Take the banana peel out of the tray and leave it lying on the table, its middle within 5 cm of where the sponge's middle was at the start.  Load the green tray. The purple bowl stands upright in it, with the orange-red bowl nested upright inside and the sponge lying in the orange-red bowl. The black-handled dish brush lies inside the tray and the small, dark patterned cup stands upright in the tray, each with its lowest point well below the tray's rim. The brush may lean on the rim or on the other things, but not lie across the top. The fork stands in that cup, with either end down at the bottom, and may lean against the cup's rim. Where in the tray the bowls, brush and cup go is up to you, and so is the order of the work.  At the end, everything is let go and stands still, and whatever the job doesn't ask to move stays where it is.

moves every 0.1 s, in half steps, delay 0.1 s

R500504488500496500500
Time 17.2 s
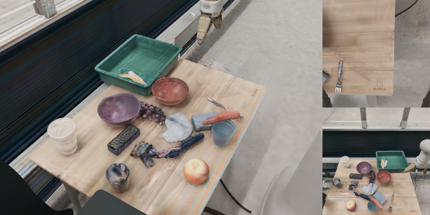C544 R551662518505599486443491419152e610554469

R498508478500490500500
R496508470500488500500
R494508469501488498500
R494504481501492498500
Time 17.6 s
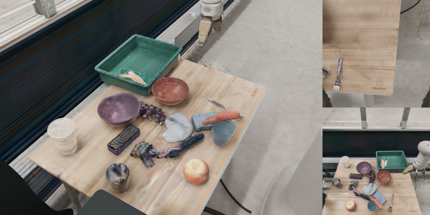C544 R551664514506599486447492415152e611553469

R494504481500492500491
R495506477500488500491
R494508469498486499495
R492510468500488500500
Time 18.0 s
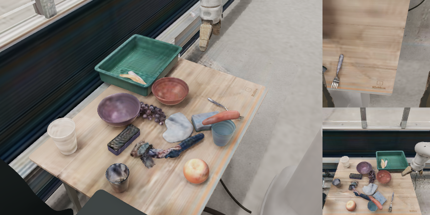C544 R550665510508599487453492412144e610552468

R493510471500488500500
R494508469501488498500
R495506477501490498500
R493506476500490500494
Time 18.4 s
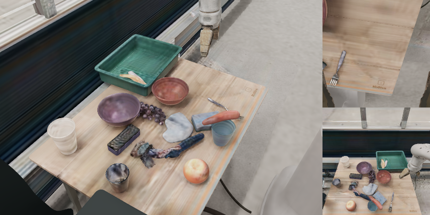C544 R550667504510599488460492409144e610551466

R494508474500488500494
R494508469500488500500
R494508469500488500500
R495508472500486500500
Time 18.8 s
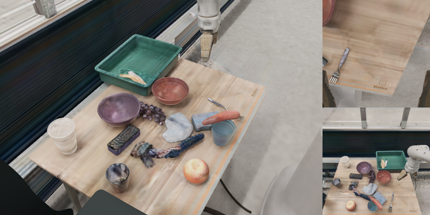C544 R549669499511599488467493406138e610550466

R493508471499486497500
R494508474501490498500
R495508472500490500493
R495508472500488500493
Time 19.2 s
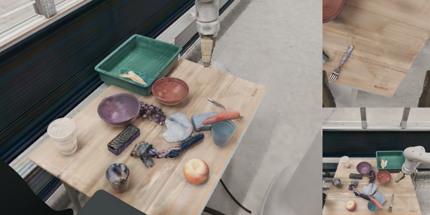C544 R549671494513599489474493404137e609549465

R494508469500486500500
R492508468500486500500
R494508469498488499500
R494508469499488497500
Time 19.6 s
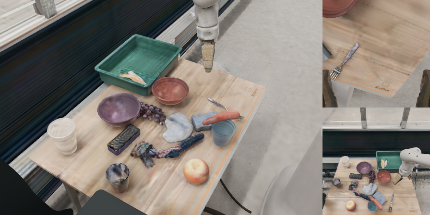C544 R549672488515598490483493402132e608548464

R496508475501490498500
R494508474500488500494
R495508472500488500494
R494508469500488500500
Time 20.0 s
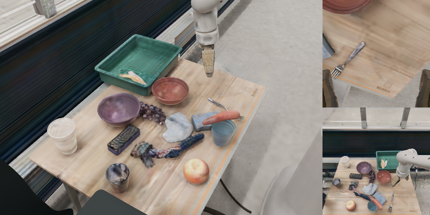C544 R548674483516598491490493401128e607548463

R494508469500488500500
R494508469500488500500
R494510469501486498500
R494508474501488498500
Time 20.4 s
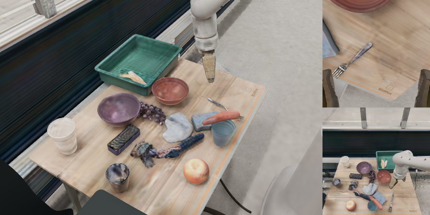C544 R548676477518598492498493400126e605548462

R492508473500490500494
R492510473500490500494
R493512471500490500500
R493512471500490500500
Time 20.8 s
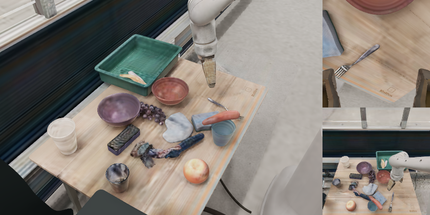C544 R547678472519598494505493400121e603548461

R493510471498490499500
R491510470498490499500
R492512468500490500500
R495514472500490500500
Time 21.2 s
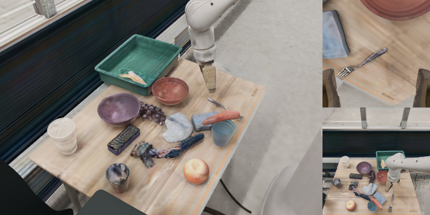C544 R546680467520598495511492401121e601548461

R494512474500492500500
R491514475
R490516472501494498500
R490516472499492497500
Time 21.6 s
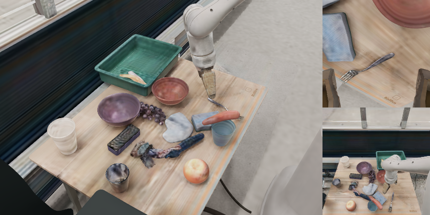C544 R545683462520598496515493401121e598548460

R491516470498494499500
R493518471500494500500
R492518473500494500500
R492514473
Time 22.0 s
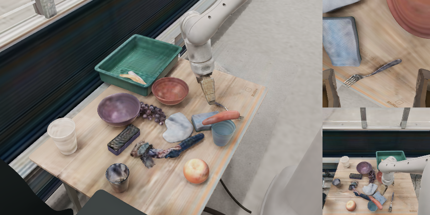C544 R543686457521598497519492402121e595549460

R491514475500496500500
R490516476
R490516476
R493516480
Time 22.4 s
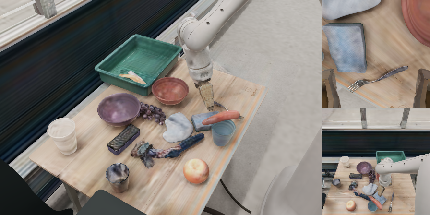C544 R542688453521598497521493402121e591551459

R492514482
R494512483498496499500
R495510484
R494510485
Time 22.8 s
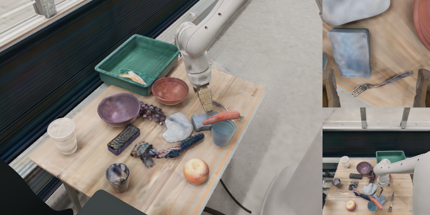C544 R541691450521598497522492403121e589552459

R493510487
R495510488
R497508489
R497508489
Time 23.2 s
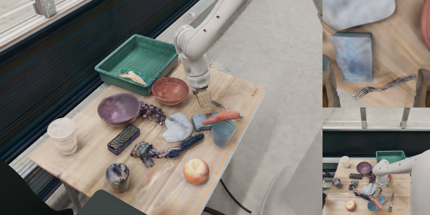C544 R540692448521598497522492403121e587553459

R494508490
R495508488
R495506488
R494506490
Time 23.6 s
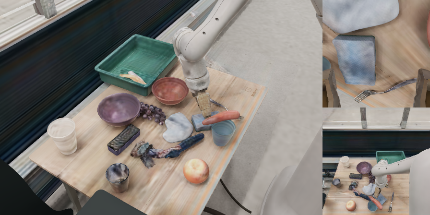C544 R539693447521598497522492403121e585553458

R496508491
R494508490
R495508488
R495508488
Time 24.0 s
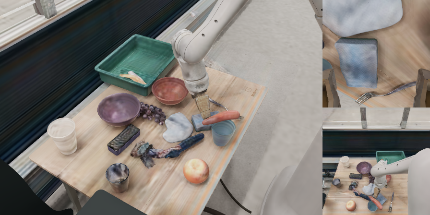C544 R538694445521598497522492403121e584554458

R498506492
R500502496
R499502497
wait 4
R502510492
R505520487
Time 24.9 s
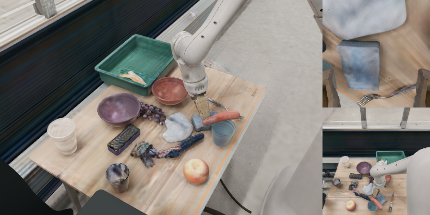C544 R538696444521598497522492403121e583555458

R508524482
R505516487
R505516491
R504524493
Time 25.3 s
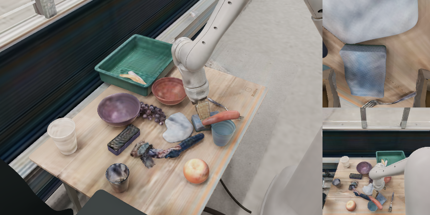C544 R539699442521598497522492403121e581556458

R503524495
R504518497
R502508501500500500493
R502504501500500500493
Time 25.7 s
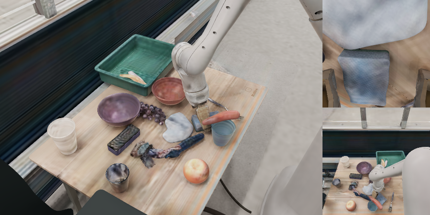C544 R539703441521598497522492403119e579558458

R502500501501500498486
R502500501501500498486
R502500501500500500486
R502500501500500500486
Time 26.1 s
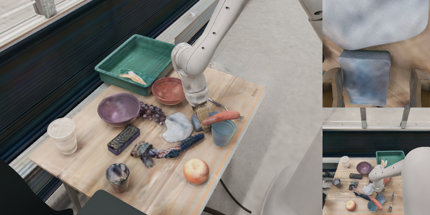C544 R539703441521598497523492403101e578558458

R502500501500500500486
R504500502500500500486
R504500502500500500486
R502500501500500500486
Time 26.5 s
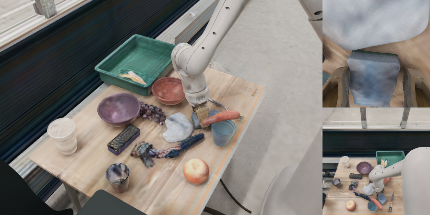C544 R539703440521598497523492403080e578558458

R501500503500500500486
R501500503500500500486
R502500501500500500486
R502500501500500500486
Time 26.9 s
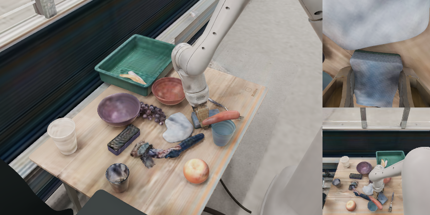C544 R539703440521598497523492403066e578558458

R501500503500502500493
R501500503500502500493
R503488506500500500493
R503478511
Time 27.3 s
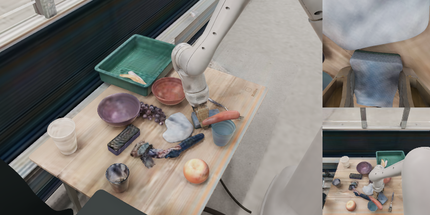C544 R539703441521598497523492403066e578558458

R504470514
R504468514
R503474511
R500474512
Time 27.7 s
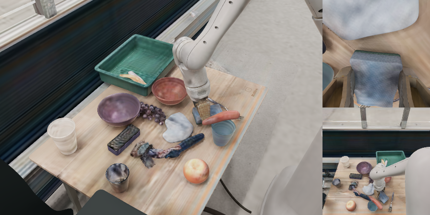C544 R540698443521598497523492403066e582555458

R500472512
R499468513
R501468514
R501470514
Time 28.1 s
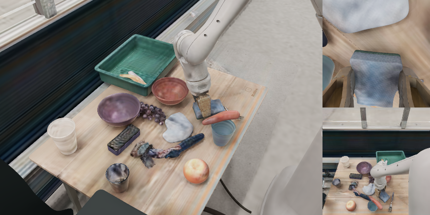C544 R540693444522598497523492403066e585553458

R501470514
R502468513502500501490
R501476510
R496478511500496500490
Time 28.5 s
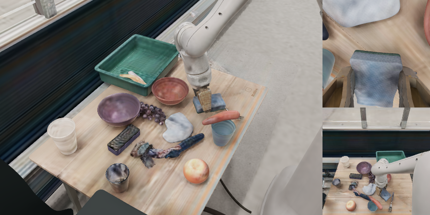C544 R540688447521598497524492403065e589550457

R491478511498494499490
R487474516500494500490
R487474516500494500490
R486474513500494500490
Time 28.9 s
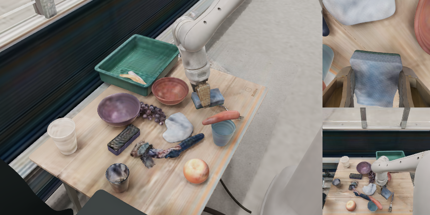C544 R538684449522598498529492405065e590549457

R486474513500492500490
R488478509
R493488505
R499494502
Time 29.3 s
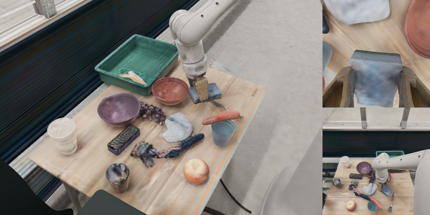C544 R536680451522598499533492406065e591548456

hold
hold
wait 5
R495500502500496500490e496500500
R481502510499488502490e488506500
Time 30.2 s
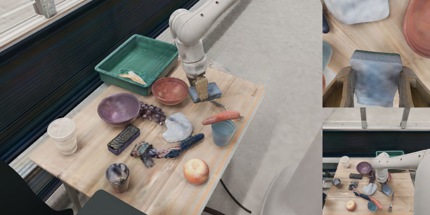C544 R536679451522598499533492406065e590548456

R463502518501476503490e477512501
R446504527501466503490e465518501
R434504532499460502490e457524499
R429506538499456502490e453528499
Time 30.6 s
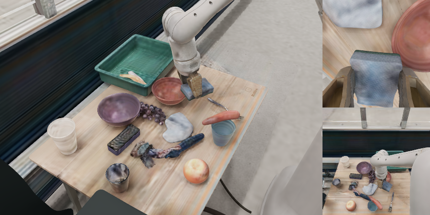C544 R528679456520598503551492414065e586550456

R428506540500456500490e451528498
R430506539503456499490e452528496
R434504537503458499490e455528495
R444504531501464498490e462524495
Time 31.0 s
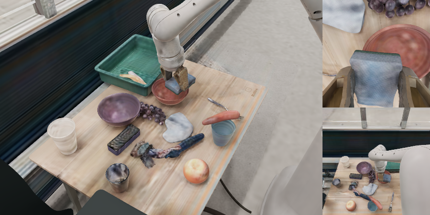C544 R514679464518598509576493436065e578555456

R457504524502474496490e468520496
R473504515503486499490e479514497
R488504505502494501490e491506500
R496502503
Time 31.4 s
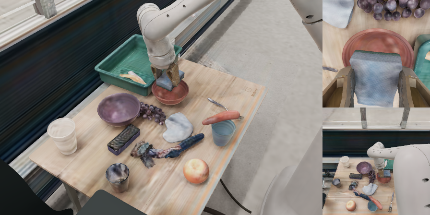C544 R507679468517598513585492448065e573558455

hold
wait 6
R498512499
R500524500
R502532501
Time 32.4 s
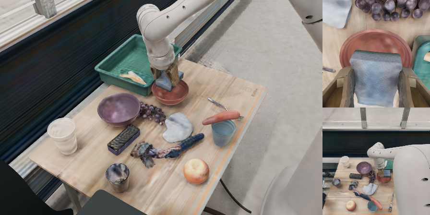C544 R507681469516598514586493449065e572559455

R503528499
R504530500
R504530502
R504526500
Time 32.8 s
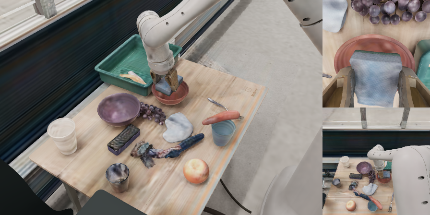C544 R506686469516598514586493449065e570561456

R504520500
R504518502
R502512501499500497517
R502506501499500497517
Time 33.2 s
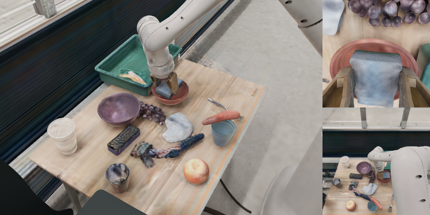C544 R507690469516598513586493449067e569563457

R503500499500500500511
R503500499
hold
hold
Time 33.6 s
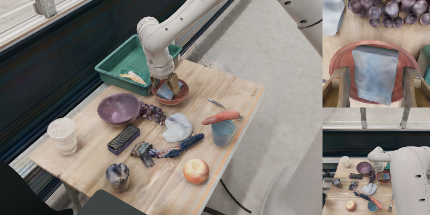C544 R507691468517598513586492449080e569564457

R502486501
R502474501
R502468501
R502476501
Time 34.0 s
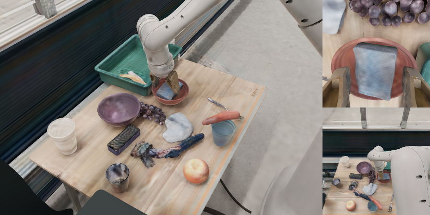C544 R507688469516598513586493450080e570562456

R501476503500502500494
R500472504500504500494
R497468505
R497468505
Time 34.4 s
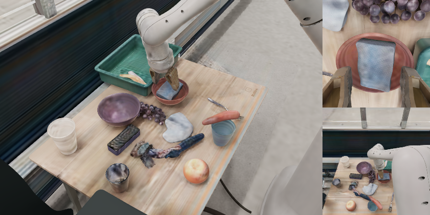C544 R506683469516598513586493449075e571560456

R497468505500504500500
R498474504
R493478508500506500478
R490476510500508500478
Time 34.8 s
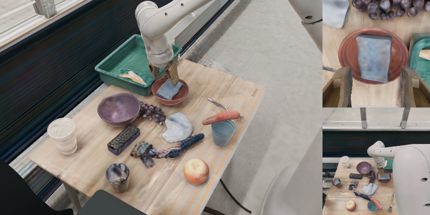C544 R505678470517598513584493447070e572559455

R486476513502510501488
R487476511502510501500
R485476510500508500500
R492484507
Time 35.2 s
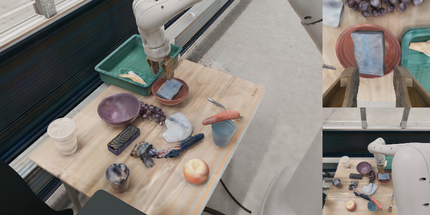C544 R503673472517598512581494441053e572558455

R497496501
hold
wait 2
R503502499500504500500e498500499
R501506503499514502500e495502497
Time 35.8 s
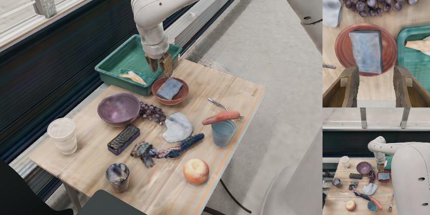C544 R502672473517598512580494440053e571558455

R498512508499528502500e489504496
R495516513499540502500e481508494
R490518515500550504500e475508491
R485518519502558505500e475508488
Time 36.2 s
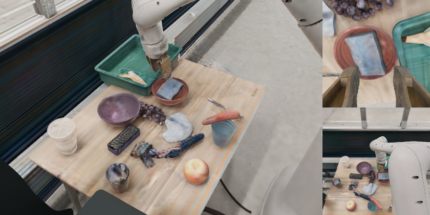C544 R501674474517598507564494423053e569559454

R480518523503564506500e469510485
R476516528503570506500e467510482
R470510529505574507500e466512479
R464506533507576508500e465510476
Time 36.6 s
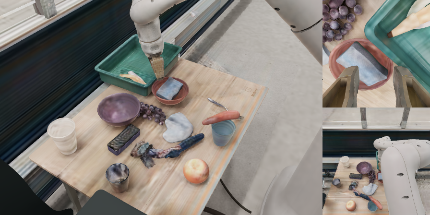C544 R497677479514599500519498402053e563561451

R459500532506574510500e464510474
R456494535508570511500e466510474
R454490534508566511500e469510474
R454488529505560512500e471510475
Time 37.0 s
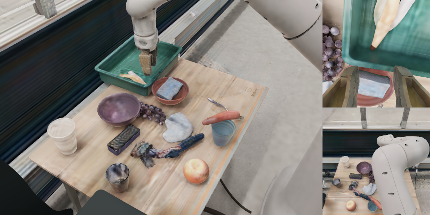C544 R488677486507600499465501406053e557563446

R458486527505552512500e474508477
R465486522504542509500e479506479
R473488515503530506500e484506484
R483492511503516504500e490504490
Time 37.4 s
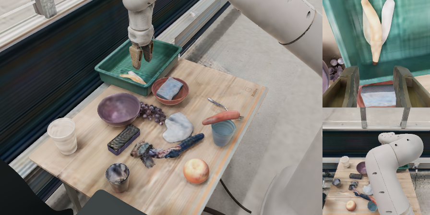C544 R480674491499600500435499424053e552564442

R491496504501506503500e496502495
hold
hold
hold
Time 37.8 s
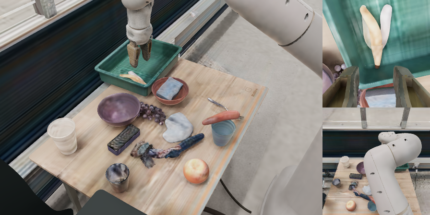C544 R479673492497600501431499428053e551566441

hold
R497542501e489520503
R497618501e470558513
R508646498e466570516
R516588500e483544511
R509524505
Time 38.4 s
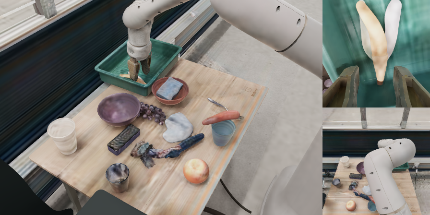C544 R478692491497600501431498428053e547573442

R503500506
R503500504
R503500504
R503500504
R503500504
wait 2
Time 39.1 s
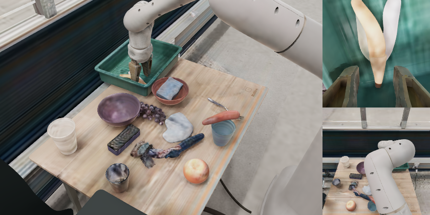C544 R479693491497600501431499428053e546574443

hold
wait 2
R499512502
R499524502
R500532500
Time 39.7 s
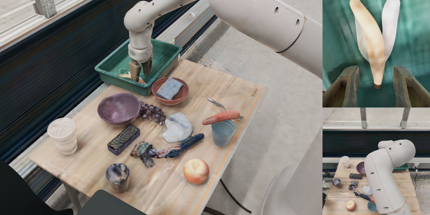C544 R479694492497600501431499428053e546575443

R500522500
R500522500
R499528502
R500522500
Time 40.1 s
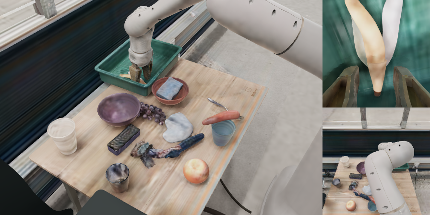C544 R479699492497600501431499428053e545578444

R501516498
R498514499
R500512500501500498460
R500506500501500498460
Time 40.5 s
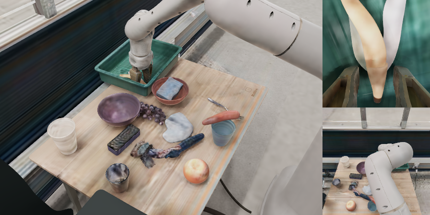C544 R479702492497600501431499428046e544580444

R498500499500500500462
R497500496500498500474
R497500496500498500475
R498500499500500500476
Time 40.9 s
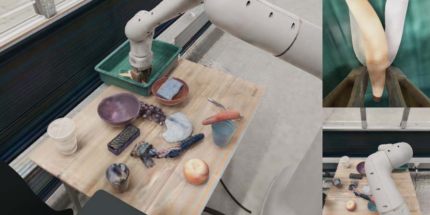C544 R479702492498600501431499428026e544580444

hold
R496488498
R496476500
R493468501
R491470500
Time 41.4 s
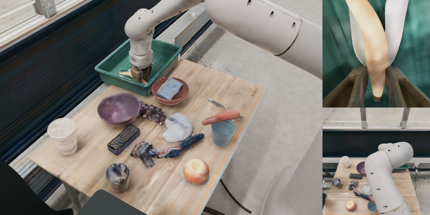C544 R479700493498600501431499428026e545579444

R492470498
R492468498
R491466500
R489468499
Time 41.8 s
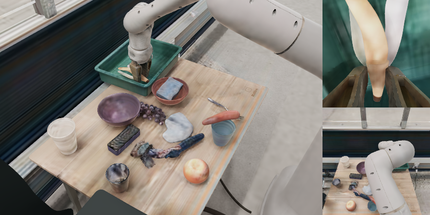C544 R478694493498600501431499428026e546576444

R490468497
R490468497
R492466498
R495466497
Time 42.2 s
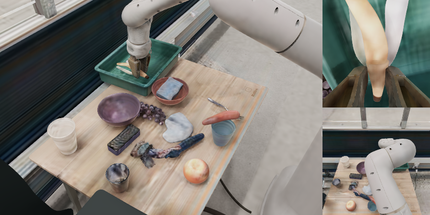C544 R478689493498600501431499428026e547574443

R496466495
R496466495
R496468495
R496468495
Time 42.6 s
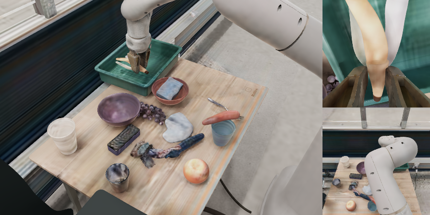C544 R478682494498600501431499428026e548571442

R496476495
R500478491500496500490
R508476486
R510474485
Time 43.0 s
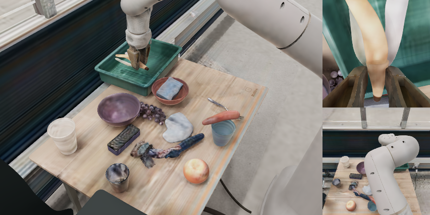C544 R478678493498600501431499427026e549568442

R510474485500496500490
R511474483
R508480486
R500488491
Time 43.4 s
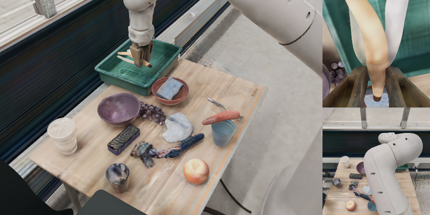C544 R481673491498600501433500426026e552563441

R496496495
R496500495
R496500495
R497500496
R497500496
R497500496
R497500496
R497500496
R497500496
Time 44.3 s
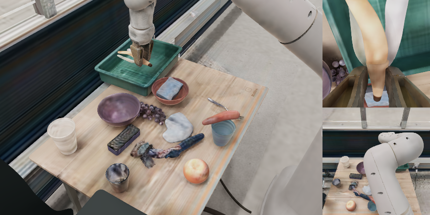C544 R481672490498600501433499426026e553562440

hold
hold
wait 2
R505502498e506498506
R526508494496500500490e520488513
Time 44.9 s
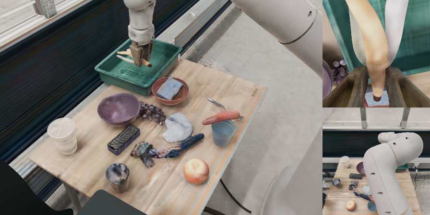C544 R481672490498600501433500426026e553561440

R553514486490502501490e542472523
R581516478487502502490e565458531
R598516463487500502490e584448535
R612512445486498504490e602440535
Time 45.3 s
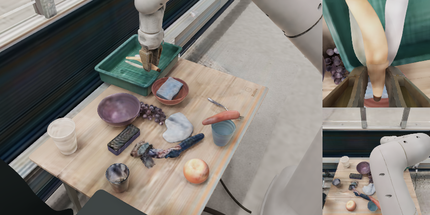C544 R492676485498600495433495426026e562556444

R620504427488494505490e615436531
R628496417490490506490e623436525
R629490411492486507490e627438515
R631486412495482509490e628442504
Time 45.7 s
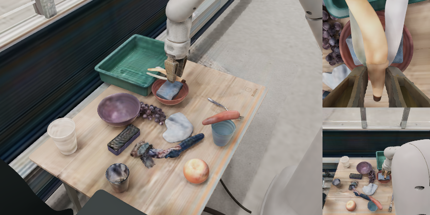C544 R516678469496599487438487423026e583545449

R627482415498480508490e625446496
R623482426502480508490e617452487
R611486440505480507490e604460482
R595488456506482506490e586468481
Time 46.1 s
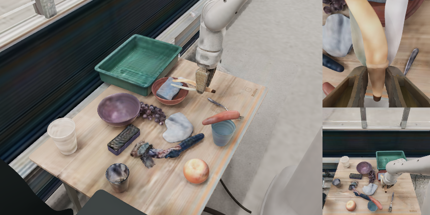C544 R541676453493599486451484415026e605535449

R571492471504488505490e564478483
R543494485503494504490e541486488
R519496494e519494494
R504498500
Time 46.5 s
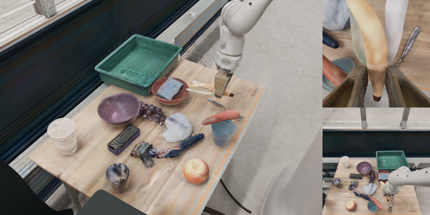C544 R553675447491599488458485411026e616531446

hold
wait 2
R500512500
R499524497
R503532495
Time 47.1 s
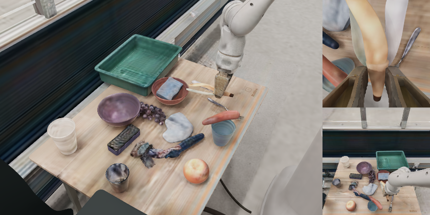C544 R553676447490599488458485411026e616531446

R501532494
R500532496
R500522496
R500524496
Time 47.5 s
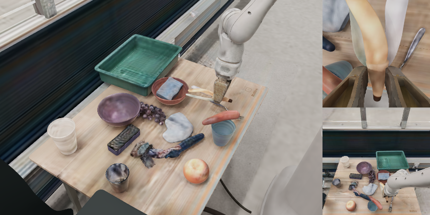C544 R553682446490599488458485411026e611533448

R500528496
R501532494
R501532494
R501532494
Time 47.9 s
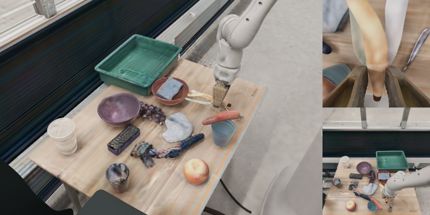C544 R552687446490599488458485411026e606535449

R500526496
R500526496
R500528496
R501532494
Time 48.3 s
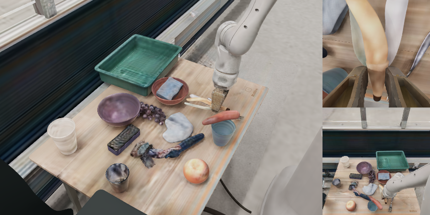C544 R552692445490599488458485411026e600537450

R501532494
R503522495
R502520496
R499526497
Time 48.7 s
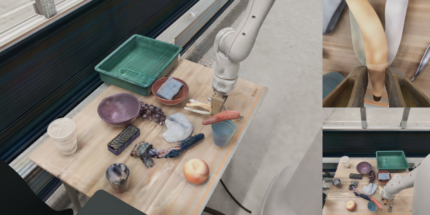C544 R552697444490599488458485411025e594540450

R501528494
R501524494
R500520496
R502514496501498498518
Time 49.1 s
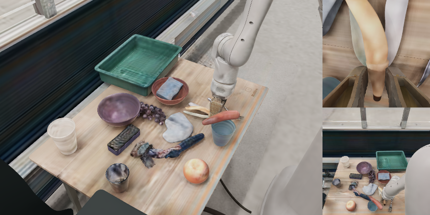C544 R551702443490599488458485411025e588542449

R504506497501498498518
R501502498500500500515
hold
hold
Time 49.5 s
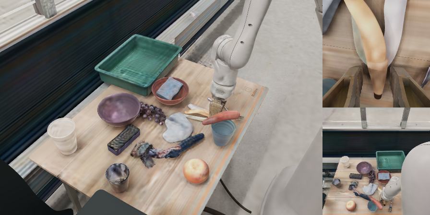C544 R551703443491599488458485411042e586542449

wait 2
R502488501
R503476504
R499468506
R499468506
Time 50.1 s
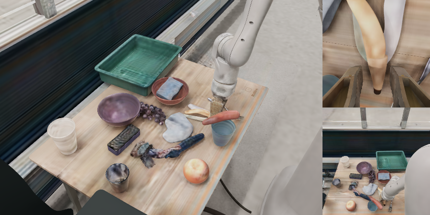C544 R552700443491599488458486410042e589541449

R497468505
R497468505500500500500
R495468504
R495466504
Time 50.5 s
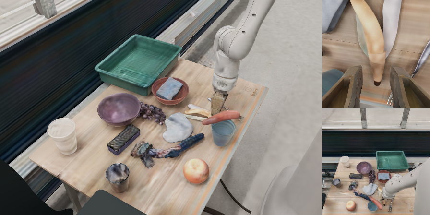C544 R552694444492599488459486410042e597538449

R496466503501498503500
R495468504
R498476504
R490476501502498501500
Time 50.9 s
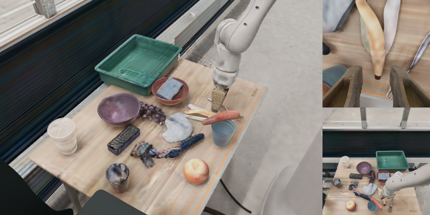C544 R552689445491599488460486410042e603536449

R485474498502494501500
R479472497502492501500
R479474497502492501500
R478474495504492502500
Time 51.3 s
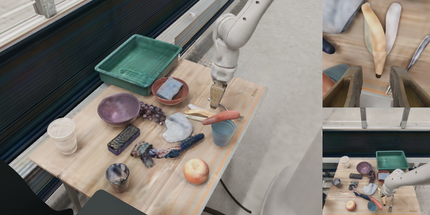C544 R549684445492599489464487408042e605534448

R480476496504494502500
R486484497
R494492499
hold
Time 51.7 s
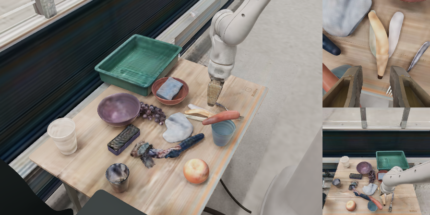C544 R547681444491599491467488406042e606533446

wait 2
R489498499502492501500e494502499
R462500499505476503500e473506499
R423504499512454507500e446512495
R389508494518436510500e419518490
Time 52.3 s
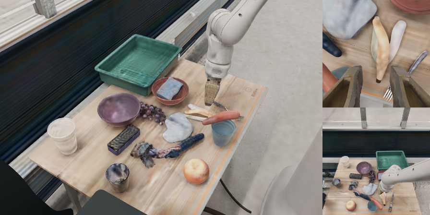C544 R541680445490599493480491403042e603533446

R364508486522422510500e401522480
R345506479528414511500e391524470
R335504468530412512500e389526462
R337500460533414511500e394526453
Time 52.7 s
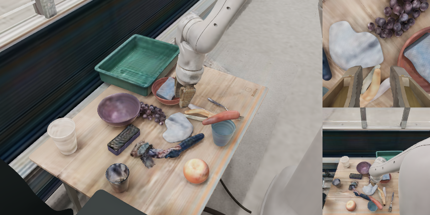C544 R513681442483598503537509407042e585537442

R345498458534422509500e401526448
R365494455530432507500e416524449
R397496459523448504500e436518458
R438498475515470502500e461512472
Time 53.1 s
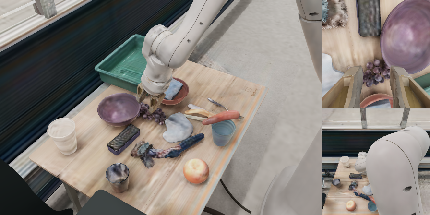C544 R485680435472595513577530443042e568542433

R475500488506488501500e482506488
R496500500
hold
hold
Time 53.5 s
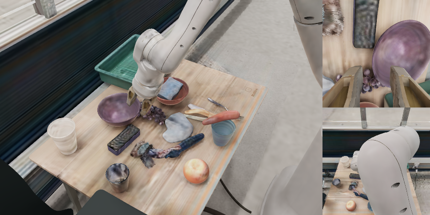C544 R479679432470594515581533452042e563543430

hold
R498514504
R496526503
R497532501
R497528501
R495528502
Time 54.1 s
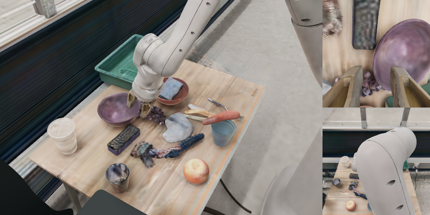C544 R479684433470594515581533452042e561545430

R492530502
R492530502
R492530502
R492530502
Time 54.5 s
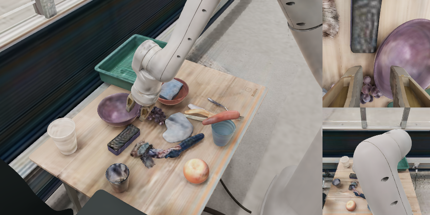C544 R478689434470594515581533452042e557548429

R493524501
R495518502
R496510500500500500460
R498504499500500500460
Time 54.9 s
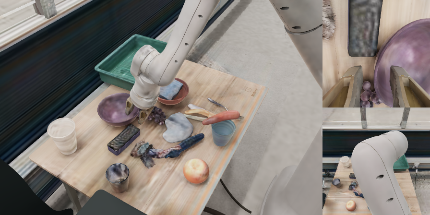C544 R476693434470594515581533452035e554551429

R498500499500500500473
R498500499500500500493
R498500499500500500493
R499500497500502500493
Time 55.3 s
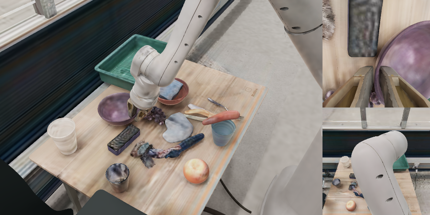C544 R476693434470594515581533452008e554551429

R496488498
R496476498
R492468498
R492466498
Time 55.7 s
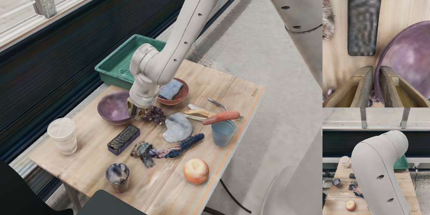C544 R476691434471594515581533452008e555550429

R493468496
R492468498
R494468499
R494466499
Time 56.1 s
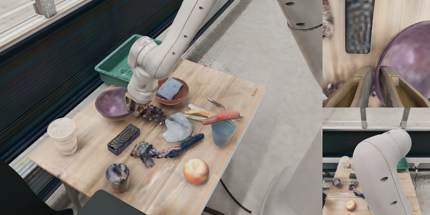C544 R475685434471594515581533452008e557547429

R494466499
R495466502
R495468502
R495468502
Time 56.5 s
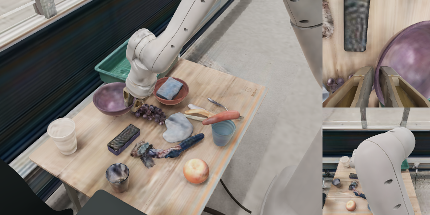C544 R474679434471594515581533452008e560545429

R495468502
R498470508499504502493
R498472515499508502493
R501472519500510500493
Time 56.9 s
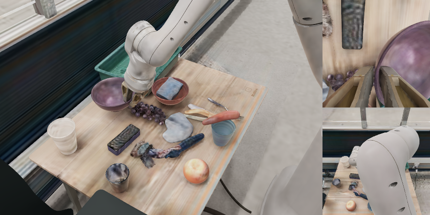C544 R474674434471594515581533451008e563543430

R500470521500510500493
R501470519499510502493
R500470521499508502493
R501474519500508500493
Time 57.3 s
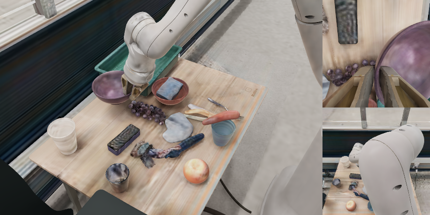C544 R474669437472594517577533446008e565542431

R499484513
R500492504
R501496503
hold
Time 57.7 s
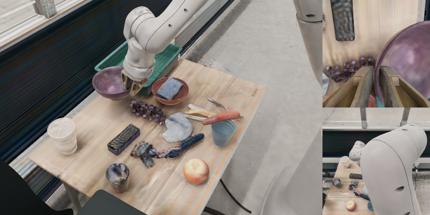C544 R474666439472594518576533444008e567541431

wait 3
R499500522500504500493e501504507
R495504579498514499493e497516521
R496514656498528499493e493534542
R508520726499538497493e493552562
R530522765499542497494e499564577
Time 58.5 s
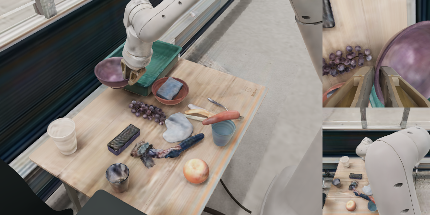C544 R472666459474595520569532435008e567545437

R552520778502540501494e507568582
R572518759504536500493e514564578
R575516708503528499494e516556566
R552512629501516498494e511538543
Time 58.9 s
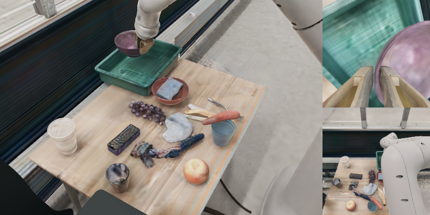C544 R481669510480594526550533420008e568556451

R525508555500508500494e504518518
R503506511
hold
hold
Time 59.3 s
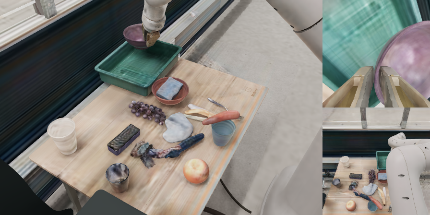C544 R486669521481594528546533418008e569561455

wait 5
R500512500
R500524500
R503532499
R502532501
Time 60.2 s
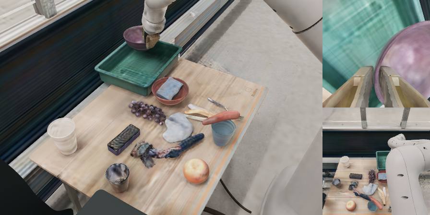C544 R486673521481594527546533417008e568562456

R500530500
R500524500
R501524498
R500528500
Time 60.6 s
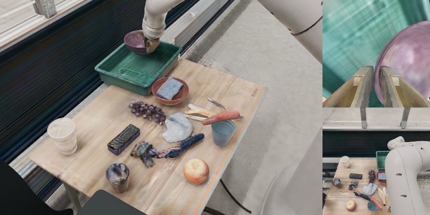C544 R486678521481594527546533417008e566564456

R502532501
R502532501
R500528500
R501530498
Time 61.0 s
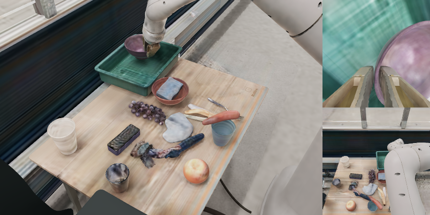C544 R486684521481594528546533417008e565567457

R501530498
R501532498
R500520500
R500518500
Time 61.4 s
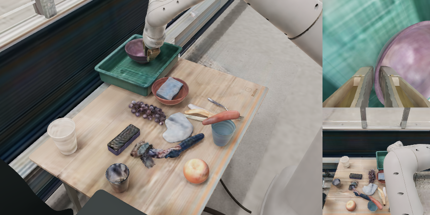C544 R486689521481594527546533417008e563570457

R498518499
R498514499501498498527
R498504499501498498527
R498500499500500500520
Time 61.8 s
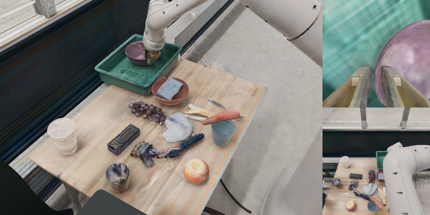C544 R486692521482594527546533418023e562571457

hold
hold
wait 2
R500488496
R502476492
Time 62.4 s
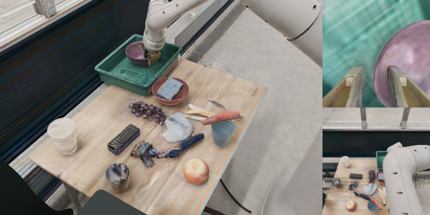C544 R486692521482594528546533418034e562571457

R504470489
R501476489
R504478489500496500500
R507476483500494500500
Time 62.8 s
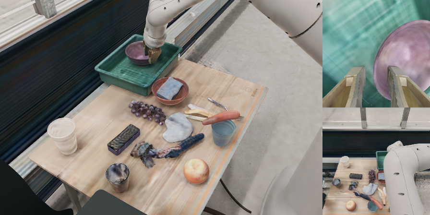C544 R487687520481594527546533418034e564567457

R509472484502494501500
R506472485
R505472482500494500500
R503476481500494500500
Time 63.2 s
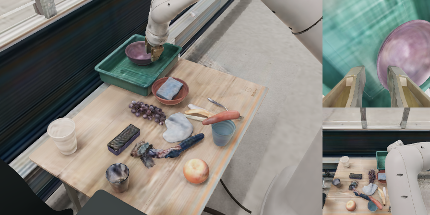C544 R489682517480594527549534419034e567562455

R509478484500494500500
R511480481500490500500
R510478478502488501500
R514478483502490501500
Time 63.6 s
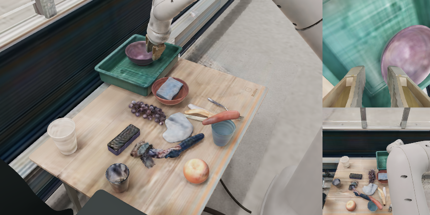C544 R491678514479594526553534422034e571558454

R512476482500490500500
R512476482499490502500
R511484488499494502500
R510484490502494501500
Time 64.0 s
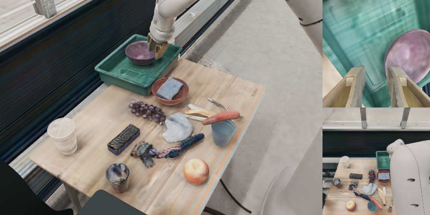C544 R493675510477594525558534426034e575553454

R511482483502492501500
R512478479500490500500
R512478479500488500500
R516478484500490500500
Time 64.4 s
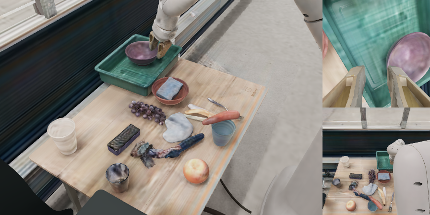C544 R495671506475594524563535430034e579550453

R513484489500494500500
R505492496
hold
hold
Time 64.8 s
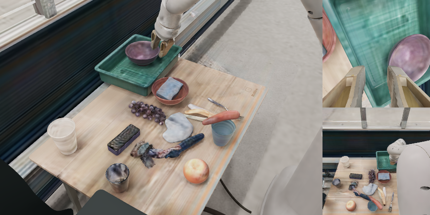C544 R497669504474594523565535432034e583547453

hold
R510506490e509496500
R531522460501496498500e524488502
R557538422499490497500e542480503
R576544387498484499500e558474502
R587538367500478500500e567468498
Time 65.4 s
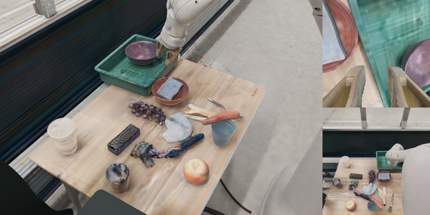C544 R505675493474594522568534435034e588545453

R591528360501474503500e570468493
R585518371500472504500e565470490
R575510397500476504500e552476488
R549504436501484503500e534484492
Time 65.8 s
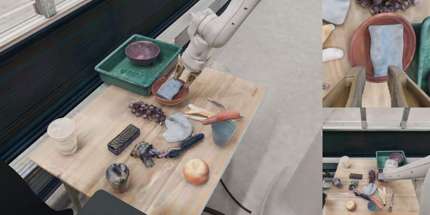C544 R522681467469593518578536448034e599540452

R521500475502492501500e515494497
R503500495
hold
hold
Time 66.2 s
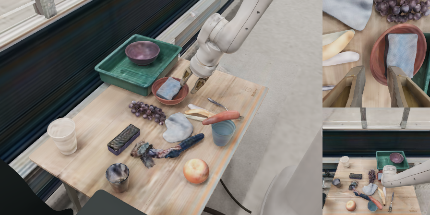C544 R526681462467593517580537453034e603538451

hold
R502512501
R499524502
R499532502
R499532502
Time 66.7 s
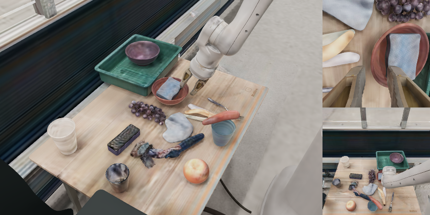C544 R526684462467593517580537453034e601540452

R497524501
R495524502
R491526504
R491530504
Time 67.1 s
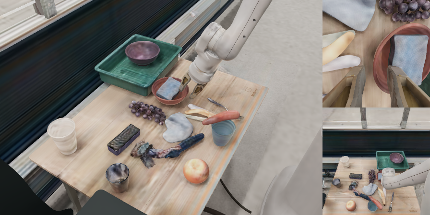C544 R525689463467593517580537453034e598543454

R495520504
R497516505
R494516506
R495512504500502500467
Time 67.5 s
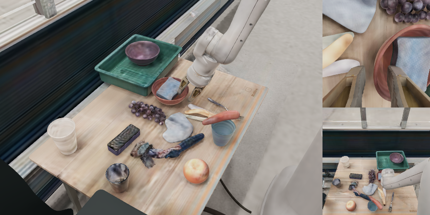C544 R524693463467593517580537453034e595546456

R500504504500502500467
R501500503500500500481
R499500502500500500493
R499500502500500500494
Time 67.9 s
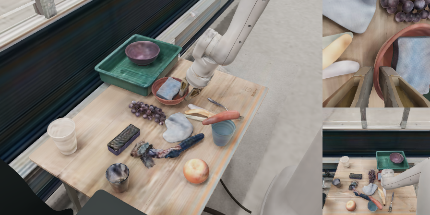C544 R523694463467593517580537453008e594547457

R499500502500500500494
R500488500
R503476499
R501468498
R499466497
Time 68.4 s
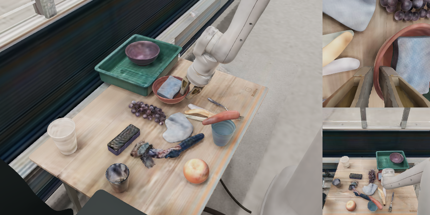C544 R524692464468593517580536453008e596545456

R500466496
R499466497
R499468497
R499468497
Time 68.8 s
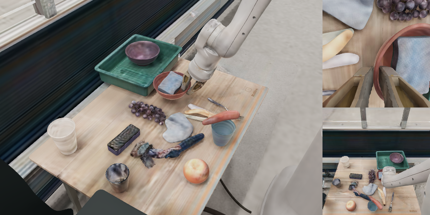C544 R525686463468593517580536453008e600541453

R499466497
R499466497
R499466497
R499468497500502500494
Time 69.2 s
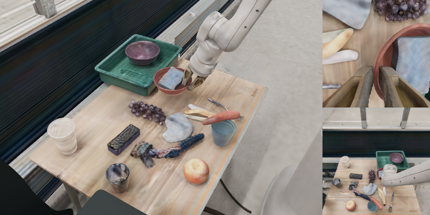C544 R526680463467593517580536453008e604537451

R500470500
R494470506499504502494
R489470512501506503494
R487470516502508501494
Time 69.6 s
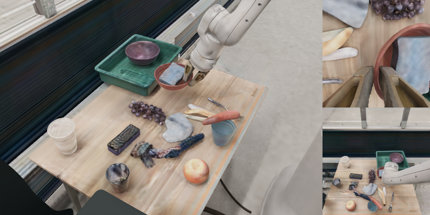C544 R526674463468593517579536451008e607535449

R486470513502508501494
R484470512501508503494
R486470513499508502494
R489474512499508502494
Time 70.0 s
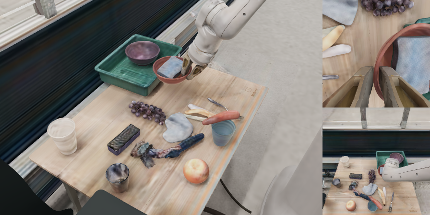C544 R524669466469593519576537446008e609534448

R490484506
R495492502
R496496500
R496496500
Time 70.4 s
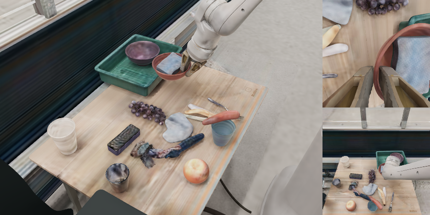C544 R523667467469593520574537444008e610533447

R496496500
R496496500
R496496500
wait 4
R493500505e495502502
R476502523498508499494e477510508
R453508547496516500494e456522517
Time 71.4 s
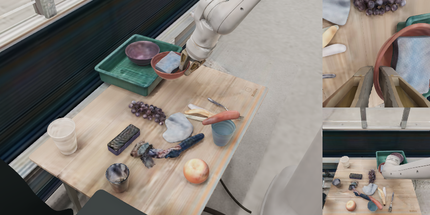C544 R521666468469593520574537443008e608534448

R434514571496522500494e436534524
R423518594496526500494e422544526
R418522612496528498494e410554526
R419522627501530498494e407560524
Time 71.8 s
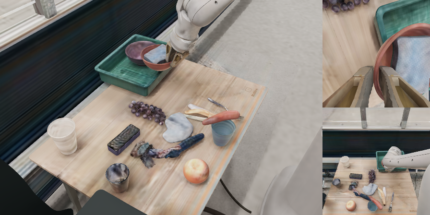C544 R508667484472593522563535431008e597540452

R421520630503528499494e407564520
R431516624504522500494e413564513
R440510613507518499494e422560509
R451506594507514499494e434554504
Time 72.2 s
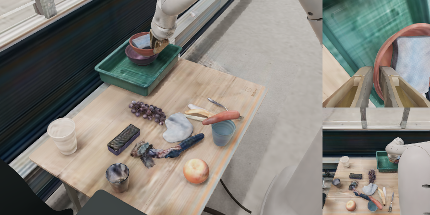C544 R492669510476593529550537422008e580551455

R460504569506510501494e448544503
R477506542504506500494e470528501
R491506516e486514501
R501504503
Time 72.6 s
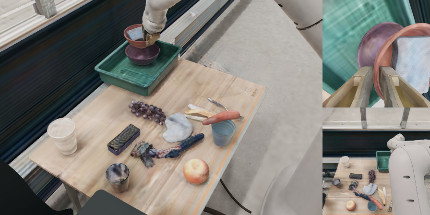C544 R485669522478591534545540420008e572559456

hold
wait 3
R502514501
R500526500
R500534500
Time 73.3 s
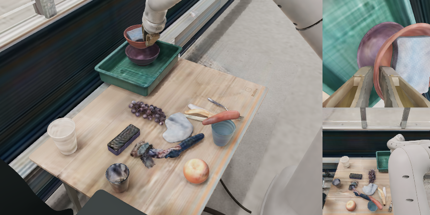C544 R485670522478591534545540420008e571559456

R502534501
R499532502
R499534502
R500534500
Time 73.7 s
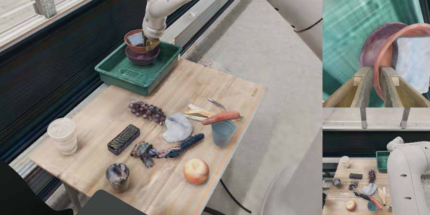C544 R485676522478591534545540420008e569562456

R502522501
R500522500
R497528501
R500524500
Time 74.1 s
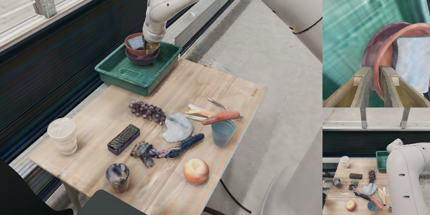C544 R485681522478591534545540420008e567564457

R500516500
R497514501
R500512500500500500514
R498506499500500500514
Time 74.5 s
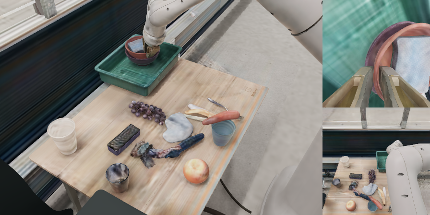C544 R485684522478592534545540420009e566566457

R497502501500500500511
hold
hold
hold
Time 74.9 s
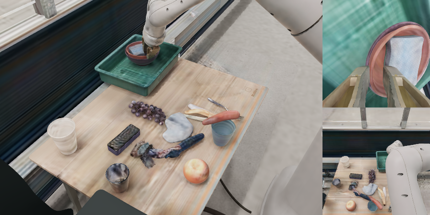C544 R485684522478592534545540420021e566566457

hold
R503492495
R506480489
R505470487
R503470486498500499513
R502472483498500499513
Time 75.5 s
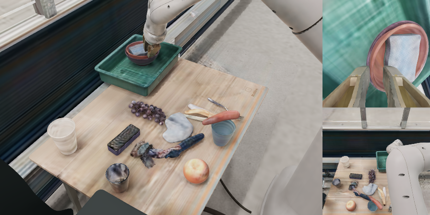C544 R486681521479592534545540420023e568563456

R502472483497500501507
R503472481496502500500
R504474484
R502476483496502498529
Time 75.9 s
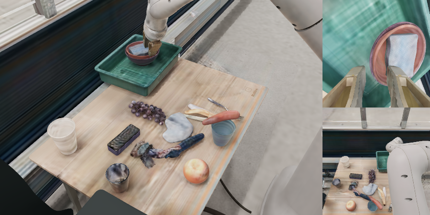C544 R487675518480592532544538419033e570560455

R503478479493502496529
R499478477492504498517
R498474478494504499500
R499478481494502499500
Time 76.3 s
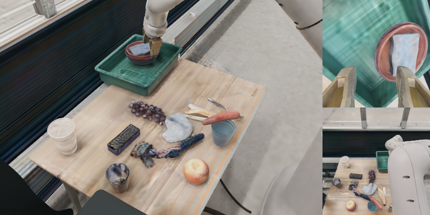C544 R488671514483594528543533416062e571558455

R497488489
R497496496
hold
hold
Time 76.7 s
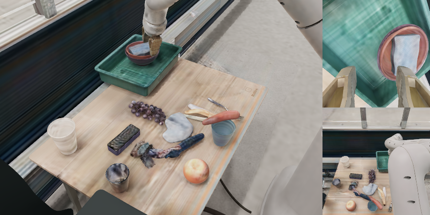C544 R488669512483595526543531415062e572557454

R496500486e497496496
R485508448495502502500e490492485
R469520394490502501500e480486471
R458530340486502501500e470480456
R461534298481502501500e465474444
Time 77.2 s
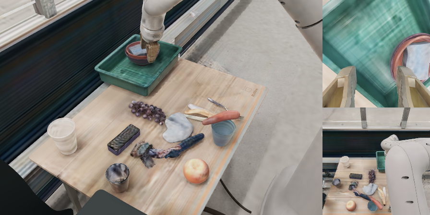C544 R485672499483596522540527412062e569555450

R473536271480502498500e463470434
R492536258480504496500e464468428
R514534252481504494500e467468423
R535528263482502490500e474466424
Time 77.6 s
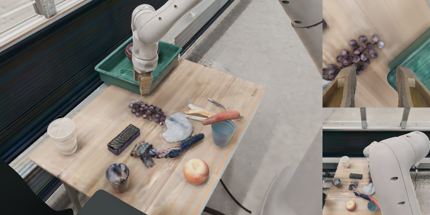C544 R482680454486599509535514407062e563549438

R554524281485502490500e479468427
R566520310490504490500e485470432
R571516343492502489500e490474440
R565512378496500491500e493480450
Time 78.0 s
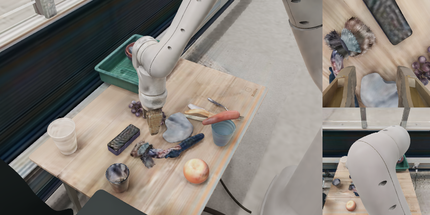C544 R493685414494600500530502405062e559544424

R554508415497500494500e497484464
R532504449e501490478
R513500480e500494491
R503498495
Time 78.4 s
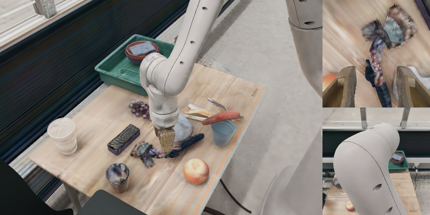C544 R502687399498600498529499404062e558541418

hold
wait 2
R501512498
R500524496
R503534499
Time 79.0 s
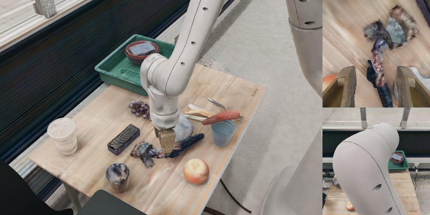C544 R502688398497600498530499405062e557541417

R504534500
R504522502
R502520501
R500526500
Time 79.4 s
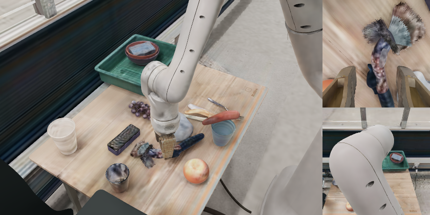C544 R502693398497600498530499405062e554544416

R502532501
R504524502
R504524502
R502528501
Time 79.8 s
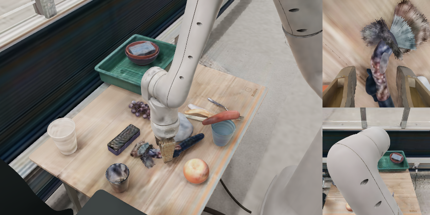C544 R502697398497600498530499405062e551546414

R502522501
R502516501
R499516502
R500512500501500498460
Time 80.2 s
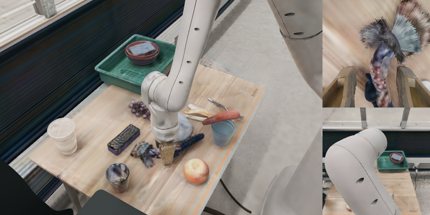C544 R502701398497600498530499405062e548548413

R502506501501500498460
R500500500500500500460
R500500500500500500472
R500500500500500500475
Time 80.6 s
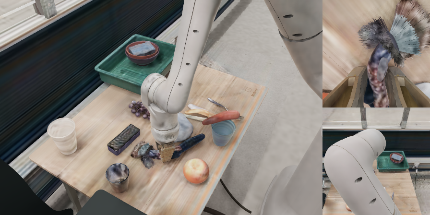C544 R503702398498600498530499405027e547549412

R499500502500500500475
R499500502500500500475
R494492499
R486482497
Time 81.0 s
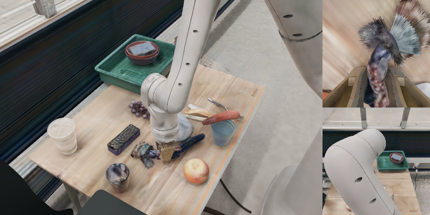C544 R502702398498600498530499405027e547548413

R481474494
R484478496
R487478502
R487476507500498500490
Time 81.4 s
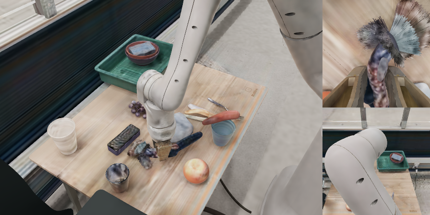C544 R500698397498600498530499405027e549547413

R484472509500496500490
R484472507499496502490
R484472507499496502490
R487478507
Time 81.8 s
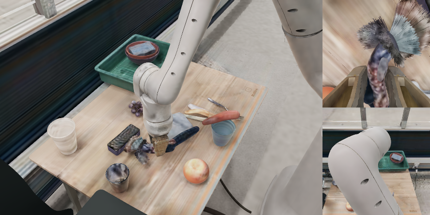C544 R497693398498600498534499406027e551546415

R488478509500496500490
R490476515500494500490
R489474517499494502490
R490474518499494502490
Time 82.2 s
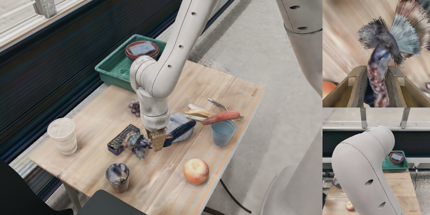C544 R495689400498600498538499407027e553545417

R490474518500494500490
R489474519500492500490
R491482513
R492482514500496500490
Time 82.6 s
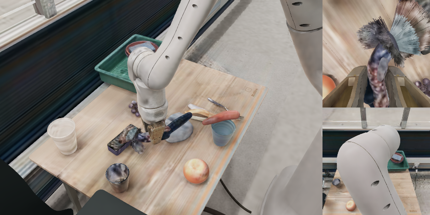C544 R494684403498600498543499410027e556544420

R491478516500494500490
R489474519499494502490
R489472519499494502490
R489472519500494500490
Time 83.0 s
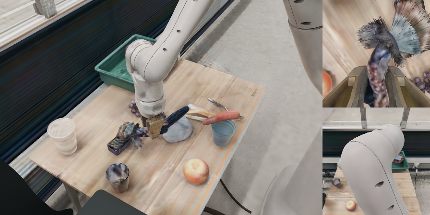C544 R492680406498600498548499412027e558543422

R493482512
R496492507
R500498504
R500498504
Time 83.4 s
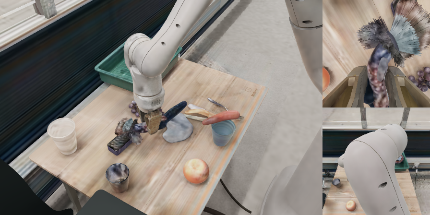C544 R491678407499600498550499413027e559542423

R498498504
R498498504
R500498504
R500498504
R500498504
R500498504
R500498504
R500498504
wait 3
R496500507e499502502
R485500524500498500490e497508510
R471500553500494500490e493518521
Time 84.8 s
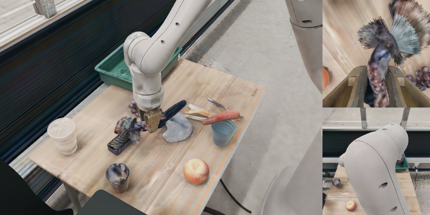C544 R490677408498600498550499414027e559543424

R462502582500494500490e491528534
R457502611500494500490e489538544
R457504636500494500490e491546554
R464504661501494498490e493554562
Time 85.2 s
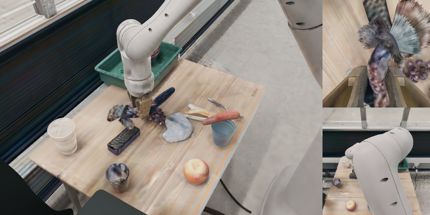C544 R482676426498600498556499417027e558548431

R475506678499492497490e498560570
R489506690498490499490e504564575
R506508697500490500490e512564577
R522506692502492501490e519562574
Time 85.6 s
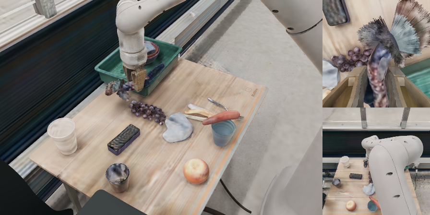C544 R477675461499600497564498423027e558560444

R535506677500492500490e523560570
R542506656500492500490e524556564
R542508631500494500490e524548552
R538506596501496498490e518536537
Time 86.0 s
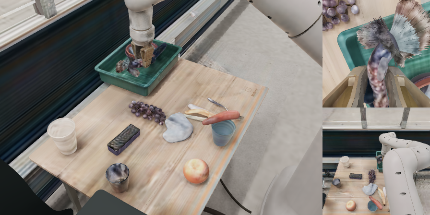C544 R483675494498600497570499429027e562570457

R525506557e511524522
R510506524e504510509
R502506505
hold
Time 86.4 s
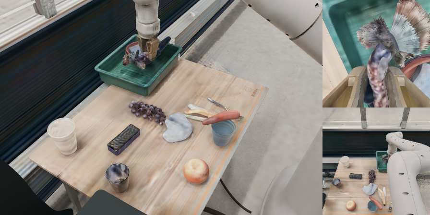C544 R488675504499600498571499429027e564575461

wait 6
R498544499e493520505
R498624499e479558513
R506650497e475570516
R515592497e487542511
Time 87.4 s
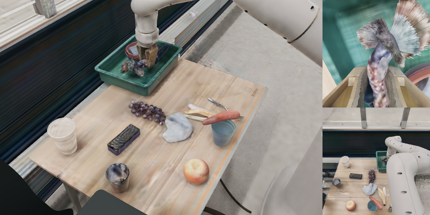C544 R486689504498600498571500430027e562580462

R508524502
R500498504
hold
hold
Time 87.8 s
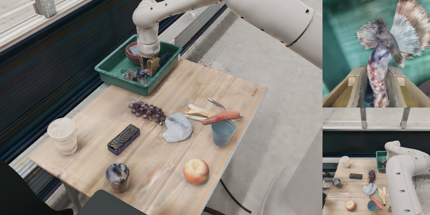C544 R487697504499600498571499430027e560585463

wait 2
R502510501
R502520501
R502520501
R502516501
R499506502499498502515
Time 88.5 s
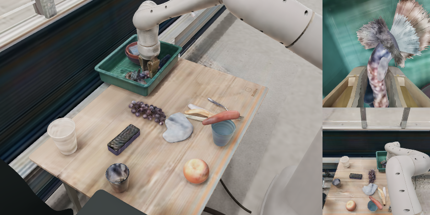C544 R488699504500600498571499429027e560586464

R500502500499498502515
R500500500500500500513
hold
hold
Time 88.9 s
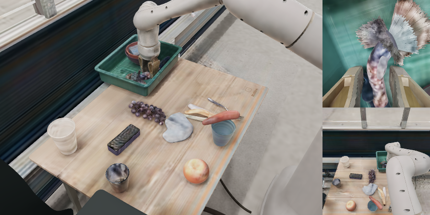C544 R488700504499600497571499430040e560587464

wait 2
R498488499
R498476499
R497468501
R496466498
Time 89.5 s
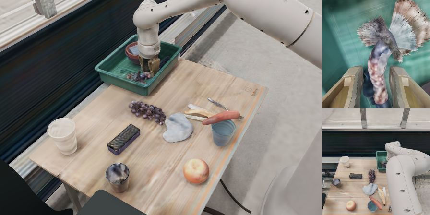C544 R488697504500600498571499430041e561585464

R499472497
R499472497
R499472497
R497468496
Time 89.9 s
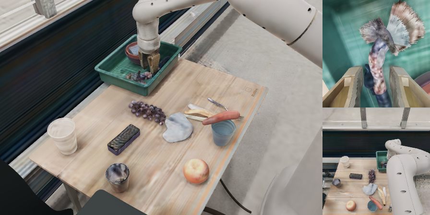C544 R488692504499600498571499430041e562582463

R497468496
R497468496499498502500
R499468497
R500468496
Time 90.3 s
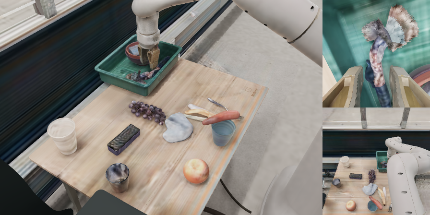C544 R488686504499600498572499430041e563579463

R500476496
R499478490500496500500
R500476484500492500500
R497472480501490503500
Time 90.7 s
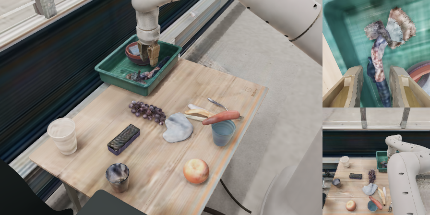C544 R488681503499600498573499431041e564576462

R497474480501492503500
R494474481499492502500
R494474481499490502500
R496478482499492502500
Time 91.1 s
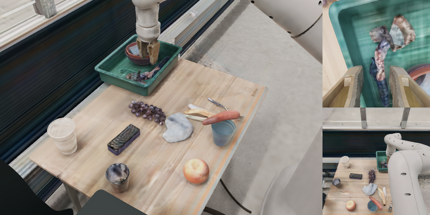C544 R487676500498600498577500436041e566572461

R497486489
R498496495
hold
hold
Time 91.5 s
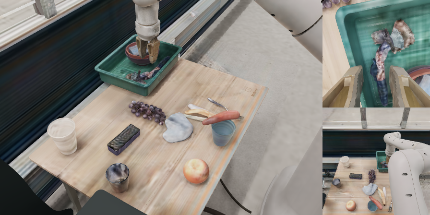C544 R487674498498600497578500438041e566570459

R484502466500490500500e492494489
R449512385499462502500e475482466
R409520272498426508500e453468435
R397520169496396511500e441454408
R438506272496430507500e461470435
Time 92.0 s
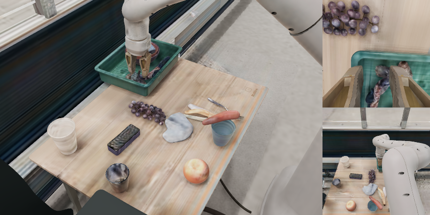C544 R476677469496600496595503470041e561566452

R462498246498422508500e464466428
R489498181500392516500e467456411
R493496236497420510500e470468426
R524488278499430511500e483470436
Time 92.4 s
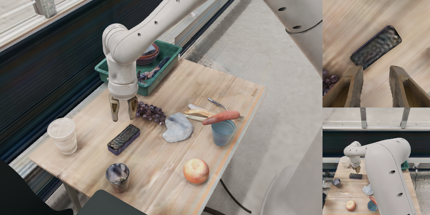C544 R470678413492599491594510531041e553559436

R541488289499422513500e491468438
R543488298497434510500e487474440
R521492420500474504500e497488476
R506496485499494502500
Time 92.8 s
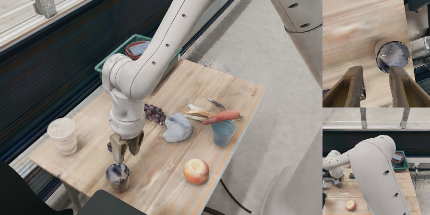C544 R476677378490599487572516568041e550554426

hold
hold
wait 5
R499512502
R499524502
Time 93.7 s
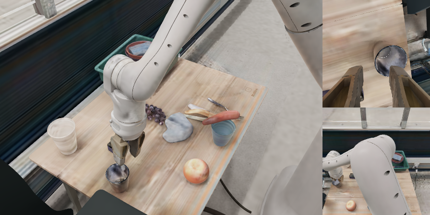C544 R476677377490599486570517569041e550554426

R501534503
R501530503
R499530502
R498532499
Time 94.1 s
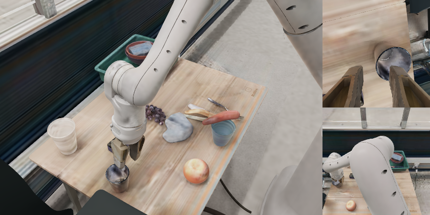C544 R476682378489598486570517569041e549556425

R499534497
R498532495
R498532495
R498526495
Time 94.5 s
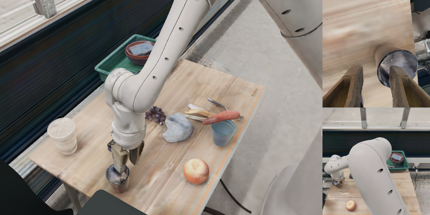C544 R476687378490599486570517569041e546559425

R497520496
R499510497501500498460
R499504497500500500460
R499502497500500500475
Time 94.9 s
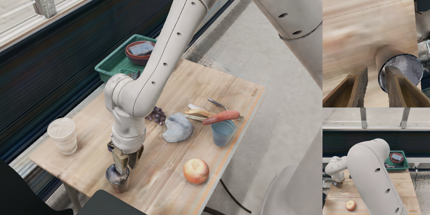C544 R475690377490599487570517569016e544560424

R498502499500500500495
hold
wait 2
R500490500
R500478500
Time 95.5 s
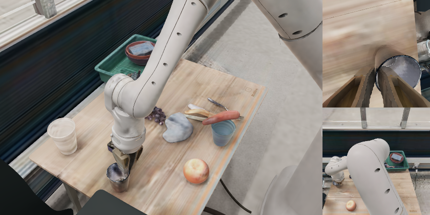C544 R475690377490599486570517569005e544560424

R499468502500502500497
R497464501
R498468504
R495470509500506500497
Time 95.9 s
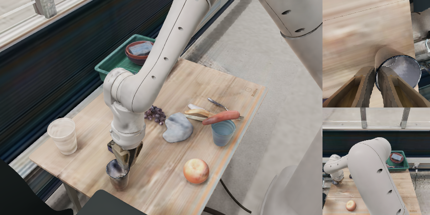C544 R476685377490599487571516569005e546558424

R497472514500508500497
R495472518499510502497
R496472520500510500497
R497472521500508500497
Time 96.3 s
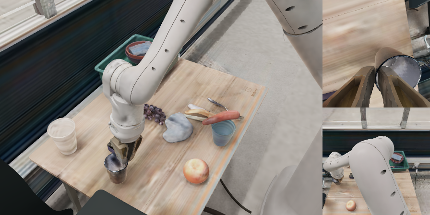C544 R475680380489599487574517565005e549556426

R496472520499508502497
R497476519502508501497
R499486511
R497494501
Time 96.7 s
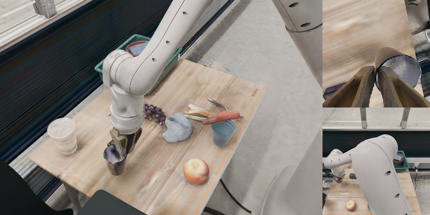C544 R475676383488599488577516562005e551554427

R499496497
R499496497
hold
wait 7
R493500512498506499497e500502504
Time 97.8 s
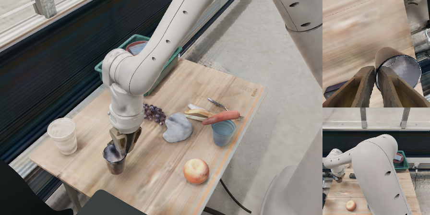C544 R474676383488599488577516561004e552553427

R476500544498520499497e497510510
R453502593499540497497e494520519
R436502645501556494497e491530529
R427498686501570494497e487538536
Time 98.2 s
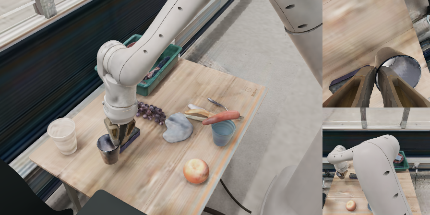C544 R467675394488599490588516545004e551556429

R430494717500578496497e488544542
R444488743501582498497e493548546
R459480756503584499497e494550549
R479470753504580502497e496552548
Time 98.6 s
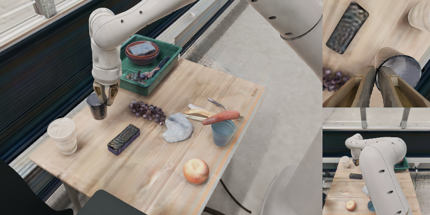C544 R454671437486599497599513491004e549564437

R494462739505574503497e499552547
R508456717507566504497e501550544
R517458685506556506497e504546539
R522462647506544506497e505538532
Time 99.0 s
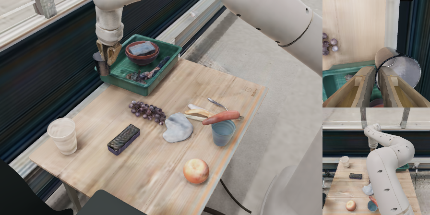C544 R451661481485599507582517445004e549573445

R521472607504532505497e504528525
R514484562504518502497e503518515
R510498528503508499497e501510507
R504504509
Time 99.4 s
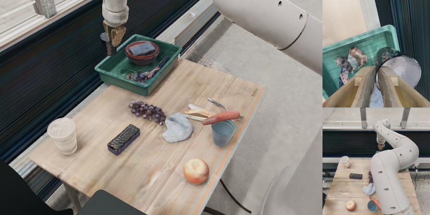C544 R454655498484598513569520430004e549578449

R503504506
R503504506
R505504507
R506504506
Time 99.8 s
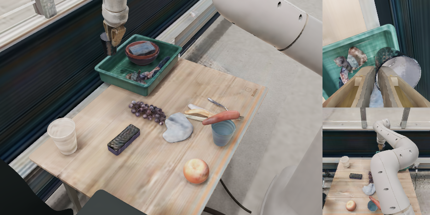C544 R454656499484598513569520430004e549578449

R506504506
R503502506
R502500505
R502502505
R504504505
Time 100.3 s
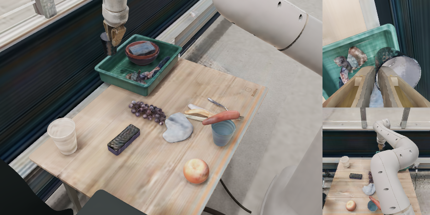C544 R454655499484598513569520430004e549579449

R504504505
R504504505
R503502506
R503502506
R501540507e497512505
R500624509e489540512
R507692504e482564515
R517674498e485560515
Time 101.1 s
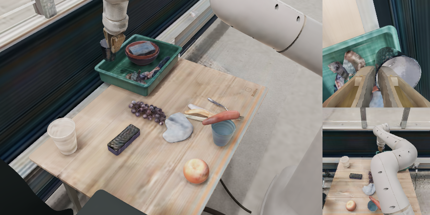C544 R452669499482598513568522430004e548582450

R516586500e493530508
R508522507
R503502506
R503502506
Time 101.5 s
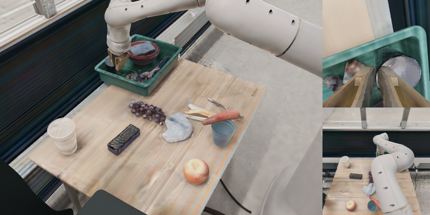C544 R454685499484598513569520430004e546589451

R503504506
R503504506
R503502506
R503502504
R504502505
R504502505
R502502505
R502502505
R502504505
R504504505
R504504505
R504502505
R504502505
R504512505
R504522505
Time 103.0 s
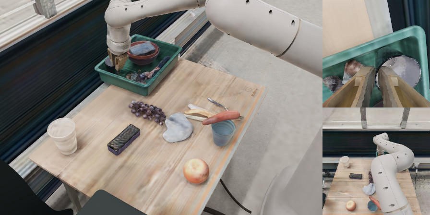C544 R454686499484598513568520430004e546589451

R503524504
R504520502
R503510504500500500525
R503506504500500500525
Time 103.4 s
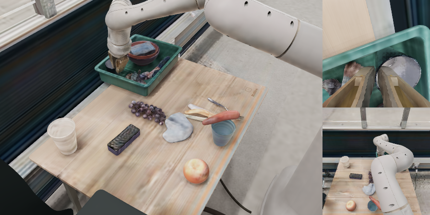C544 R454689499484598513568520430007e545590451

R503506504500500500518
R502506501
R502504501
R504502502
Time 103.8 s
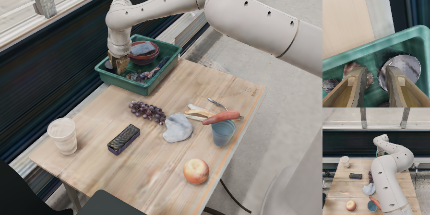C544 R454689499484598513568520430028e546590452

R504502502
R504490500
R505478498
R504470497
R506470497
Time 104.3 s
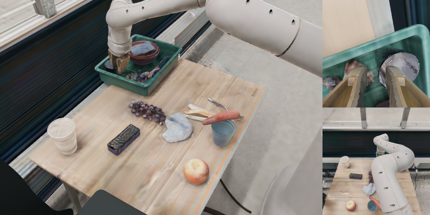C544 R455686499484598513568521430028e546588451

R505480496
R505478496
R508476493
R508472493500498500500
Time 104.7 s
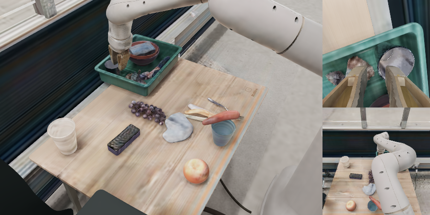C544 R456682498484598513568520430028e548584451

R509472491
R508472493498496499500
R508470493
R509472496
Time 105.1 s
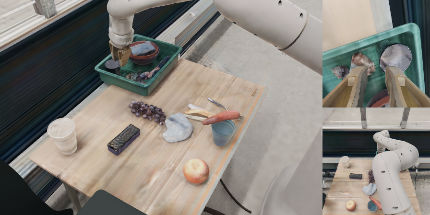C544 R457676497484598512570520431028e550579451

R516474495501496498508
R522478494499492497508
R523478492498490499505
R523478495498492499500
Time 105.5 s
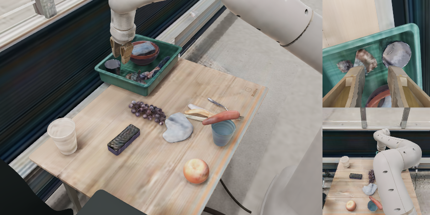C544 R460671495484598511573519434036e553575451

R523478496498492499500
R521478495498492499500
R523478495499492497500
R518484496499494497500
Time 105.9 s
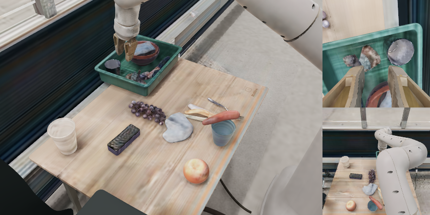C544 R464667494484598509577518438036e557570452

R518486496498494499506
R522486494498492499506
R524480493498490499500
R523478495499490497500
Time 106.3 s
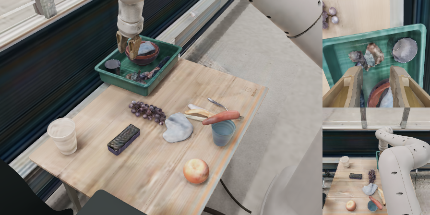C544 R468664493485599507580517443042e560566452

R525480496499490497500
R523480495498490499500
R518486496
R512492500
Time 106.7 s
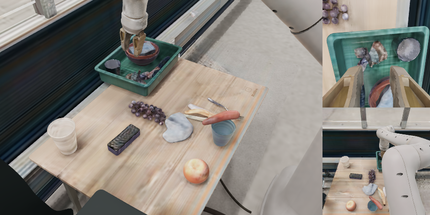C544 R472660491485599505584515448042e564563453

R505500498
hold
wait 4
R509506500501498498500e504500502
R531520501498490495500e515498510
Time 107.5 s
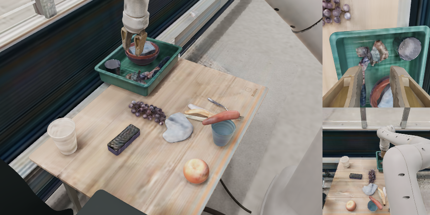C544 R473660491485599505585515449042e566562454

R564540499496478491500e531496522
R596556496493470487500e549492532
R620566489492462486500e564490537
R638568478489454487500e576488540
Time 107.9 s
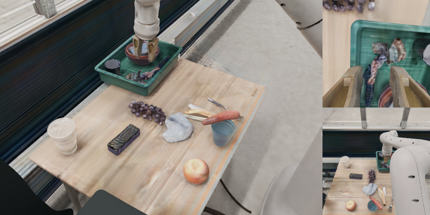C544 R488669490492600500594507465042e573561458

R652568465489448487500e586486538
R659562453488442489500e593486535
R661554440485438490500e595486530
R658544437483438493500e594486524
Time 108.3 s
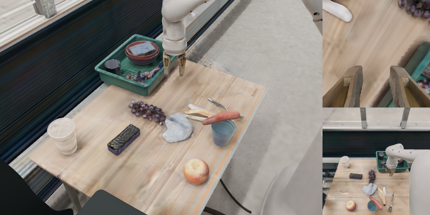C544 R519683482504600491600497506042e589558465

R649534433484440496500e592484516
R635526437488444498500e586486511
R617518441489450499500e575486505
R599512449491458500500e563488503
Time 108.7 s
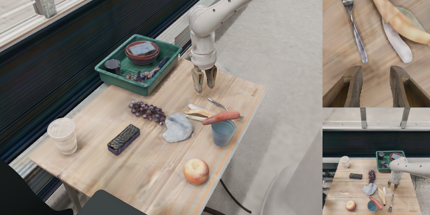C544 R548690469513598484587496548042e606556468

R573508463493468501500e547492501
R542504478495480502500e528494499
R516502493497492501500e512498500
hold
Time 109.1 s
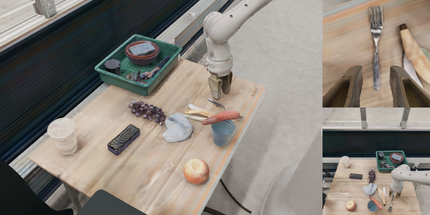C544 R561691462516597483576499565042e614554468

hold
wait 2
R501512498
R501524498
R501532498
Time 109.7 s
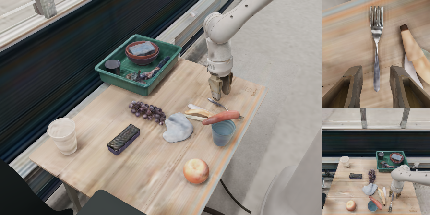C544 R561692462516597483576499565042e614555469

R504532497
R504526497
R504526497
R503528495
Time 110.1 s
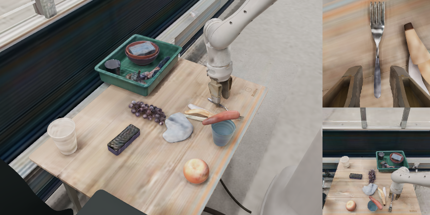C544 R561698462516597483576499565042e612558471

R504532493
R503520495
R502516496
R502518496
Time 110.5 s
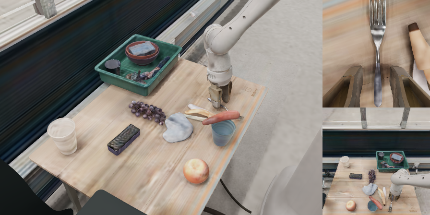C544 R562702462516597483576499565042e610560472

R502514496500500500460
R501506498500500500460
R499504497500500500473
R499502497500500500492
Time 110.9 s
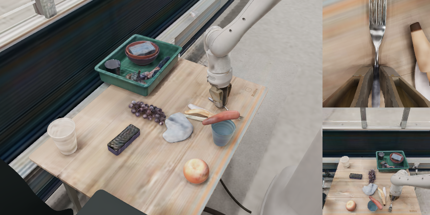C544 R562704461516597483576499565009e609561472

R499502497500500500492
R499502497500500500492
R499490497
R501478498
R498468499
R499468502
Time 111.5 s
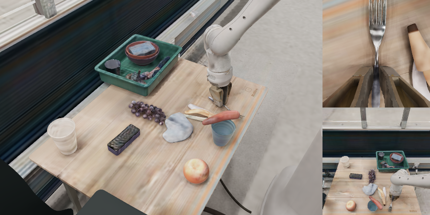C544 R562702461516597483576499565009e610560472

R499478502
R497478501
R495472502502498501492
R493468505
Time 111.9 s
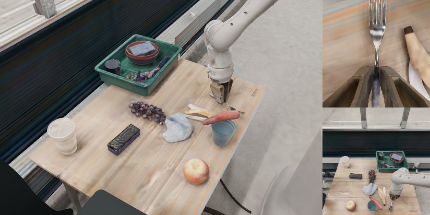C544 R562697461516597483576499565009e612557470

R494468503503500504492
R494468503
R495466502
R495474502501500503492
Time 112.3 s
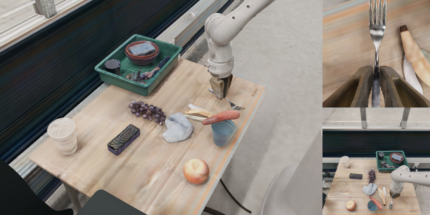C544 R561691462515598484575499566009e615553468

R485476506503498506492
R482478508505496507492
R479478509505496507492
R477478508505496507492
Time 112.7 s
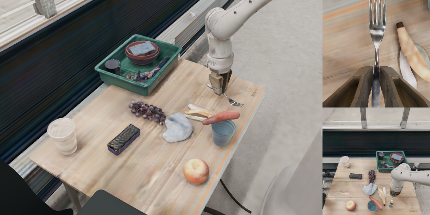C544 R559687463512598486574500567009e617551466

R475476509507496508492
R473476508506496510492
R474476506504496509492
R484484505
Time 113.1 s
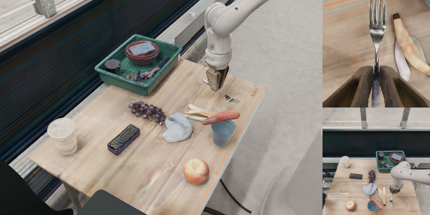C544 R554683465507599490573502569009e618549464

R483484506504498505492
R480482507505498507492
R474478506506496510492
R475478509507496508492
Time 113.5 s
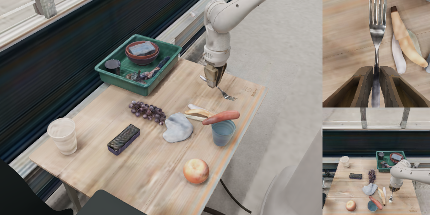C544 R551680466503600493571503570009e619547463

R476478510505496507492
R473478508504496509492
R482484504503498506492
R493492501
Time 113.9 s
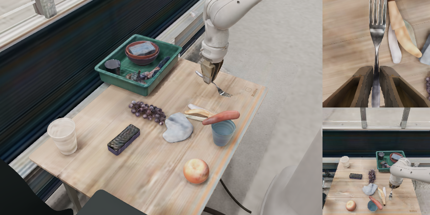C544 R547677468498600496569504572009e620545461

R496496500
R496498498
R498498499
hold
R496498498
R496498498
R498498499
R498498499
R496498498
R496498498
R498498499
R498498499
R477498508503498504492e493502501
R425494532507496516492e473510508
R357490565513494530492e447520514
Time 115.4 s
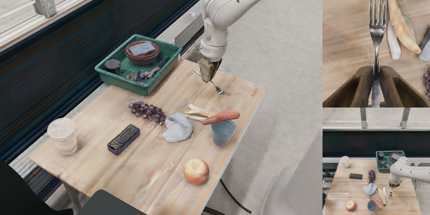C544 R543676470495600499569505572009e618546462

R303484592519492540492e420532517
R265470608525488546492e397540516
R244454612530482549492e384546511
R239436609536478550492e378550501
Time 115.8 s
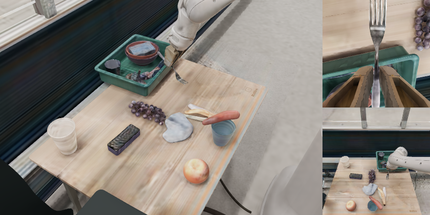C544 R502670490465593513561512579009e603552464

R251422591538478546493e379550492
R274414565539476542493e386546483
R310416539535476535493e402540478
R358432518529480525493e425532479
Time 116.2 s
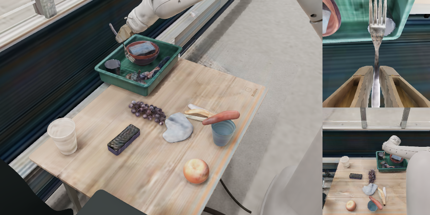C544 R454653509434571527543506590009e582561463

R414456503519486515493e453520486
R463484498509494505493e479508493
R491496500
hold
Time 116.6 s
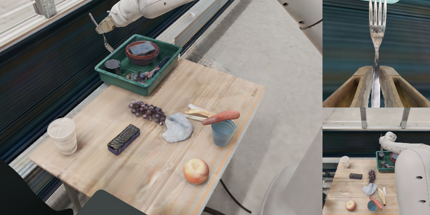C544 R439646510426561529536499593009e573565461

hold
hold
R497516501e497510505
R495560502e490538518
R498614504e484570532
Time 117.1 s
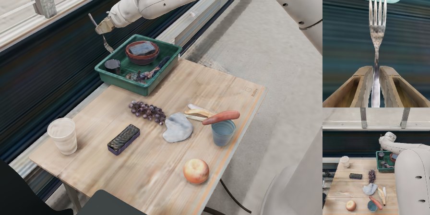C544 R438648510426560529536498593009e572567462

R506644506e485590540
R510636503e491588536
R510596503e497562526
R507544504e500528512
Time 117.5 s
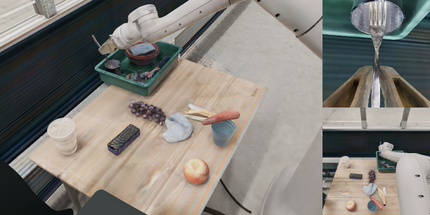C544 R438672511426561529535498594009e570581467

R504510505
R501498503
R501498503
R501498503
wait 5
R502510501
R502518501
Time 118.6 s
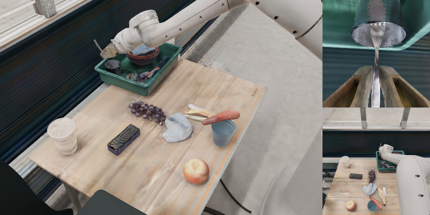C544 R439675511426561529536499593009e570584469

R502522501
R500518500
R500510500500500500521
R500504500500500500521
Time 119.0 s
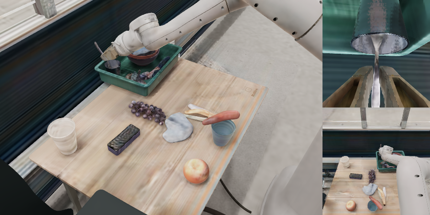C544 R439678511426561529536499593011e569586469

R500502500500500500515
hold
hold
hold
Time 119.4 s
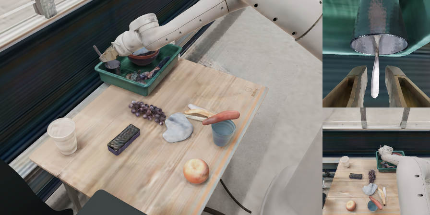C544 R439678511426561529536499593028e569586469

hold
R509492496
R517484494
R522478494
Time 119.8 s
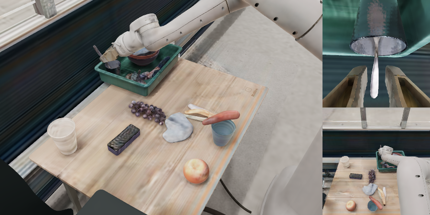C544 R440678510426561529536499593028e570585470

R522476494
R517482494
R516480495500500500520
R517478494500500500520
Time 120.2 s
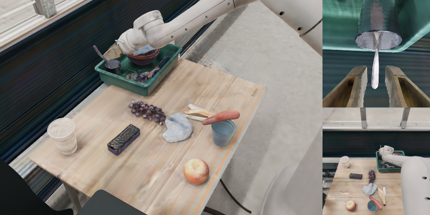C544 R444674509426561529536499593033e574582470

R517472494500500500511
R517472494
R519472494
R519474494
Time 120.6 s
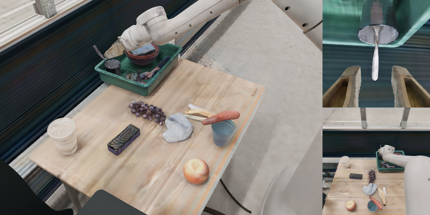C544 R447670508426561529536499593048e578577471

R519474494
R512480495
R511478497499500502533
R513476493500500500533
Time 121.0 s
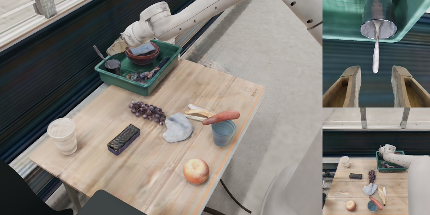C544 R450665507426561529536499593055e582574470

R515472494500500500519
R513470493
R514470496
R514470496
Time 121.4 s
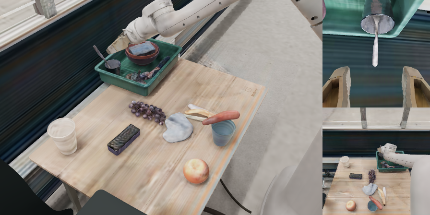C544 R452661506426561529536500593080e585570470

R511476497
R506488497
R504496497
hold
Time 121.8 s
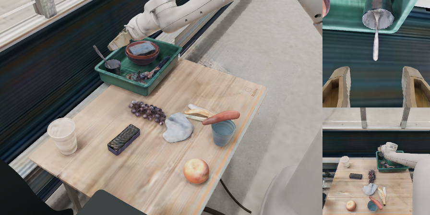C544 R454657506426561529536500593080e587567469

hold
hold
hold
hold
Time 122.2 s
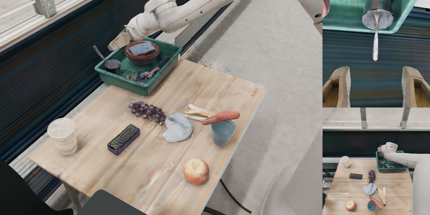C544 R454657505426561529536500593080e587567469

hold
hold
hold
hold
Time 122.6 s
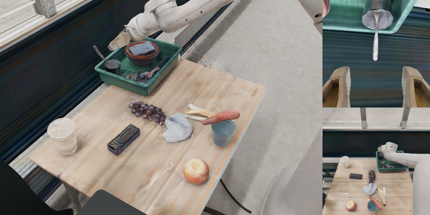C544 R454657505426561529536500593080e587567469

hold
hold
hold
hold
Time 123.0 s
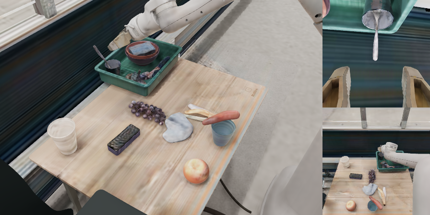C544 R454657505426561529536500593080e587567469

done
